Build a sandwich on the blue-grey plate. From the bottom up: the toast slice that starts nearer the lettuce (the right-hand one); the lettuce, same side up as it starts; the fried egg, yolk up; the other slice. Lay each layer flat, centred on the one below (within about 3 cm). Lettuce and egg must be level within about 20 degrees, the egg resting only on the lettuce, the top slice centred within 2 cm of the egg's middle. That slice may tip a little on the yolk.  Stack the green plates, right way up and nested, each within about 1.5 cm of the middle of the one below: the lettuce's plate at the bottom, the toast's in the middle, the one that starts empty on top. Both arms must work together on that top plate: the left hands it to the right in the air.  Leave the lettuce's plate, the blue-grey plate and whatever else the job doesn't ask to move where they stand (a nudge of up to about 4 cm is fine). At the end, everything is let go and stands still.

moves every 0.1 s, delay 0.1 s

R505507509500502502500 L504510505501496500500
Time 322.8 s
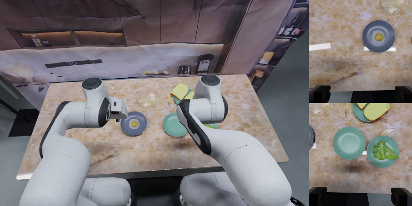C558 R553700355502600500600498508079e558614241 L444699351499600500600501501079e447615235

R510514518501503504500 L508520510501491499500
R520531537501506508500 L516542520502482498500
R528546553500509511500 L523563528502474497500
R534558565499510513500 L528579534505472498500
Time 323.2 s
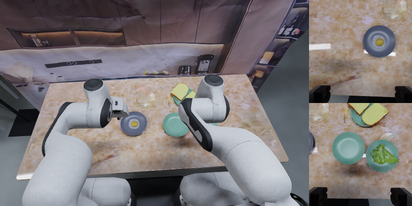C558 R554701359500600504600500506078e558613242 L445700354499600504600501508078e447614237

R538564573497511514500 L529587536507473501500
R539566577497511514475 L528589537512477504500
R538566579498510513475 L526587537516480508500
R537566579499510512488 L526585537519483510500
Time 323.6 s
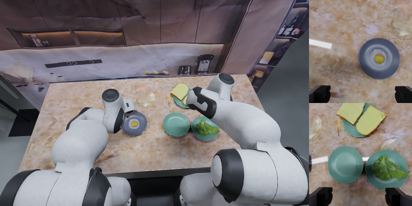C558 R564715376485599507599516494065e560607269 L453720365495599515594500534078e450608258

R534565579499510512509 L527584538522484510500e469521634
R534564579500510512500 L527581540524484510500e461531631
R525547559499506508500 L527572541525486508500e460533619
R527548558500506508500 L532584548531484509500e463548632
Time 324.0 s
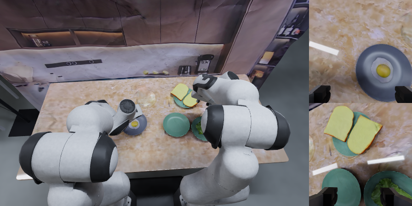C558 R574734399472595511594530482053e560614304 L457738370479595525588508546078e450609282

R526549559501507511500 L532594551534483510500e469560637
R528554566502509513500 L532601555537482510500e477573641
R526559565502509513500 L530596553536485508500e484574630
R522563563501508513500 L530588549533487505500e491572616
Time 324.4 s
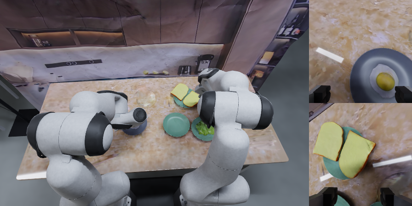C558 R582746415465592515589538474053e563625323 L459750374464587534582512556078e445614300

R511555548501506511500 L529572541527491501500e496563592
R501544535501504509500 L525554530518494499500e499550566
R496527522501502506500 L517535518508497498500
R495513513501500504500 L506516511503499499500
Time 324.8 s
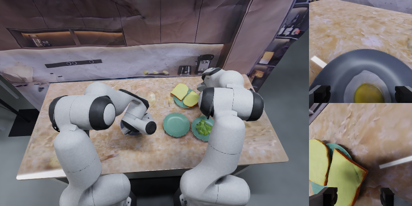C558 R586761427458589517583546468053e568638337 L465768383457575549577502564078e442627322

R496504508501500503500 L500503509
R498501505 L498499506
R498502503 L498500503
R498503502 L498501501
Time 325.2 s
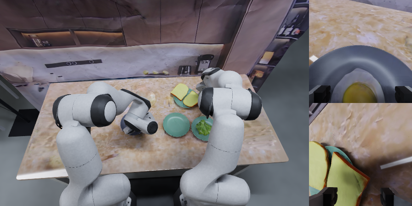C558 R585762429457588518583547468053e569641338 L467770386457575550576500564078e442630326

R499504502 L498501500
R500504502 L498501499
R500504502 L499501499
R500503502 L500501499
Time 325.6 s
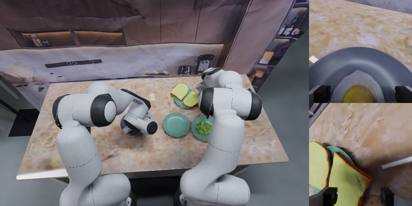C558 R585762429455588518581548468053e569641339 L466770386457574551576500564078e442630326

R500502501 L500501498
L500501498
hold
hold
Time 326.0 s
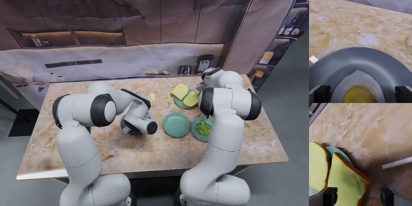C558 R584763430455587518581549468053e569642339 L466770386457574551576500564078e442630326

hold
R496506501 L499504498
R491513503 L498508497500501500500
R489518504 L497511496500502500500
R490521506 L496513495
R492521506 L497511496
R494520506 L498508498
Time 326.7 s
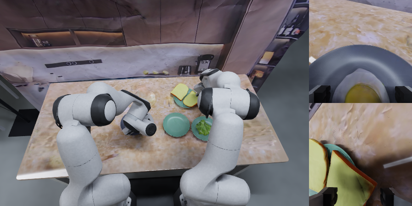C558 R581767430454587518581550468053e569644341 L465772385458574552578500563078e441631327

R496513505 L500504499
R499508504 L500502500
R501503504
R501501503
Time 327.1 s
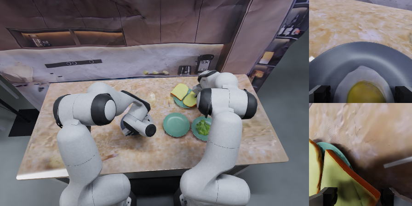C558 R579771431453587517581550468053e569647342 L465773385458574552578500563078e441632327

R501500502
hold
R500501501501500498472
R499501500500500498472
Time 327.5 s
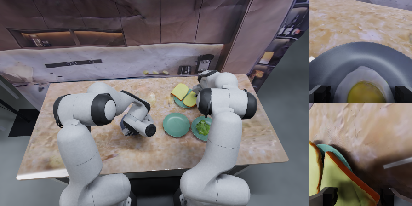C558 R580771432454587518581549468046e569647343 L465773385458574552578500563078e441632327

R499501499500500499486
R503506494
R503508492
R503508492
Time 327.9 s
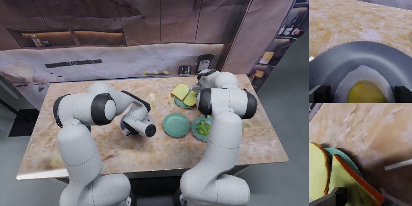C558 R579769434454586520581550469028e569647342 L465773384458574552578500563078e441632328

R503508492498500498507
R503504492499500501490
R504500492500500503490
R503495492502499506490
R503489492503499509490
R501484493504498511490
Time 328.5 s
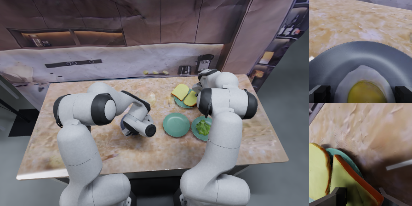C558 R579769433451585521579553469026e570647342 L465773384458574552578500563078e441632328

R499480494505498512484
R497478495506498513484
R495477496505498512487
R494478497505498511489
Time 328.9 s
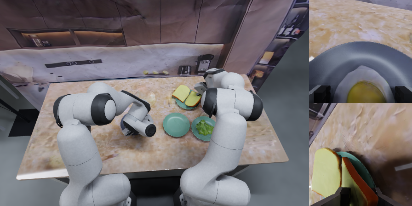C558 R579766433444579524574561471019e573646341 L465773385458574552578500563078e441632328

R493478498504499510489
R492479499504499509490
R492478499504499509491
R492477500504499509492
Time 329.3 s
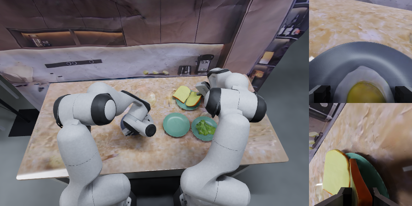C558 R578763433437573526568569473013e576645340 L465773385458574552578500563078e441632328

R492476500504499509493
R494478500504499507488
R495480500503499506488
R496481500502499505488
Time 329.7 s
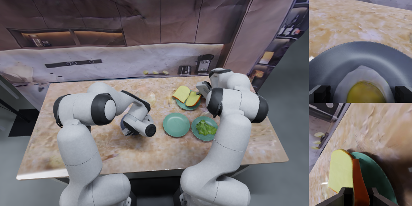C558 R577762433433569527564572475012e577645339 L465773385458574552578500563078e441632328

R496481500502499504490
R496482500502499504490
R496482500502499503490
R497484500502500503490
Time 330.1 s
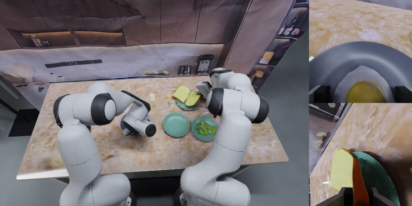C558 R577761433432568527563574476012e578645339 L465773385458574552578500563078e441632328

R499488499
R499494497
R499499496
R498502497
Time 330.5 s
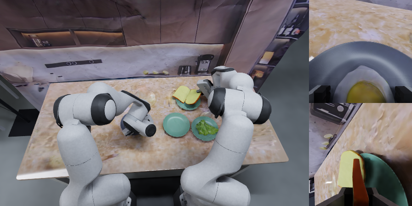C558 R576756434430565529561576477011e578643338 L465773385458574552578500563078e441632328

R498503498
R499502500
hold
R501500502
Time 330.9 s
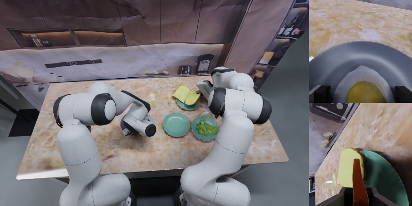C558 R576757433430565528561576477011e578643337 L465773385458574552578500563078e441632328

R501500502
R501500502
R501500502
R501501502
R501501502
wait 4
L501501501
L501502501
L501503501
L501504501
L501505501
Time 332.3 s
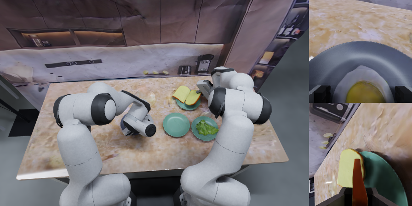C558 R576757433430566529561576477011e578643337 L465774385458574552578500563078e441632328

L501505502
L500505502
L500506502
L500506501
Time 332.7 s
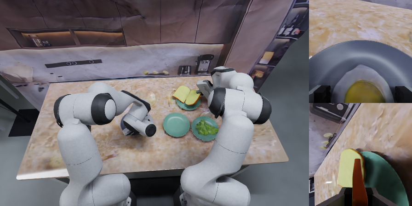C558 R576757433430566529561575477011e578643337 L465774385458574552578500563078e441633328

L500506500
L500506500
L500506500
L500506500500500500495
L500506500500500500495
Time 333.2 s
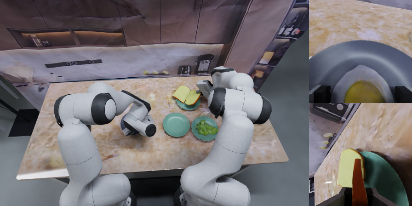C558 R576757433430566529561575477011e578643337 L465774386458574553578500563077e441633328

L499506499499500500495
L499505498499500499495
L499505498499500499495
L499505498499499499495
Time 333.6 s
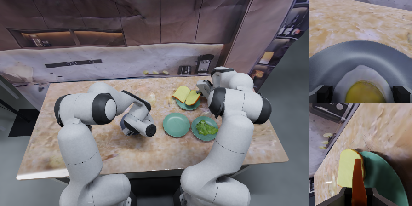C558 R576757433430566528561575477011e578643337 L465774386458574553578499562073e441633329

L499505498499499499509
L499505498
L499505498
L499505498
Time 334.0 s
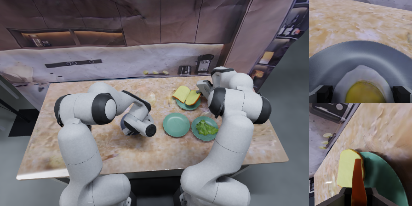C558 R576757433430566529561575477011e578643338 L465774386458574553578499562073e441633329

L499505498
L499505498
L499505498
L499505498
L499505498
L499505498
L499505498
L499505498
L499505498
R500491499 L499499498
R500483499 L499493498
R497472498499497500490 L499487498
R494462496499494500490 L499482498
R470459486499489500490 L496471497499498499500
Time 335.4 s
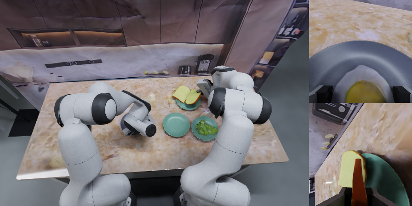C558 R576754434430565529561576478011e578642337 L465774386458574553578499562073e441633328

R449460477498484499490 L493461496499496499500
R429470467497481498490 L469457491499492500500
R417479459496479498490 L445456485499490500500
R414485455497478498490 L425464476498489501500
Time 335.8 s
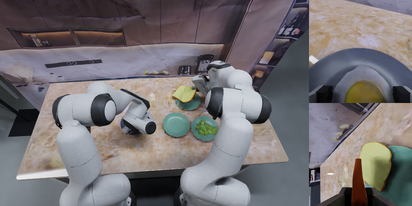C558 R562745432426564520562577487011e573636334 L463770387457574552575498566073e441630325

R416489453497478498490 L413472470497487501500
R420491454498478498490 L411479468498487501500
R423493455499478498490 L415484469498489500500
R424494456500478497490 L419488470499489499500
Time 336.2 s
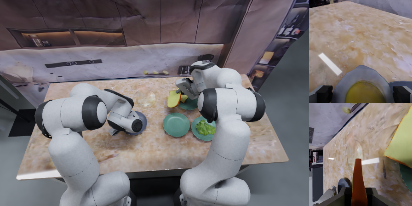C558 R535743422423563503563577497011e565632331 L438765382449574544566500575073e435624318

R424495456501478497490 L422490470500488499500
R425496457501477497490 L423492471501488499500
R425496458502477497490 L425493472501488499500
R426498459502477497490 L434498474501488498500
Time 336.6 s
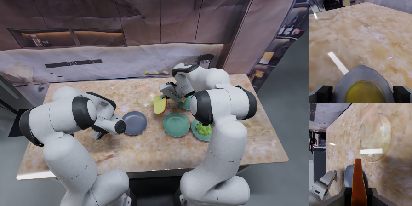C558 R510742412423562487562578508011e557630330 L413766375444574537556502583073e427623314

R427499460502478497490 L442504477501489498500
R427501461502478497490 L464508485501492497500
R428504463502478497490 L483513492501494497500
R434510468501480497490 L498511498501497497500
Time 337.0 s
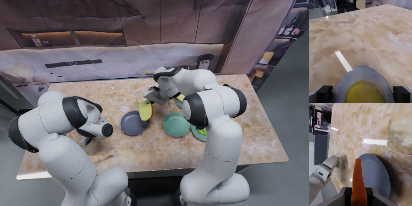C558 R486741401427562472558578522011e550630330 L395768368439573531547502588073e420624312

R440516474501481497490 L504506502501498497500
R460521485501486497490 L504500502
R478524493500489498490 L503495502
R494518499500493498490 L502493502
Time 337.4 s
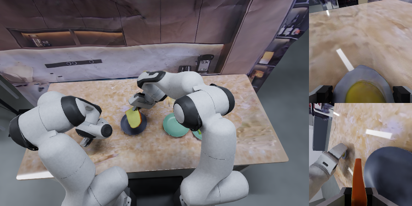C558 R468744391433563461555577532011e543632331 L394772368440575529546502589073e418627315

R502511502500495499490 L503492501
R504504502501496499490 L503492501
R504500501501496499490 L503493500
R504499500501496499490 L502493500
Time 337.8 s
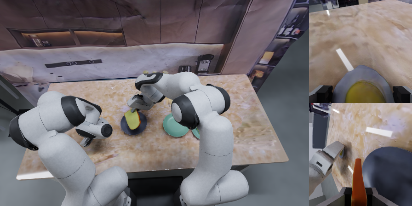C558 R467748391434563460554578532011e541636334 L395772368440575530545501589073e418627315

R504499499501496499490 L501493499
R503499499 L500495497
R501498498 L500497495
R500499498 L500499494
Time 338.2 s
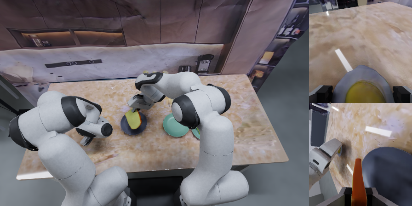C558 R468748392436564459554576535011e542636334 L395771369441574531546499589073e419626314

L500500494
L501500496
hold
hold
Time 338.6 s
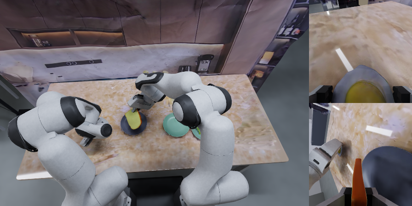C558 R468748391436564458553577535011e543636334 L395770368441575530545500589073e419626313

hold
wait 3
R496508501501501498490 L500506500
R492516501 L500511501
R492516501 L500512501
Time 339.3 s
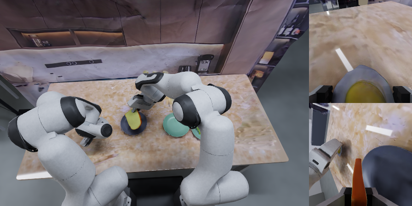C558 R468748391436564458554577535011e542636334 L395770368441575530545500589073e419626313

R490520502502500497490 L500514501
R490519502502500497490 L499515501
R490518503503500497490 L499515501
R492514503502500498490 L499514502
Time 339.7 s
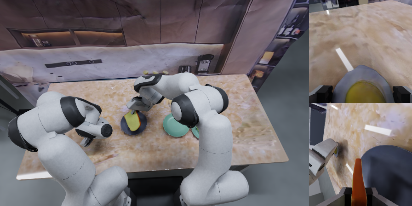C558 R466753391437565458555576535011e541639336 L395771367441575530545500589073e418626313

R494512503 L498513503
R497511503 L498513503
R498512504 L498513504
R498513503 L498512505
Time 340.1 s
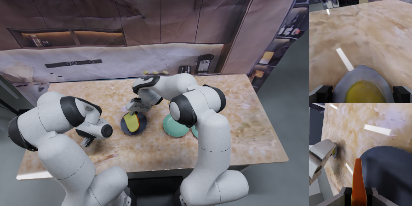C558 R464756391437565458555576535011e540641338 L395772367441575529545501589073e418626314

R498510503503500498490 L499510506
R498507503503500499490 L499510507
R498505502503500499490 L498510507
R498503502 L498510507
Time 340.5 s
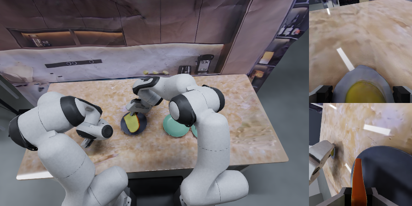C558 R464758391437565458556576534011e540642338 L395773366441575529545501589073e418627315

R498503502 L498511508
R498503502 L499511508
R499502501 L499510508
R500502501502500500526 L499509508
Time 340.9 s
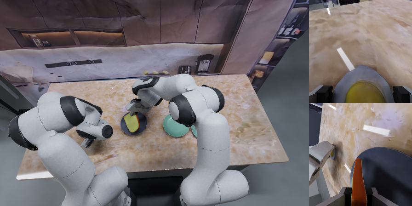C558 R464759391437566459556575535011e540642338 L395774366441575528545502589073e417628315

R501501501501500500526 L499508508
R502501501501500500523 L499508508
R502501500 L499508508
L499508507
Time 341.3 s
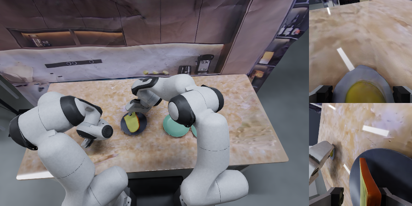C558 R464759391438567460556574536037e539642338 L395774367440575529544501590073e417628315

L500506505
L500504503
L500503503
L500503503
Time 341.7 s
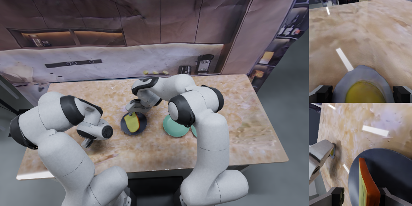C558 R464759392438567460556574537036e539642338 L395775367441575530545500589073e416629316

L500503503
L500503503
L500503503
L500503503
L500503503
L500503503
L500503503
L500503503
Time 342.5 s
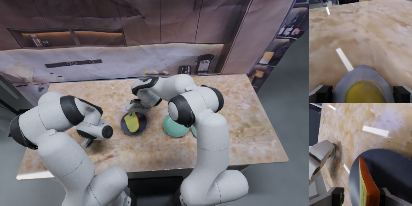C558 R464759392438567460556574536036e539642338 L395775367441575530545500589073e416629316

L500503503
L500503503
L500503503
L500503503
L500503503
R507500503501500497500 L500503503
R513500507503500494500 L500503503
R519500510505500491500 L500503503
R522499511506499489500 L500503503
R521503509506498488500 L500503503
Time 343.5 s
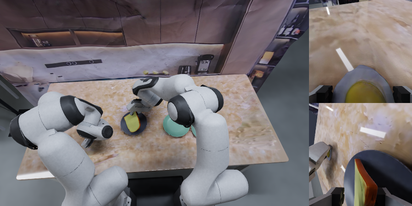C558 R467761394439570463559571538036e538642338 L395775367441575530545500589073e416629316

R518507507505498488500 L500503503
R517509505503499489500 L500503503
R517508505502499491500 L500503503
R520504507500499493500 L500503503
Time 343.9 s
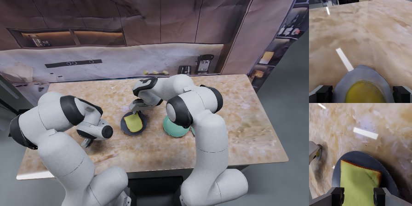C558 R471763397445577467564564543036e537641337 L395775367441575530545500589073e416629316

R522500510499500494500 L500503503
R524488509500498494500 L500503503
R525477508501496493500 L500503503
R545472498502492490500 L500503503
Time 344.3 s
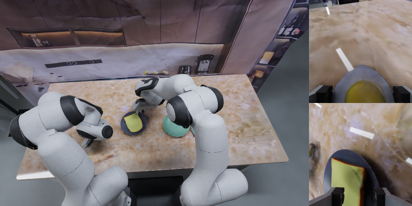C558 R476764399448579469566561544036e538641337 L395775367441575530545500589073e416629316

R566471488503489487500 L500503503
R584479476503487485500 L500503503
R593487468504486485500 L500503503
R595494463504485485537 L500503503
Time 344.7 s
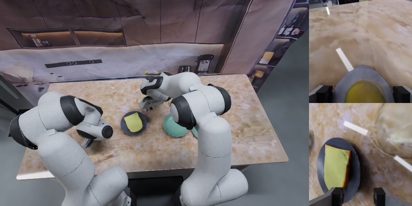C558 R494758400460586469567550554036e541634332 L395775367441575530545500589073e416629316

R594498461505485485537 L500503503
R592501461506485485524 L500503503
R589502462507484485500 L500503503
R588503462507484485500 L500503503
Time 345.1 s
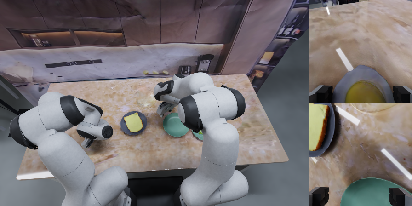C558 R522758392477593471565537566074e547626325 L395775367441575530545500589073e416629316

R587503463507484485500 L500503503
R587503463506484486500 L500503503
R587503464506484486500 L500503503
R586504465506485486500 L500503503
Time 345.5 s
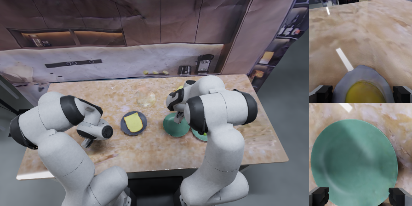C558 R549761384494597476558523578074e552622320 L395775367441575530545500589073e416629316

R586505465506485487500 L500503503
R584507465506485487500 L500503503
R583508466506484487500 L500503503
R575510469506485488500 L500503503
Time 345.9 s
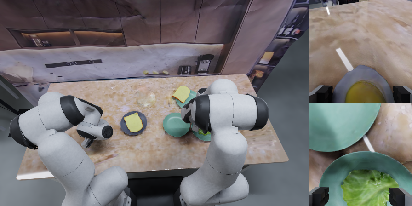C558 R577763376511598484549509587074e557620318 L395775367441575530545500589073e416629316

R567513472505486489500 L500503503
R541518483503489492500 L500503503
R520523492501492494500 L500503503
R503521499499494496500 L500503503
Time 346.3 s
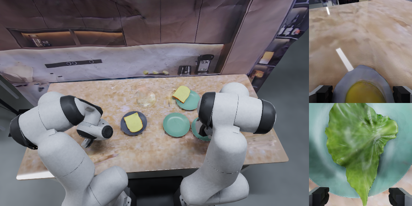C558 R596765369522597493540498592074e561620318 L395775367441575530545500589073e416629316

R497517502499496497500 L500503503
R497512503499498497500 L500503503
R500508503 L500503503
R502506503 L500503503
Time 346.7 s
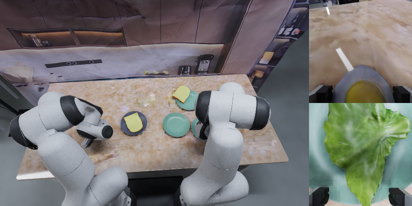C558 R596768368523597494536497593074e560623321 L395775367441575530545500589073e416629316

R503506503 L500503503
R502506503 L500503503
R502506502 L500503503
R501504502 L500503503
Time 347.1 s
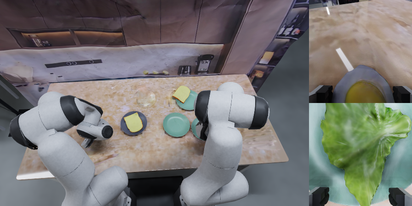C558 R597769369525597494536497593074e559623322 L395775367441575530545500589073e416629316

R501502501 L500503503
L500503503
L500503503
R498498500 L500503503
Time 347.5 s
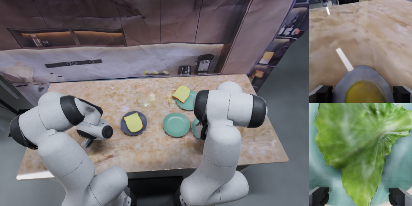C558 R597770369526596493536497593074e559625324 L395775367441575530545500589073e416629316

R498498500 L500503503
R498499499 L500503503
R499499499 L500503503
R499499499 L500503503
R499499499 L500503503
R499499499 L500503503
R495502501 L500503503
R492505502 L500503503
R490508503 L500503503
R491508503 L500503503
R492510502 L500503503
R493511502 L500503503
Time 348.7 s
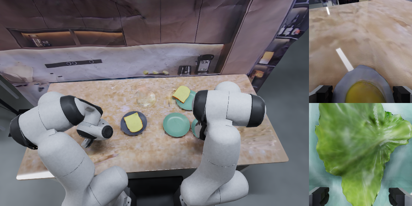C558 R595771370526596494535496593074e558625324 L395775367441575530545500589073e416629316

R494511502 L500503503
R494512503 L500503503
R494513504 L500503503
R496511505 L500503503
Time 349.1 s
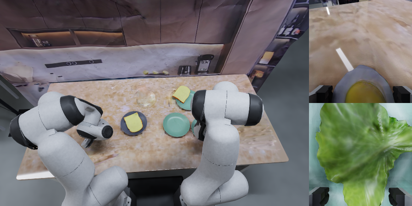C558 R593772370525597494535496593074e558626325 L395775367441575530545500589073e416629316

R498509505 L500503503
R500507504 L500503503
R500506504 L500503503
R500506503 L500503503
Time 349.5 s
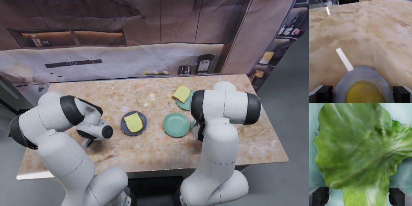C558 R592774370525597494535497594074e557627327 L395775367441575530545500589073e416629316

R500505503 L500503503
R500504502 L500503503
R500504502499501501495 L500503503
R500504501499501501495 L500503503
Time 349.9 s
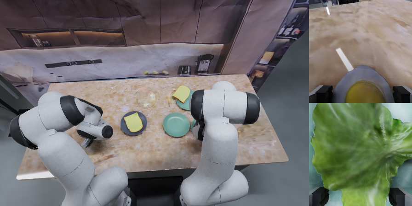C558 R592774371526596494535496594072e557627327 L395775367441575530545500589073e416629316

R500504500499501501495 L500503503
R501504499499500500495 L500503503
R501504499499500500495 L500503503
R500500500500500500495 L500503503
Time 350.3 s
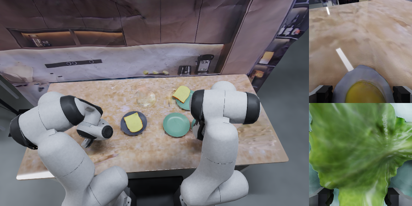C558 R592774371525597494536496593061e557627327 L395775367441575530545500589073e416629316

R500500500500500500495 L500503503
R500500500500500500495 L500503503
R500500500500500500495 L500503503
R500500500500500500495 L500503503
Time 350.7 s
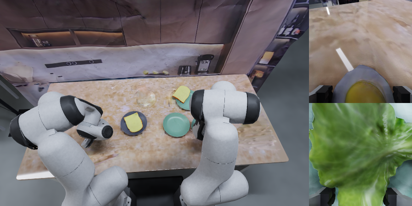C558 R592774371525597494536496593058e557627327 L395775367441575530545500589073e416629316

R500500500500500500495 L500503503
R500500500500500500508 L500503503
L500503503
L500503503
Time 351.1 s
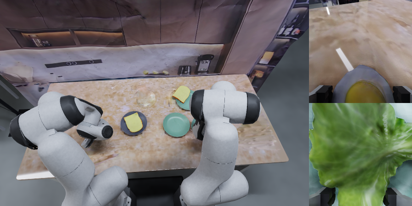C558 R592774371525597494536496593058e557627327 L395775367441575530545500589073e416629316

L500503502
L500503503
L500503503
L500503503
L500503503
L500503503
L500503503
L500503503
L500503503
L500503503
L500503503
L500503503
L500503503
L500503503
L500503503
R500494500 L500503503
R500488500 L500503503
R500482499 L500503503
R500476499 L500503503
R496465499500496500500 L500503503
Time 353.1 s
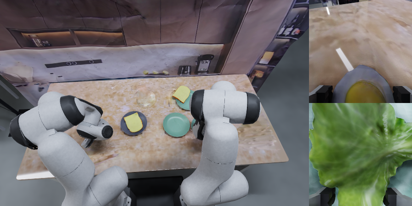C558 R592774372525597494536496593058e557627327 L395775367441575530545500589073e416629316

R492454499500491500500 L500503503
R466450503500481500500 L500503503
R443449505499473501500 L500503503
R421456504499469501500 L500503503
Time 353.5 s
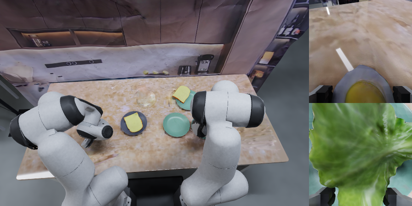C558 R590768375526596496531495595058e557624323 L395775367441575530545500589073e416629316

R410465504499466501500 L500503503
R408473504499465501500 L500503503
R412478505499465500500 L500503502
R416481506499465499500 L500503503
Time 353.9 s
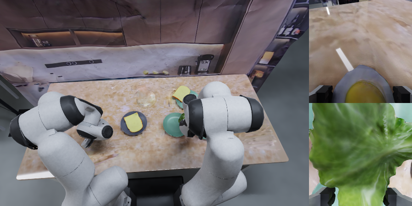C558 R560760380525597506497495600058e550618313 L395775367441575530545500589073e416629316

R419482510499465498500 L500503503
R420482514499465498500 L500503503
R421483517500465497500 L500503503
R421485519500465497500 L500503503
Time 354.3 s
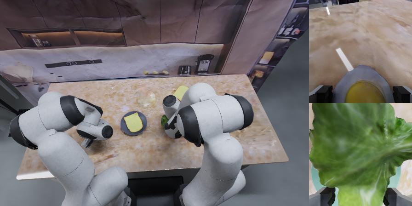C558 R531758381520597513465495593058e543618312 L395775367441575530545500589073e416629316

R421489521500465497500 L500503503
R421493523500465497500 L500503503
R420496524500466497500 L500503503
R420498526500466496500 L500503503
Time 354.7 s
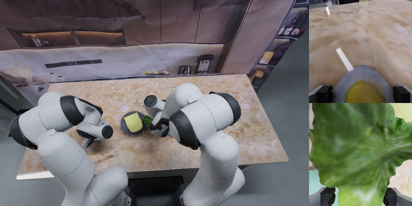C558 R503755385514597520435494576058e536620313 L395775367441575530545500589073e416629316

R419499527500466496500 L500503502
R426503526500468496500 L500503503
R433506526501471497500 L500503503
R458510521501477497500 L500503502
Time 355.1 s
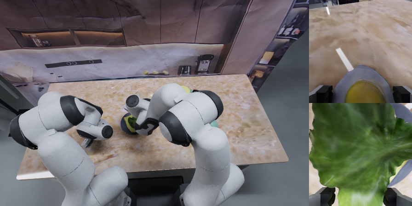C558 R476757388507597523415494552058e529627318 L395775367441575530545500589073e416629316

R479512518501483497500 L500503503
R496506515501489496500 L500503503
R505498513502492497500 L500503502
R507491511503494497500 L500503503
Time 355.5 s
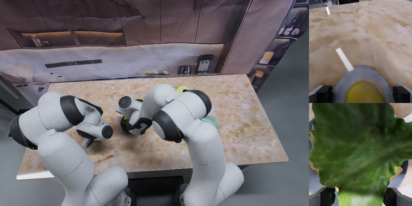C558 R466764390505597522409495540058e524633324 L395775367441575530545500589073e416629316

R507486510503495497500 L500503503
R508485510503495498500 L500503503
R508486510503495497500 L500503503
R509487508503496498500 L500503503
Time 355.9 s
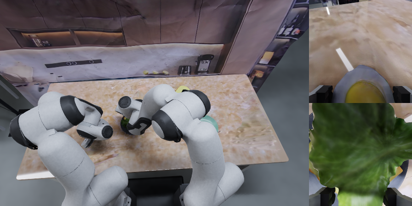C558 R466764391505597523408495538058e523634324 L395775367441575530545500589073e416629316

R509489505502498498500 L500503503
R507491502 L500503503
R505494498 L500503503
R503498496 L500503503
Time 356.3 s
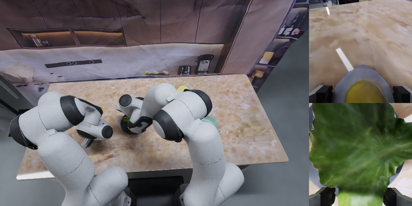C558 R467761394505597525407496535058e524633324 L395775367441575530545500589073e416629316

R502500495 L500503503
R502501495 L500503503
R501501497 L500503502
L500503502
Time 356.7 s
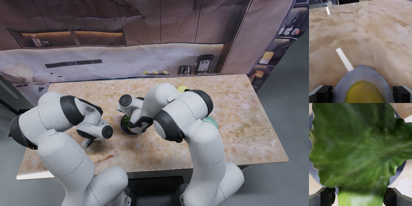C558 R468761393506597525407497535058e524632323 L395775367441575530545500589073e416629316

L500503503
L500503503
L500503503
L500503503
L500503503
L500503502
L500503503
L500503503
L500503503
R500507502500500500490 L500503503
R501512503 L500503503
R502516504 L500503503
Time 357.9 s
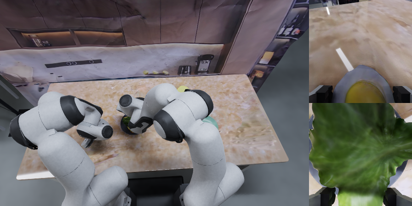C558 R468761393506597525407497535058e525632323 L395775367441575530545500589073e416629316

R503518505 L500503502
R502520505 L500503503
R500520505 L500503503
R498520505 L500503503
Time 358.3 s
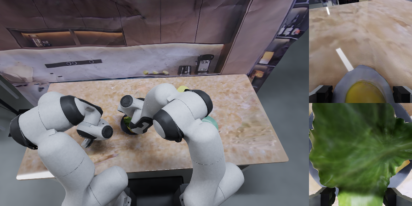C558 R470763393506597524406497535058e524633324 L395775367441575530545500589073e416629316

R496519505 L500503502
R495518506 L500503503
R495515506 L500503503
R495512507 L500503503
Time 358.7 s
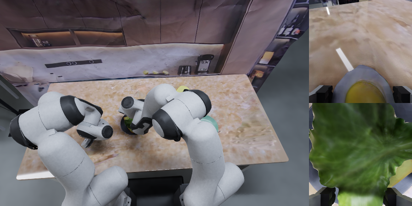C558 R471766393506597524406497535057e524635325 L395775367441575530545500589073e416629316

R495510507 L500503503
R495509508 L500503503
R495509507 L500503503
R495509506 L500503503
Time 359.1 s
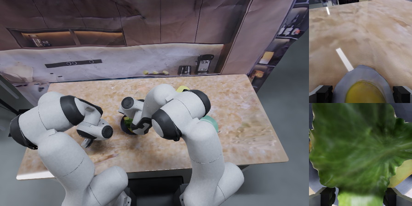C558 R470767393506597524406497535057e523635326 L395775367441575530545500589073e416629316

R496507504501500501519 L500503503
R498504503501500500519 L500503503
R500501501500500500515 L500503503
L500503503
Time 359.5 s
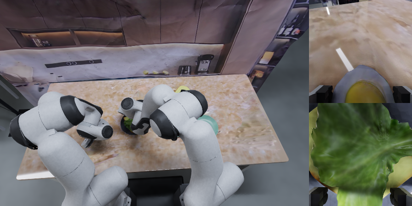C558 R469769394506597525406496535077e522638327 L395775367441575530545500589073e416629316

R501497499 L500503502
R501497499 L500503502
R501497499 L500503503
R501497499 L500503503
R501497499 L500503503
R501498499 L500503503
R501498499 L500503503
R501498499 L500503502
R501498499 L500503502
R501498499 L500503503
R501498498 L500503503
R501499498 L500503503
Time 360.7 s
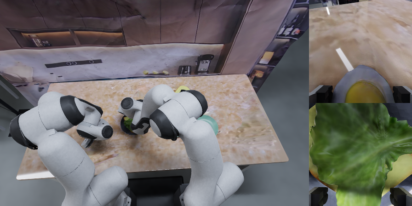C558 R469769395506597525407496535076e522638327 L395775367441575530545500589073e416629316

R501499498 L500503503
R501500498 L500503503
R501500498 L500503503
R501500498 L500503503
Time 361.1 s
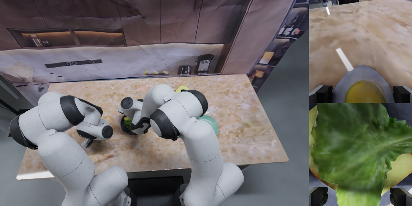C558 R469769395506597525407496536076e522638327 L395775367441575530545500589073e416629316

R501492498 L500498503
R501483498 L500492503
R501475499 L500487502
R501470499 L500481502
R504467500499500499500 L504471503500502500500
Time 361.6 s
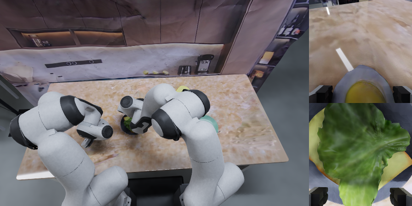C558 R469765395506597525406497535076e524635326 L395775368440575530545500589073e417629316

R508466501498500497500 L508462502500504500500
R527470514496499494500 L531456504499507500500
R545475527494498491500 L551453504499509501500
R561484539493498490500 L571457503498510501500
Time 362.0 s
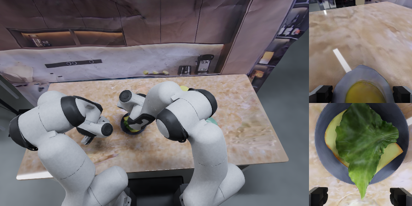C558 R473755397511597523406502534076e528630323 L398770372442575533548498588073e420626314

R567491546493498490500 L581461501498511502500
R566498550493498490477 L582467500498511502500
R562502551493498490477 L577471499498510503500
R559506552493498490492 L572474499497510504500
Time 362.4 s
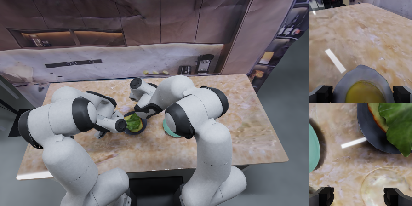C558 R495750409522596517406516531053e536629325 L423762378448575540558496582073e430621312

R558511554493498490509 L570477500497510504500
R559515556493498489500 L569479501497510504500
R560517558493498489500 L570481505498510504500
R561521559493498488500 L564487507498509504500
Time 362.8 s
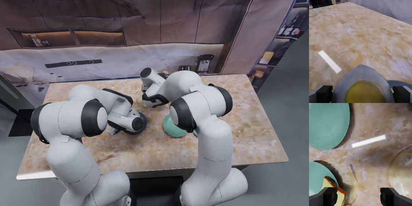C558 R514749423533594510408529527053e540632330 L447758382452575545566497575073e439620312

R562523559494498488500 L558494508498508503500
R556531553494497488500 L536505505498506503500
R549538546495497488500 L518515502496504503500
R533539535497497490500 L502515499496501502500
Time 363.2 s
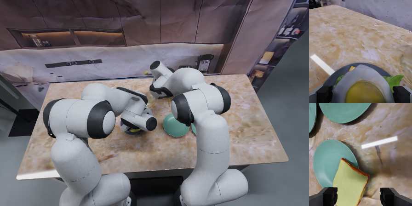C558 R533753436542591503411540523053e543641338 L465756385455573551573496569073e444620313

R519536526499497491500 L496511499496500502500
R507525519501497493500 L494505500497501502500
R502514515501498495500 L493499500498501502500
R501506514502498495500 L493497500
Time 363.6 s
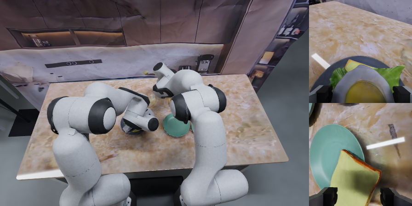C558 R539762440546589500413545521053e543650344 L467760385455575549572498569073e444623317

R501503513502498496500 L493496500499501502500
R501503512502498496500 L493496500
R501505511502498496500 L494496499
R501505509502498496500 L496496499
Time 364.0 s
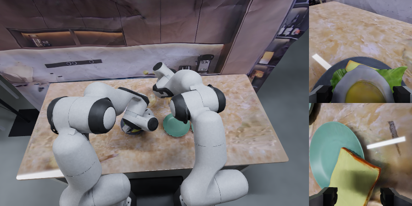C558 R540762441547588501413546520053e543651345 L465760385455575549573499569073e444623318

R500506507502499497500 L498496499
R500504505 L500496498
R500502503 L500497498
L500498497
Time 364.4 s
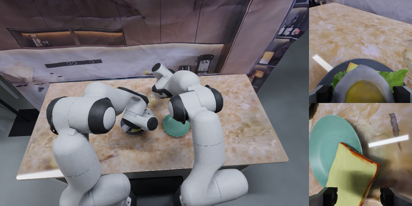C558 R539763443549587503414548519053e541653345 L465760386454574549573500568073e444623317

R501498499 L500499496
R501498498 L501500496
R500499498 L500500496
R500499498 L500500497
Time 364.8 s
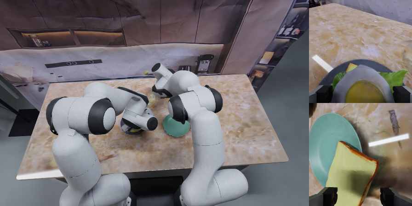C558 R540763444550587503415548520053e541654346 L465759386455574549573499568073e444623317

R500499498 L500500498
R500499498
R500499498
R500499498
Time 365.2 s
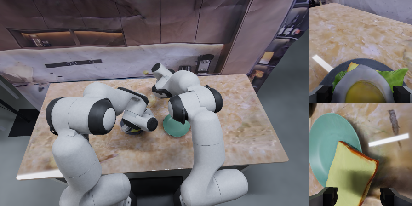C558 R540763444550587503415548520053e541654346 L465759385455574549573500568073e444623317

R500499498
R502506497 L500509500
R505513495 L499517499
R507518496 L499523499
R509521497 L499528500
R510522500 L501525502
R510522501 L502520504
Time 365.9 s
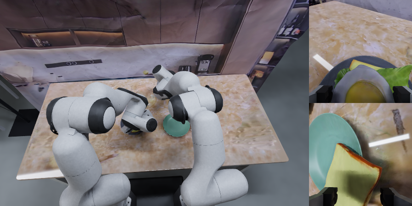C558 R541767442550587503415548520053e542654346 L464762383455575548573501568073e443623318

R507517502 L503515507
R504512503 L504511509
R502507503 L504509510
R501505504 L504509508
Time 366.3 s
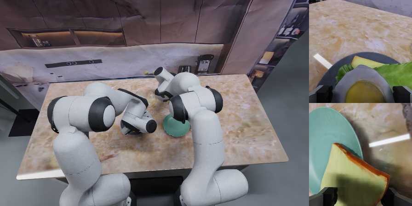C558 R543770442550587503415548520053e542656347 L464764383455575548573501568073e443625320

R500504504 L504508506
R500504504 L503506503
R501504504500500500474 L501502501
R501504503500500500474
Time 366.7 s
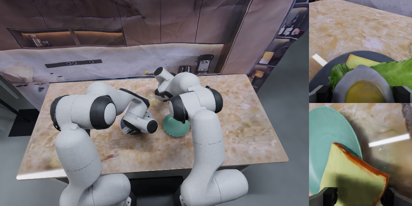C558 R543770442550587503415548520053e542656347 L465766385455574549573500568073e443627322

R501503503500500500487 L499497500
R498506501 L499497499
R497508500 L499497499
R497507500 L499497499
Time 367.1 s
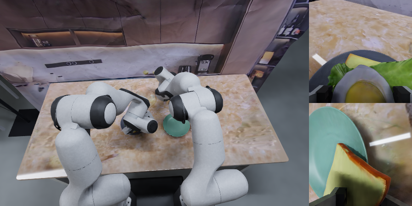C558 R544770443550586503415549520028e542656347 L465767385455575549573500568073e443628323

R497503500499500499491 L499497499
R497499500498501496491 L499497499
R497493500498501493486 L499497499
R497489500497501491488 L499497499
R498487500498501489486 L499497499
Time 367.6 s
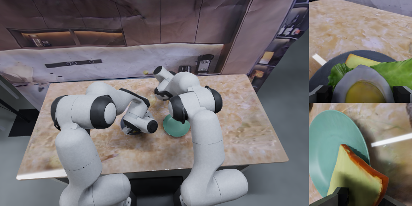C558 R544768443552585502416551520023e542656347 L465767385455575549573500568073e443628323

R500484500498501488488 L499497499
R502483500498501487489 L499498498
R503482500498501487491 L499499498
R504482501498502488492 L499500497
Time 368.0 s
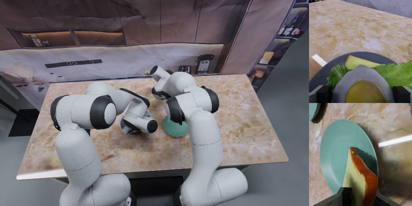C558 R544764442562579500423561520014e538657346 L465766385454574549573499568073e443627323

R505483501498502490492 L499500497
R505483501499501491494 L500500497
R506483501499501491494 L500500498
R507481500499501490494
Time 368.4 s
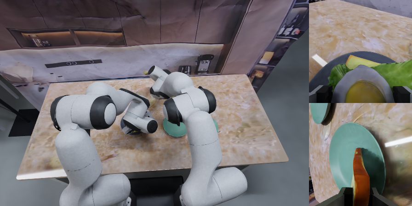C558 R545762442568574498428567520011e536658346 L464766385454574549573500568073e443627322

R506480500499502490490
R504482500499501492490 L500500500499500500514
R502485500500501494490 L500500500499500500505
R502487500500501496490
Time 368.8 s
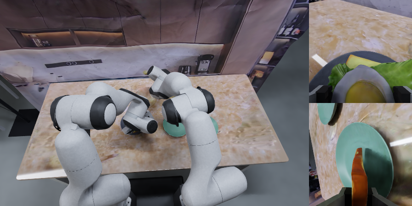C558 R547760442572570497432571519011e535659346 L465766385455574549573499568074e443627322

R502487500500501496490
R502487500500501496490
R502487500500501496490
R501489500
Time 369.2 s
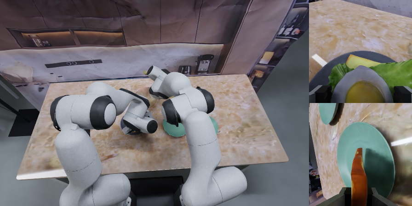C558 R547760442573568497433572520010e534659346 L465766385455574549573499568075e443627322

R500492499
R500495499
R501497498
R501498498
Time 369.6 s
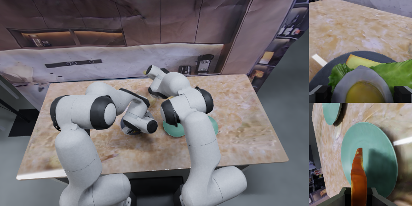C558 R547758443575567497435573520010e533659346 L465766385455574549573499568075e443627322

R501499498
R501499498
R500499498
R500499498
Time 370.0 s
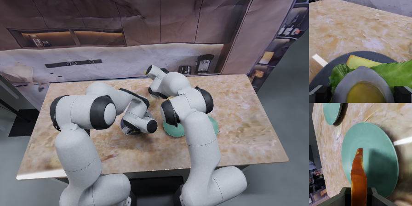C558 R547757443575566497435574520010e533659346 L464766385455575549573500568075e443627322

R500499498
hold
R500500498
R500500498
hold
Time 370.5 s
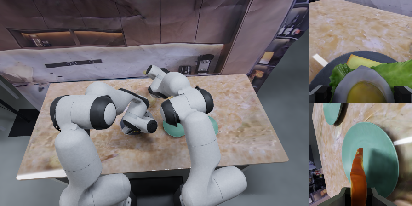C558 R547757443575567497435574520010e533658346 L464766384455575548573500568075e443627322

hold
hold
hold
hold
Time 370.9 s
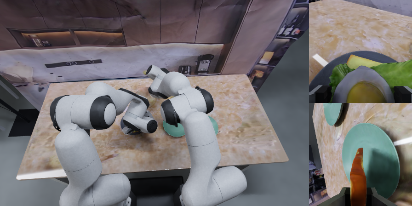C558 R547757442575566497435574520010e534658346 L464766384455575548573500568075e443627322

hold
R500493500 L501491501
R500485500 L501482501
R499476499499505501490 L500477500499496498500
R498469497498510501490 L499475499498492496500
R481466487497521502490 L496473491494483492500
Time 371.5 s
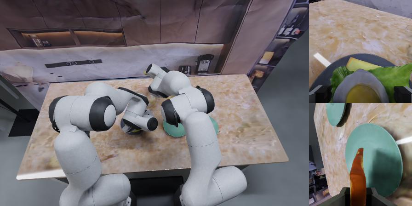C558 R548753442575566496436574522010e534656345 L465763385454576546571500570075e443625319

R464467479496530504490 L492471483491476489500
R447475472496536504490 L488472474489471486500
R436484470496538504490 L484474468488470486500
R432494469496538503490 L482477462488469486495
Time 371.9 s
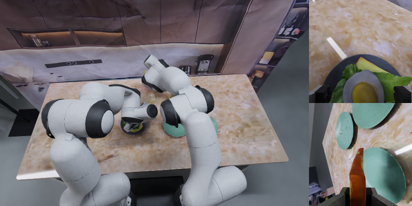C558 R542742435571566476443574534010e533655344 L465756383455584529554500584075e443620313

R432503470496538503491 L481481458488469486495
R433508471496538503490 L482483456488469486495
R434508472496538504490 L482484456488469487495
R434507472496538504490 L482485456488469487495
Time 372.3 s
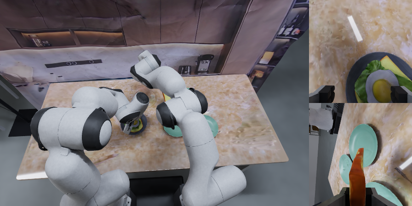C558 R521737420553565445462576553010e529662345 L461748373468595500519507598067e444614300

R434505471496538504490 L482485456488469488495
R434503470496539505490 L481486455487469489495
R435501469496539505490 L482486454486469489495
R436500466495539505490 L483485454485469489495
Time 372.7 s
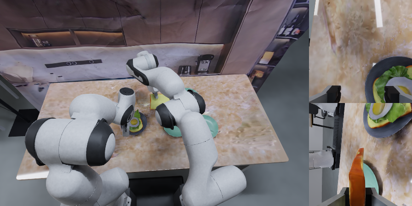C558 R504738410531564430481577561010e528666346 L458744364486598483492516598053e448610291

R437498463495539505490 L483485455485468488495
R437497460496539504490 L483486458486471489495
R438496458496539504490 L484488461487473489496
R444500460496537503490 L488492468489480492495
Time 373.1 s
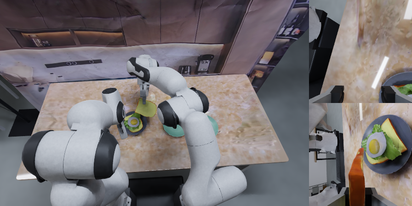C558 R482739399495561421506579561010e530658344 L454739352512594469462533586043e452608281

R451504463496534503490 L491495473491485494495
R469509474497527503490 L496498480493492497500
R483512485498521503490 L498499485495496498500
R493509495499513502490 L500500487496498499500
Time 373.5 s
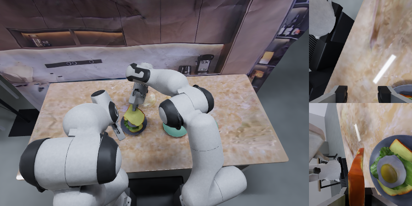C558 R469741388471559424523581554010e531647339 L452737347523591466452541578036e453608278

R496504501499509503490 L500500488496499500500
R496499505499506503490 L499500488496499500500
R494497506500505503490 L499500488496500500500
R494496507500505503491 L499500490497499500500
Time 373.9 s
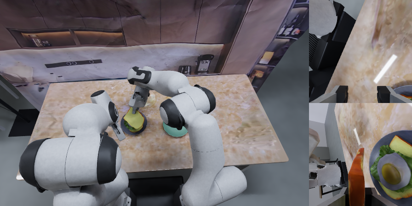C558 R469744386467558425526581552009e532645338 L452737346524591465452542577035e453608278

R493496506500505503491 L498500493
R495497505500504503491 L499500496
R498499504
R499500502
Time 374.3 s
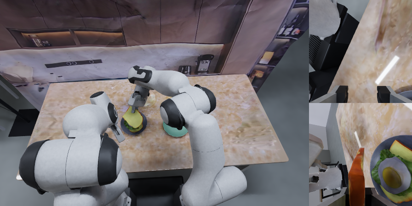C558 R468743387463557427526582551009e532645338 L451737344524590464451544575035e453608277

hold
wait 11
R498509499
R496515498
R496516497
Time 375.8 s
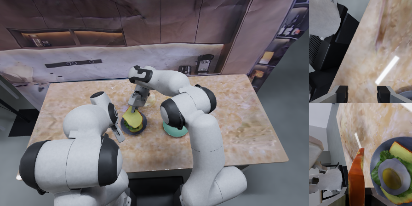C558 R467743387462557427527582550009e532645338 L452737344524590464451544575035e454608277

R495518497
R495518498
R495517499
R495514500
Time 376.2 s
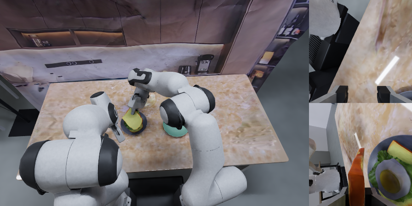C558 R467747386462557427527582550009e532647339 L452737344524590464451544575035e454608277

R496513501
R497512501
R497513502
R497512502
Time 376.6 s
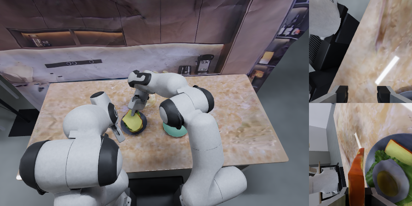C558 R467750386462557427527582550009e531648340 L452737344524590464451544575035e454608277

R497510502
R496507503
R496505503
R496504503
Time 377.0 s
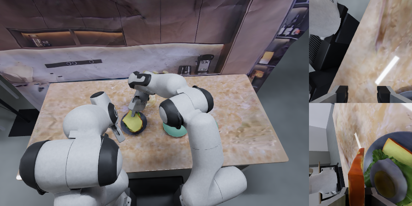C558 R467752385462557427527582550009e531649340 L452737344524590464451544575035e454608277

R496503503
R496503503
R497503504501499500527
R497503504501499500527
R499503503500499500524
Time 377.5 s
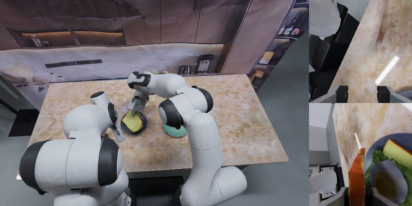C558 R466753385462557427526582550022e531649340 L452737344524590464451544575035e454608277

R500502502
R502501501
R503500500
R503499499
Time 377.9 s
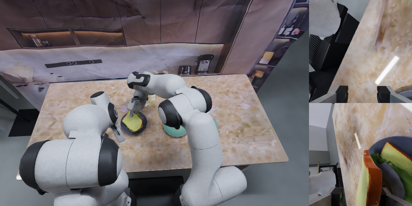C558 R465754386462557427526582551037e530651341 L452737344524590464451544575035e454608277

R502498499
R502498499
R501498499
hold
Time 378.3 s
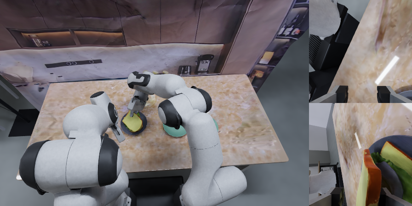C558 R465753386462557427526582550037e530651341 L452737344524590464451544575035e454608277

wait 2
R505501506502500498500
R509502513504500497500
R512504520506500496500
R514505524507500495500
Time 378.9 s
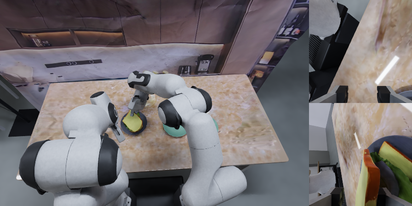C558 R467753388462558428527582551037e530651341 L452737344524590464451544575035e453608277

R512513521507499495500
R509520518507499495500
R507524516506499496500
R506525515506499496500
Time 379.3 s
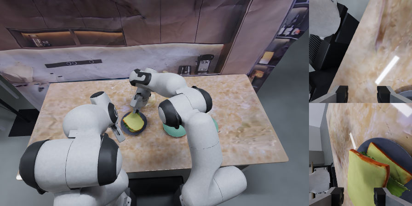C558 R470755394464563431529578556037e531652342 L452737344524590464451544575035e453608277

R509518519504499497500
R511510523503499498500
R514496524503502498500 L509502507
R516484523503505497500 L518505514
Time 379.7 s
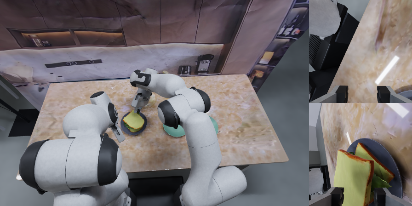C558 R472759398465566433531575558037e530655343 L452737344524590464451544575035e453608277

R537479524503511495500 L538511529
R558477525503516493500 L555516541
R576481524503520492500 L567521550
R586486520503523492500 L572523554498502499500
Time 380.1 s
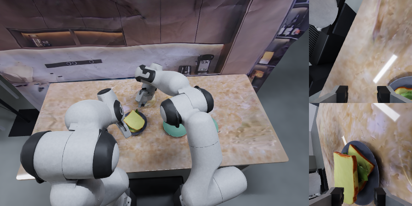C558 R481754407462570439538572558037e534653343 L461739352524591466449542575035e450609284

R588493515503524492500 L571525555497503499500
R585497511503525492500 L569525556498502499500
R581500509503525492500 L568525557498502498500
R578501509503525493500 L567524557
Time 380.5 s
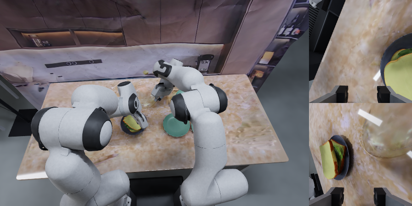C558 R509753416456575451554566552037e544647343 L482745368524591465449543575035e444616304

R577502510504525493500 L567523557
R577502511504526493500 L566523558
R578503512504526493500 L566524558e525552556
R578504512503526494500 L566524558e533555550
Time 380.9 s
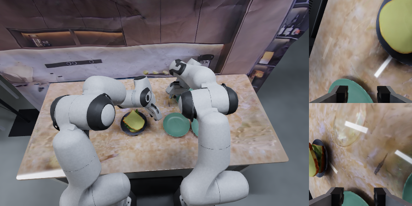C558 R534754423453581465569558542037e552645342 L502752384526590464450544574035e444629323

R578505512503525494500 L561524551500503502500
R578506513503525494500 L556523546500503502500
R578509515504526494500 L539520532500503502500
R578513517504526494500 L522516520
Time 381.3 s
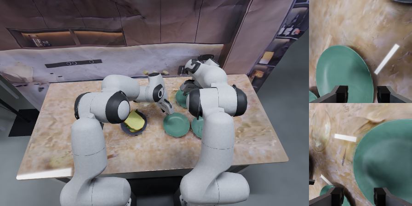C558 R559755428453586479581551528037e560644342 L521761396526590464450545574035e452643336

R571518518503524495500 L507507513
R564523519503522495500 L499497509
R541526516502518496500 L497489509502502501500
R520528513501514497500 L497485508502503501500
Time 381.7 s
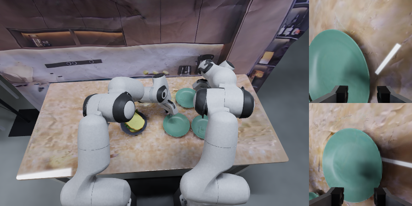C558 R581758433455589492588545513037e566647343 L525768399526589462450546573035e456651340

R505522509500510499500 L498485507502503501500
R499515507500507500500 L497485507502503501500
R498508506501506500500 L498486505501502501500
R499504506501505500500 L499488502
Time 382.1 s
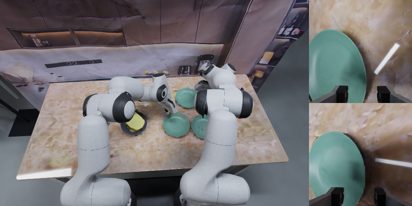C558 R584763434457590495590544508037e567651345 L525767401525590463450545575035e456651340

R500504505501505500500 L499492499
R500504504500505501500 L499496498
R500504502500505501500 L499500497
R500504501500503501500 L499502497
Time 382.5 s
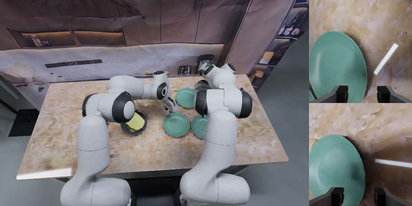C558 R584763435457590496590543506037e567651345 L525764401524590463451544575035e456649340

R500503501 L499503497
L499503497
L499503497
L500502498
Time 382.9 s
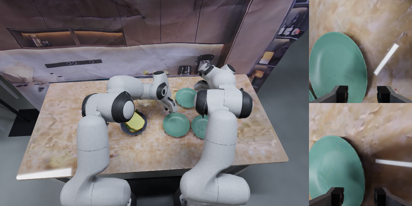C558 R584764435456590497590544504037e568651345 L524764401524590463451544575035e455649340

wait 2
L501501502
L501501502
L501501502
hold
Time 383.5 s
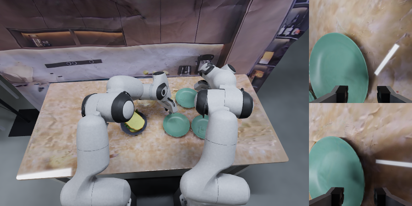C558 R584764436456590498590544504037e568651345 L524764400524590463451545575035e455649340

hold
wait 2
R497507499 L501508497
R495512499 L501513494
R494516499 L502517492
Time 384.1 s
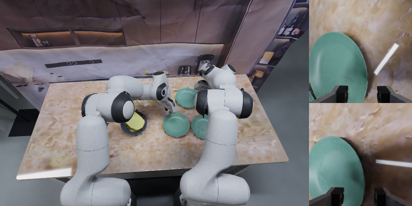C558 R583765436456590497590544504037e568652345 L524765400524590463451544575035e455649340

R495515500 L502515493
R495514501 L502513494
R496512502 L503511496
R496511502 L503510497
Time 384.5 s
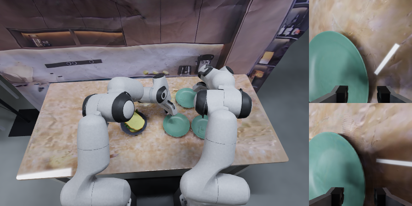C558 R582768435456589496589545504037e568653346 L525769398525590463451545575035e455651341

R496511502 L504509497
R496511502 L504510496
R496511502 L504510496
R497508503 L504508497
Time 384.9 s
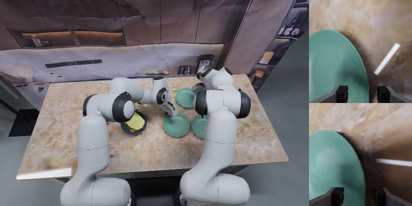C558 R581771435455589496589545503037e568654347 L525771397525589463451545575035e455652341

R498506503 L503505499
R499503503 L502503500
R500502503 L501502501
R500502502 L501501501
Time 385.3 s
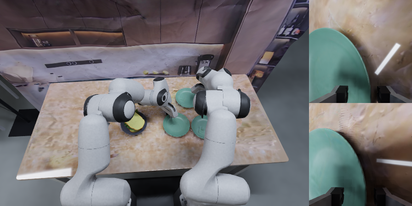C558 R580772435455589497589545503037e568655347 L526773397525589463451545575035e456653342

R500502502
R500503501
R500502500
L500501502
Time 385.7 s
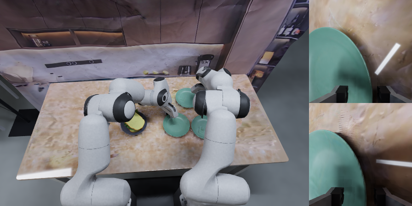C558 R580772435456590497590544504037e568655347 L526773396525589463451545575035e456653341

L499501502
L499500502
L500499502
L500499502
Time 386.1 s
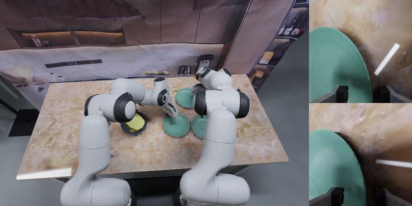C558 R580773435456590497590544504037e567656347 L526773396524590463451544575035e456653341

R501500500500500499495 L500499502500500500495
R501500500500500499495 L500499502500500500495
R501500500500500500490 L500499501500501500490
R500500499500500500490 L500499500500501500490
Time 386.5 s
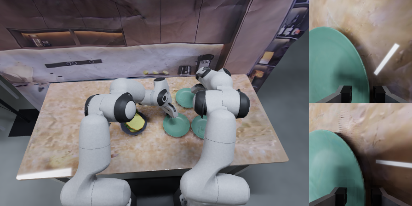C558 R580773436456590498590544505028e567656347 L526773397524590463451544575026e456653341

R500500499500500500490 L500500499500501500490
R500500499500500500493 L500500499500501500493
R499500499500500500492 L500500499500501500495
R499500499500500500495 L499500499500501500495
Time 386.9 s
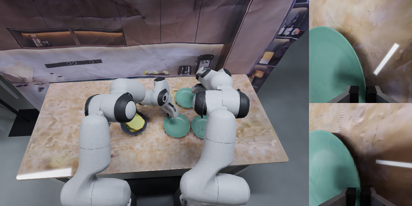C558 R580773436456590498590544505007e567656347 L526773397524590464451544575008e457653341

R499500499499500500495 L499500499500500500495
R500500499499500500495 L499500499500500500495
R500500499499500500505 L499500499500500500495
L499500499500500500505
hold
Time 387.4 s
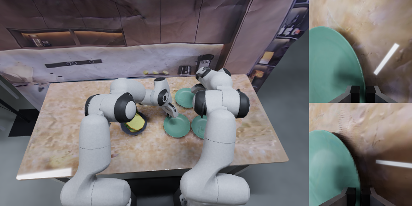C558 R580773436456590498590544505007e567656347 L526773397524590464451544575007e457653341

hold
hold
R499496499499500503500
R498492499499500505500
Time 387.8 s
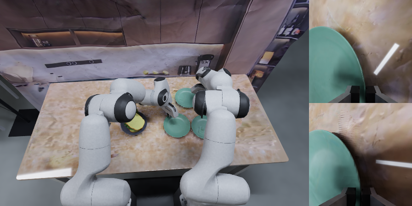C558 R580773435456590498590544505007e567656347 L526773397524590464451544575007e457653341

R498488500500501508500
R499486501500501510500
R500483501501501511500
R500482502502500511500
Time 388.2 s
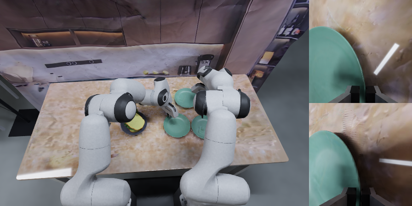C558 R579771435451587496587549503006e568656347 L526773397524590464451544575007e457653341

R499481503502500511500
R498481503502500512505
R499472501502500509500
R501464500503500507500
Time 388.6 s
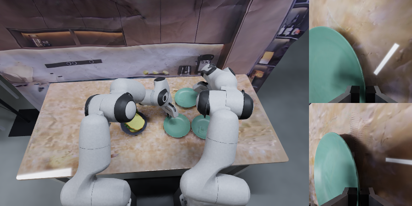C558 R579768435444582495582557503004e571655346 L526773397524590464451544575007e457653341

R509458477503500505500
R515453454503500505505
R521460429502500505500
R525466412502500504500
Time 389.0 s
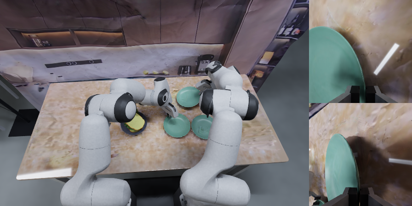C558 R582760431441580496580560503003e573650343 L526773397524590464451544575007e457653341

R525474403501500504500
R522480401501500503500
R520485402
R520489404501499501500
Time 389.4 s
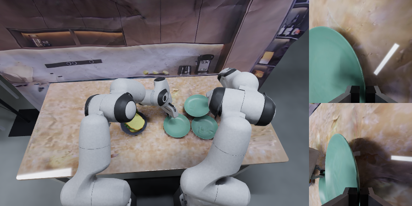C558 R593755407437577496577563502003e577636333 L526773397524590463451544575007e457653341

R517496413
R515502421501498500500
R508507445
R502511466501497499500
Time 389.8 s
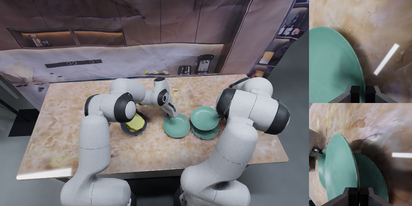C558 R601755386435576497576565501003e580629324 L526773397524590463451544575007e457653341

R497507483501496499500
R495502492501496498500
R495500496501497498500
R496499497501497498500
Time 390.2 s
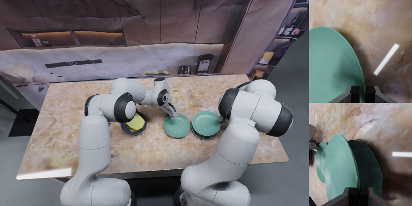C558 R603758378435576498576565501003e581629323 L526773397524590463451544575007e457653341

R495499496501497499500
R495499496501497499500
R495499496500497499500
R497498496
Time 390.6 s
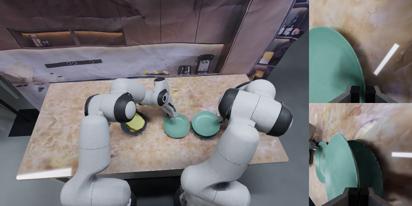C558 R602759378435576497576565502003e581629323 L526773397524590463451544575007e457653341

R499496497
R501495498
R502495498
R501497499
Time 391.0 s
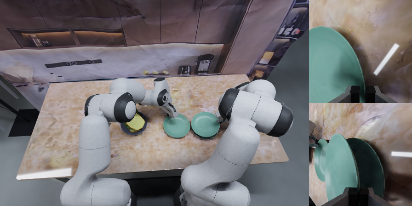C558 R602759377436577496577564504003e581628322 L526773397524590463451544575007e457653341

hold
hold
R499501501
hold
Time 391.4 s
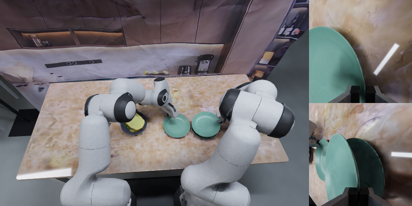C558 R602758377436577497577564504003e581628322 L526773397524590464451544575007e457653341

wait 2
R499507500500500500490
R498511500
R497514500
R497516501
R499518502
R500518502
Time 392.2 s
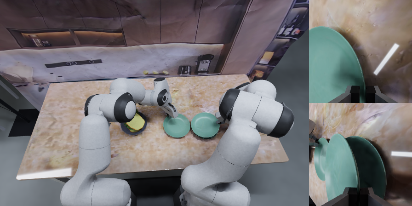C558 R601759376436577496577564504003e581628322 L526773397524590464451544575007e456653341

R501518503
R501518503
R502515504
R502512505
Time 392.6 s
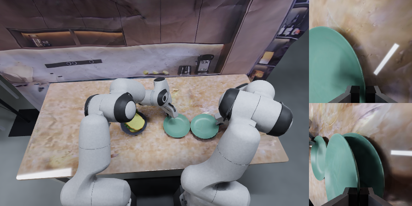C558 R600762375436577495577564503003e581629323 L526773397524590464451544575007e456653341

R502510506
R503509507
R503509507
R502508507
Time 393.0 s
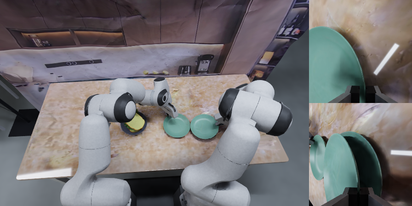C558 R600763375436577495577564504003e582630324 L526773397524590464451544575007e456653341

R502507506501501501540
R501504504501501501540
R501501503500501500534
R500499501500501500512
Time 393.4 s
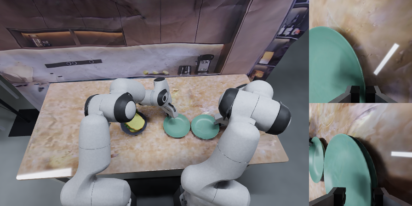C558 R601766377436577496576564504038e582631325 L526773397524590464451544575007e456653341

R500497500
R500497499
R500497499
R500497499
R499497499
R499497499
R499497499
R499497499
R499497499
R499497499
R499498499
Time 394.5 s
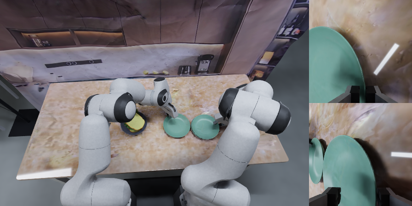C558 R601765377436577497576564504044e583632326 L526773397524590464451544575007e456653341

R499499498
R498499498
R498500498
R498500498
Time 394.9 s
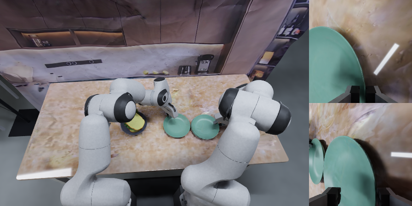C558 R601765377436577497577564503044e582631326 L526773397524590464451544575007e456653341

R499500498
hold
hold
hold
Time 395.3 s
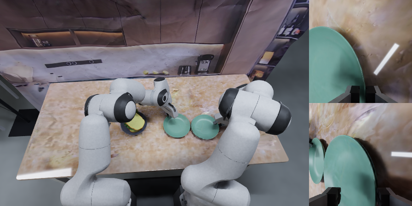C558 R601765377436576497576564503044e582631325 L526773397524590464451544575007e456653341

hold
R505494500 L501496500497500499500
R509489500 L501492499495500497500
R514484500 L501489499492500496500
R517481499 L501486499491500495500
R513474499499498501500 L501485499490500494500
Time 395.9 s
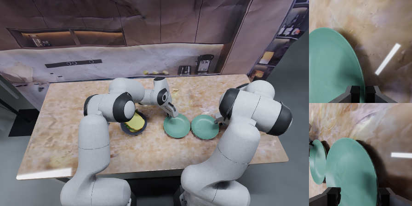C558 R602762377436576498576564503044e582630324 L526771396525589461452546574006e455652341

R508469499499498502500 L502486499489500493500
R488458506498497504500 L503486499489500493500
R470449511498497505500 L504487499489499493505
R452447516498497505500 L505486500491494493500
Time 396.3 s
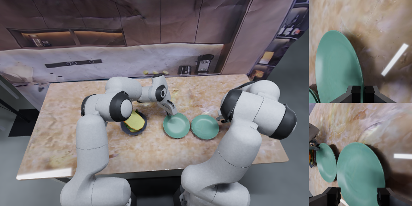C558 R601753379432574500574568502044e581626319 L525767396529584455454553571004e453652342

R439448518498497505500 L505485500492489493500
R430453518498497505500 L504477500493480492500
R427458518499498506500 L501469497493471492505
R431469516500499506500 L495464491493465492500
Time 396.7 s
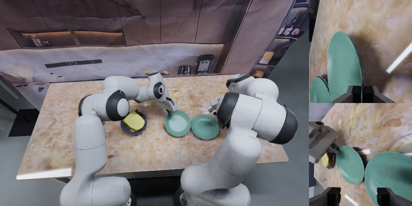C558 R584737385428569497569572503044e574619313 L527762397540579454451561563003e449651341

R436478514500500506500 L488460484493463494500
R454493508500500505500 L480460477493462495500e474446463
R469504503500500504500 L476462473493462496500e477445458
R485508501 L473465470493463497500
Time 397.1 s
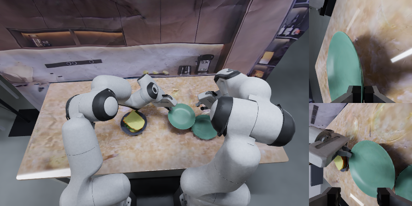C558 R566729388424565496565576504044e568616308 L527753398561572467442569542003e442644337

R495508501 L472467468494464497500
R500506503 L472472470495467497500
R501505504 L473476472495470497500
R501505504 L478483477496477498500
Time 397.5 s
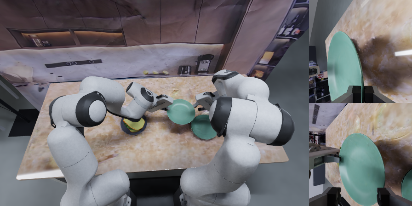C558 R562730387423564495564577502044e568616308 L521742391575565492436576511003e435631325

R500505503 L483488483497484499500
R500505502 L490493489498490500500
R499504502 L495496493499495500500
R499503502 L498497496499497500500
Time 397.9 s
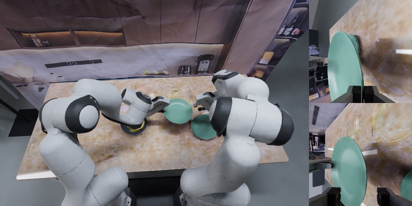C558 R562731388423564496564577503044e568616309 L516738387577564503436577498003e432626319

R500502502 L499498496
R501500502 L499498497
R501499502 L499498497
R501498502 L499498497
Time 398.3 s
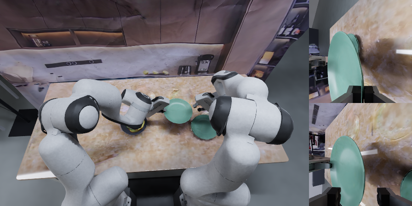C558 R562732387423564496564577503044e568616309 L516738387577564503436577497003e432625318

R501499502 L499498497
R501499501 L499498498
hold
hold
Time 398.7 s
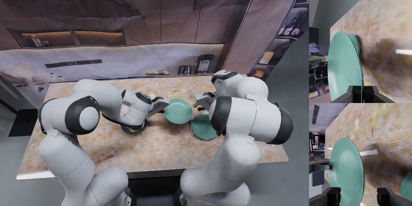C558 R562732388423564496564577504044e568616309 L516738386577564504436577496003e433624317

hold
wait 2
R496506501
R492512501
R492511501
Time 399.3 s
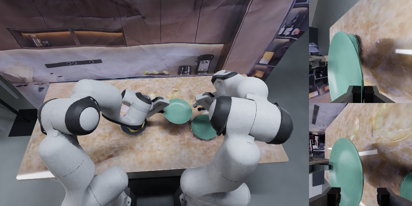C558 R562732388423564496564577503044e568617310 L515738386576564504436576496003e433624317

R490514502
R490514502
R489513502
R492509501
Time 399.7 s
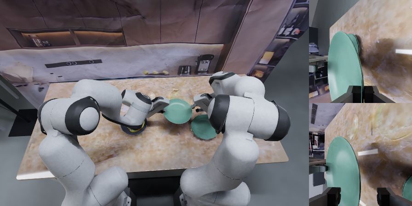C558 R560736388423563495563577503044e568618312 L515738386576564504436576496003e433624317

R492507500
R493506500
R492506500
R491507499
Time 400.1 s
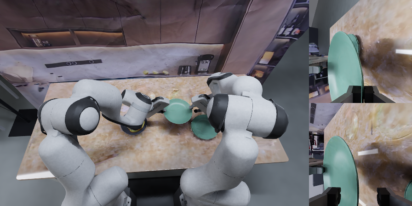C558 R558738389423563495563578503044e568619314 L516738386576564504436577496003e433624317

R490508498
R492506498
R494505497
R496503497
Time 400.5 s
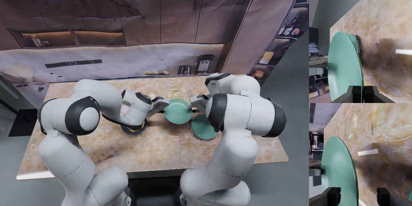C558 R556740389423563495563578503044e567619315 L516738386576564504436577496003e433624317

R497501497
R498501497
R498501497
R498501496
R498500496500501499495
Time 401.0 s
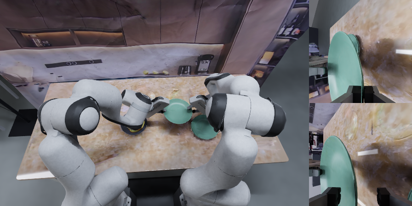C558 R555740389423563495563577503044e567619315 L516738386577564504436577496003e433624317

R499498497500501500495
R500497498500500500490
R500496499500500500490
R500496499500500500490
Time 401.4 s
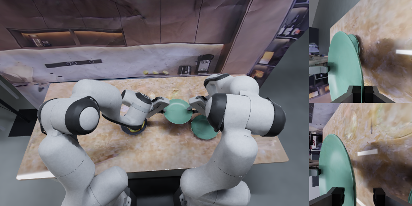C558 R555741388423564496564577503028e567619315 L516738386577564504436577496003e433624317

R500496499500500500490
R500496499500500500490
R500497498500500500492
R501499499500500500495
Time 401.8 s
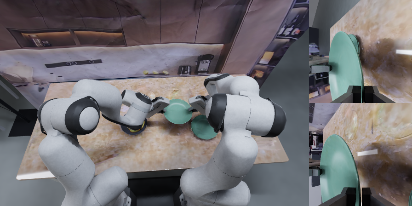C558 R555740388423564496564577503007e567619314 L516738386577564504436577496004e433624317

R501500499500500500494
R501501499499500500496
hold
hold
R501501499499500500505
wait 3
L500500501501500500540
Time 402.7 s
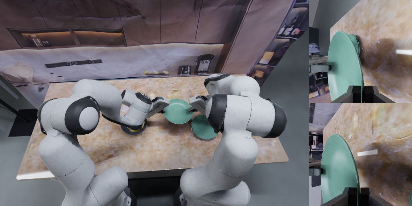C558 R555740388423564496564577503004e567619314 L516738386577564504436577496003e433624317

L500500501501500500540
L500500500500500500530
L500502498500500500508
R499500502 L500503497
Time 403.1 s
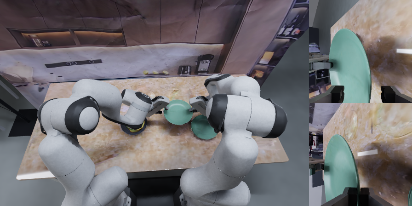C558 R555740388423564496564577503004e567619314 L516737387577564505436577497045e433624317

R499500503 L500503497
R499500503 L500503497
R499500503 L499502497
R500500502 L499502497
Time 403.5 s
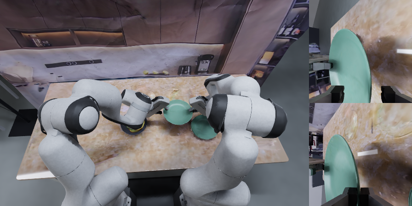C558 R555740388423564496564577503004e567619314 L516737386577563504437577497045e432625318

R501500502 L499501498
R501500502 L499501498
L499501498
L499501498
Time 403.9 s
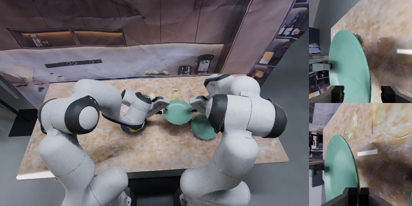C558 R555740388423564496564577503004e567619314 L516738386577563504437578497045e432625318

hold
hold
hold
hold
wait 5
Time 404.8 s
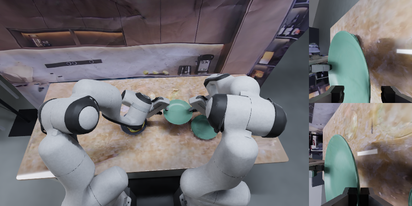C558 R555740388423564496564577503004e567619314 L516738386577564504437577497045e432625317

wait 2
R504500500 L494494500
R507500500 L488490500
R511500500 L483486500
R513500500 L480483498
R521500500500501499500 L475480496499501504500
R528501499500502498500 L472478494499501507500
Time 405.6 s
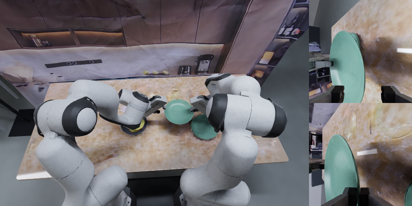C558 R557740388424564495564577503004e568619314 L512735387578563506437578497045e432622314

R545504492500505497500 L454480491498501513500
R559508486500507495500 L437483488498501518500
R568513478500508494500 L422489485497501522500
R570516473501508493500 L414495483497501524500
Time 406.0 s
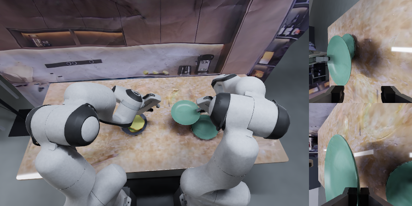C558 R570741387426568498568574499004e570619314 L500730387572569506431573498045e436616304

R568520470502507493500 L412500481496500525533
R565524468502507492500 L413503481496500524533
R555529471502506493500 L421503483496500522521
R546534474502505493500 L429503484496500520500
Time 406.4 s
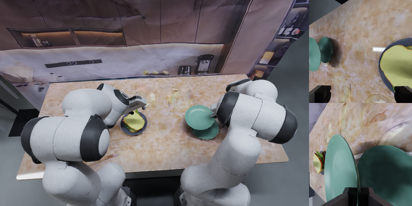C558 R591746379431573504572569492004e576621314 L474731382556583506417556497078e444611292

R527532482502503495500 L447501488496500515500
R514528489502502496500 L462500490496500512500
R504518496502501497500 L479498492496500508500
R500510500503500498500 L489497494496499505500
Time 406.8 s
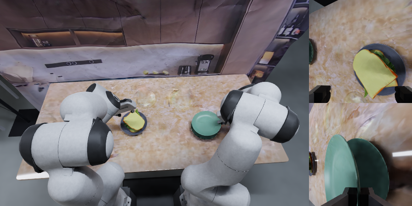C558 R601755374435576505575565489004e580624317 L459733379544590505410544497078e447610289

R499503502503500499500 L494496495497499504500
R499501504504500499500 L495496496497499504500
R499501504504500499500 L495496496497500504500
R499501503504500499500 L495496496497500503500
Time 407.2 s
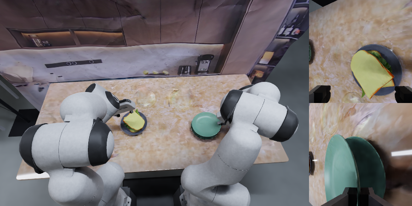C558 R601757373436577505576564489004e580624318 L458733379543590505410543497078e447610288

R498501502503501500500 L496497496497499503500
R498500502 L498497498
L500498499
L502500499
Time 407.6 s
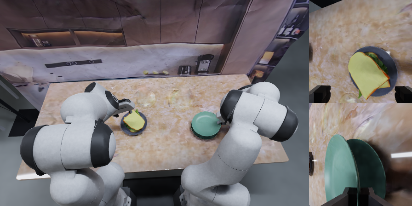C558 R601757375436577507576564490004e580624318 L456732378541591503409541495078e448609287

R499501497 L502501500
R499501497
R500500498
hold
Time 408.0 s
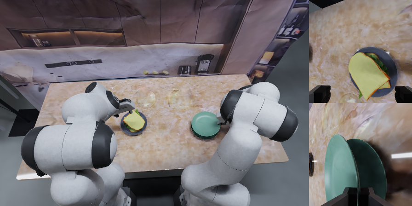C558 R601757374436577507576564490004e580624318 L457732378540592502408540495078e449609287

hold
hold
hold
hold
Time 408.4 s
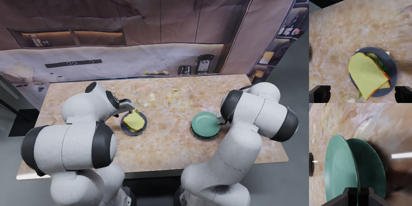C558 R601757374436576508576564490004e580625318 L456732378540592502408540495078e449609287

R500504500500500500490
R500508500
R500512500
R500514499
R500515499
R501515500
R501514500
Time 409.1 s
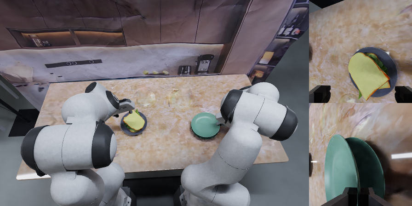C558 R600760374436576508576564490004e581626319 L456732378540592502409540495078e449609287

R501513501
R502510502
R502508503
R503505503
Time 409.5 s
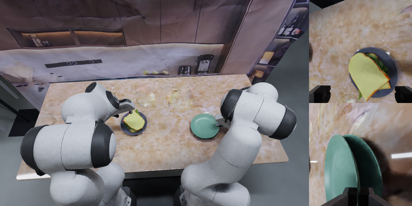C558 R600762373436576508576565490004e582627320 L457732378540592502409540495078e449609287

R503504503
R503504504
R503504504
R503504503500499500540
R502504503500499500540
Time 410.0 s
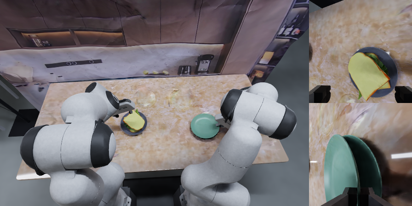C558 R600763373436576508576564490007e582627321 L457732378540592502409540495078e448609287

R501503502500500500534
R500502501500500500512
hold
hold
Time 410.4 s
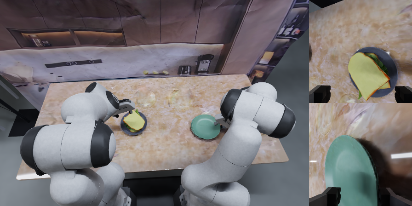C558 R601764374436576508576564490045e582628322 L457732378540592502409540495078e448609287

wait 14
R504493498
R509488498
R513483497
R516479495
R513468494
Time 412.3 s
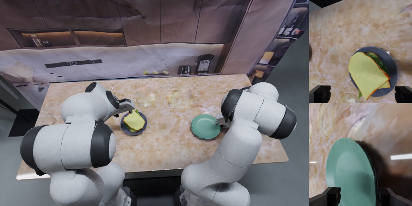C558 R603762375437577510576564490045e582627320 L457732378540592502409540495078e448609287

R510458493498498501500
R512441492497498500500
R516428491496499500500
R516435490495499500533
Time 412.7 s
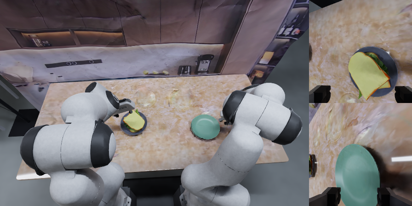C558 R606750375436576511576565492045e581622314 L457732378540592502409540495078e448609287

R515447490496500500533
R510470490495500500521
R506489491494499500500
R502500491493499500500
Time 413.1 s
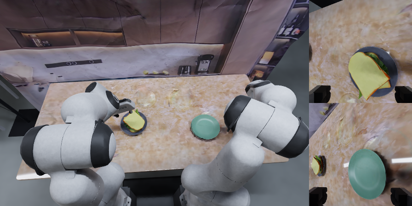C558 R610734375436576513576565493078e578617305 L457732378540592502409540495078e448609287

R501504492493498500500
R502504492494498500500
R502504492494498500500
R502503495495499500500
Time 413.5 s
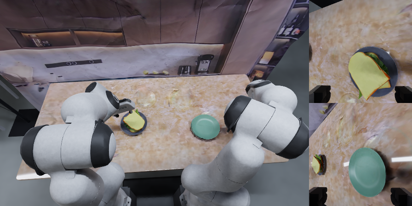C558 R610734374436576511576565492078e577616304 L457732378540592502409540495078e448609287

R502503497496500500500
R502502500
R502502502
R501501503
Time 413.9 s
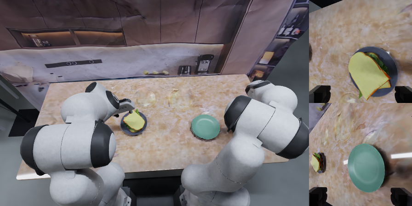C558 R610734372436576508576564490078e578616305 L457732378540592502409540495078e448609287

R501501503
hold
hold
hold
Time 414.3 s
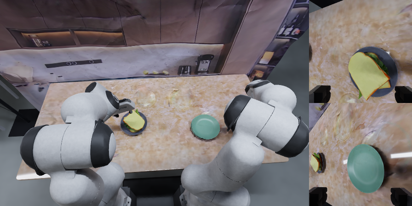C558 R610735373436577507576564490078e578617306 L457732378540591502409540495078e448609287

hold
hold
hold
hold
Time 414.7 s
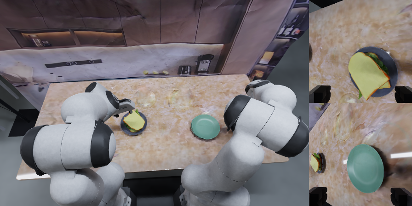C558 R610735373436577507576564490078e578617306 L457732378540591502409540495078e448609287

hold
hold
hold
hold
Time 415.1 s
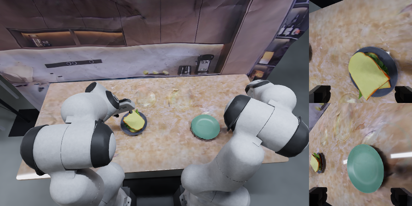C558 R610735373436577507576564490078e578617306 L457732378540591502409540495078e448609287

hold
hold
hold
hold
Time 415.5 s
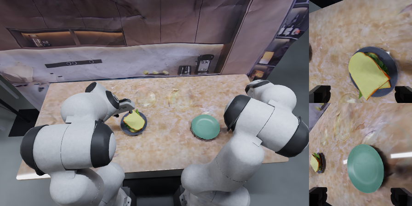C558 R610735373436577507576564490078e578617306 L457732378540591502409540495078e448609287

done
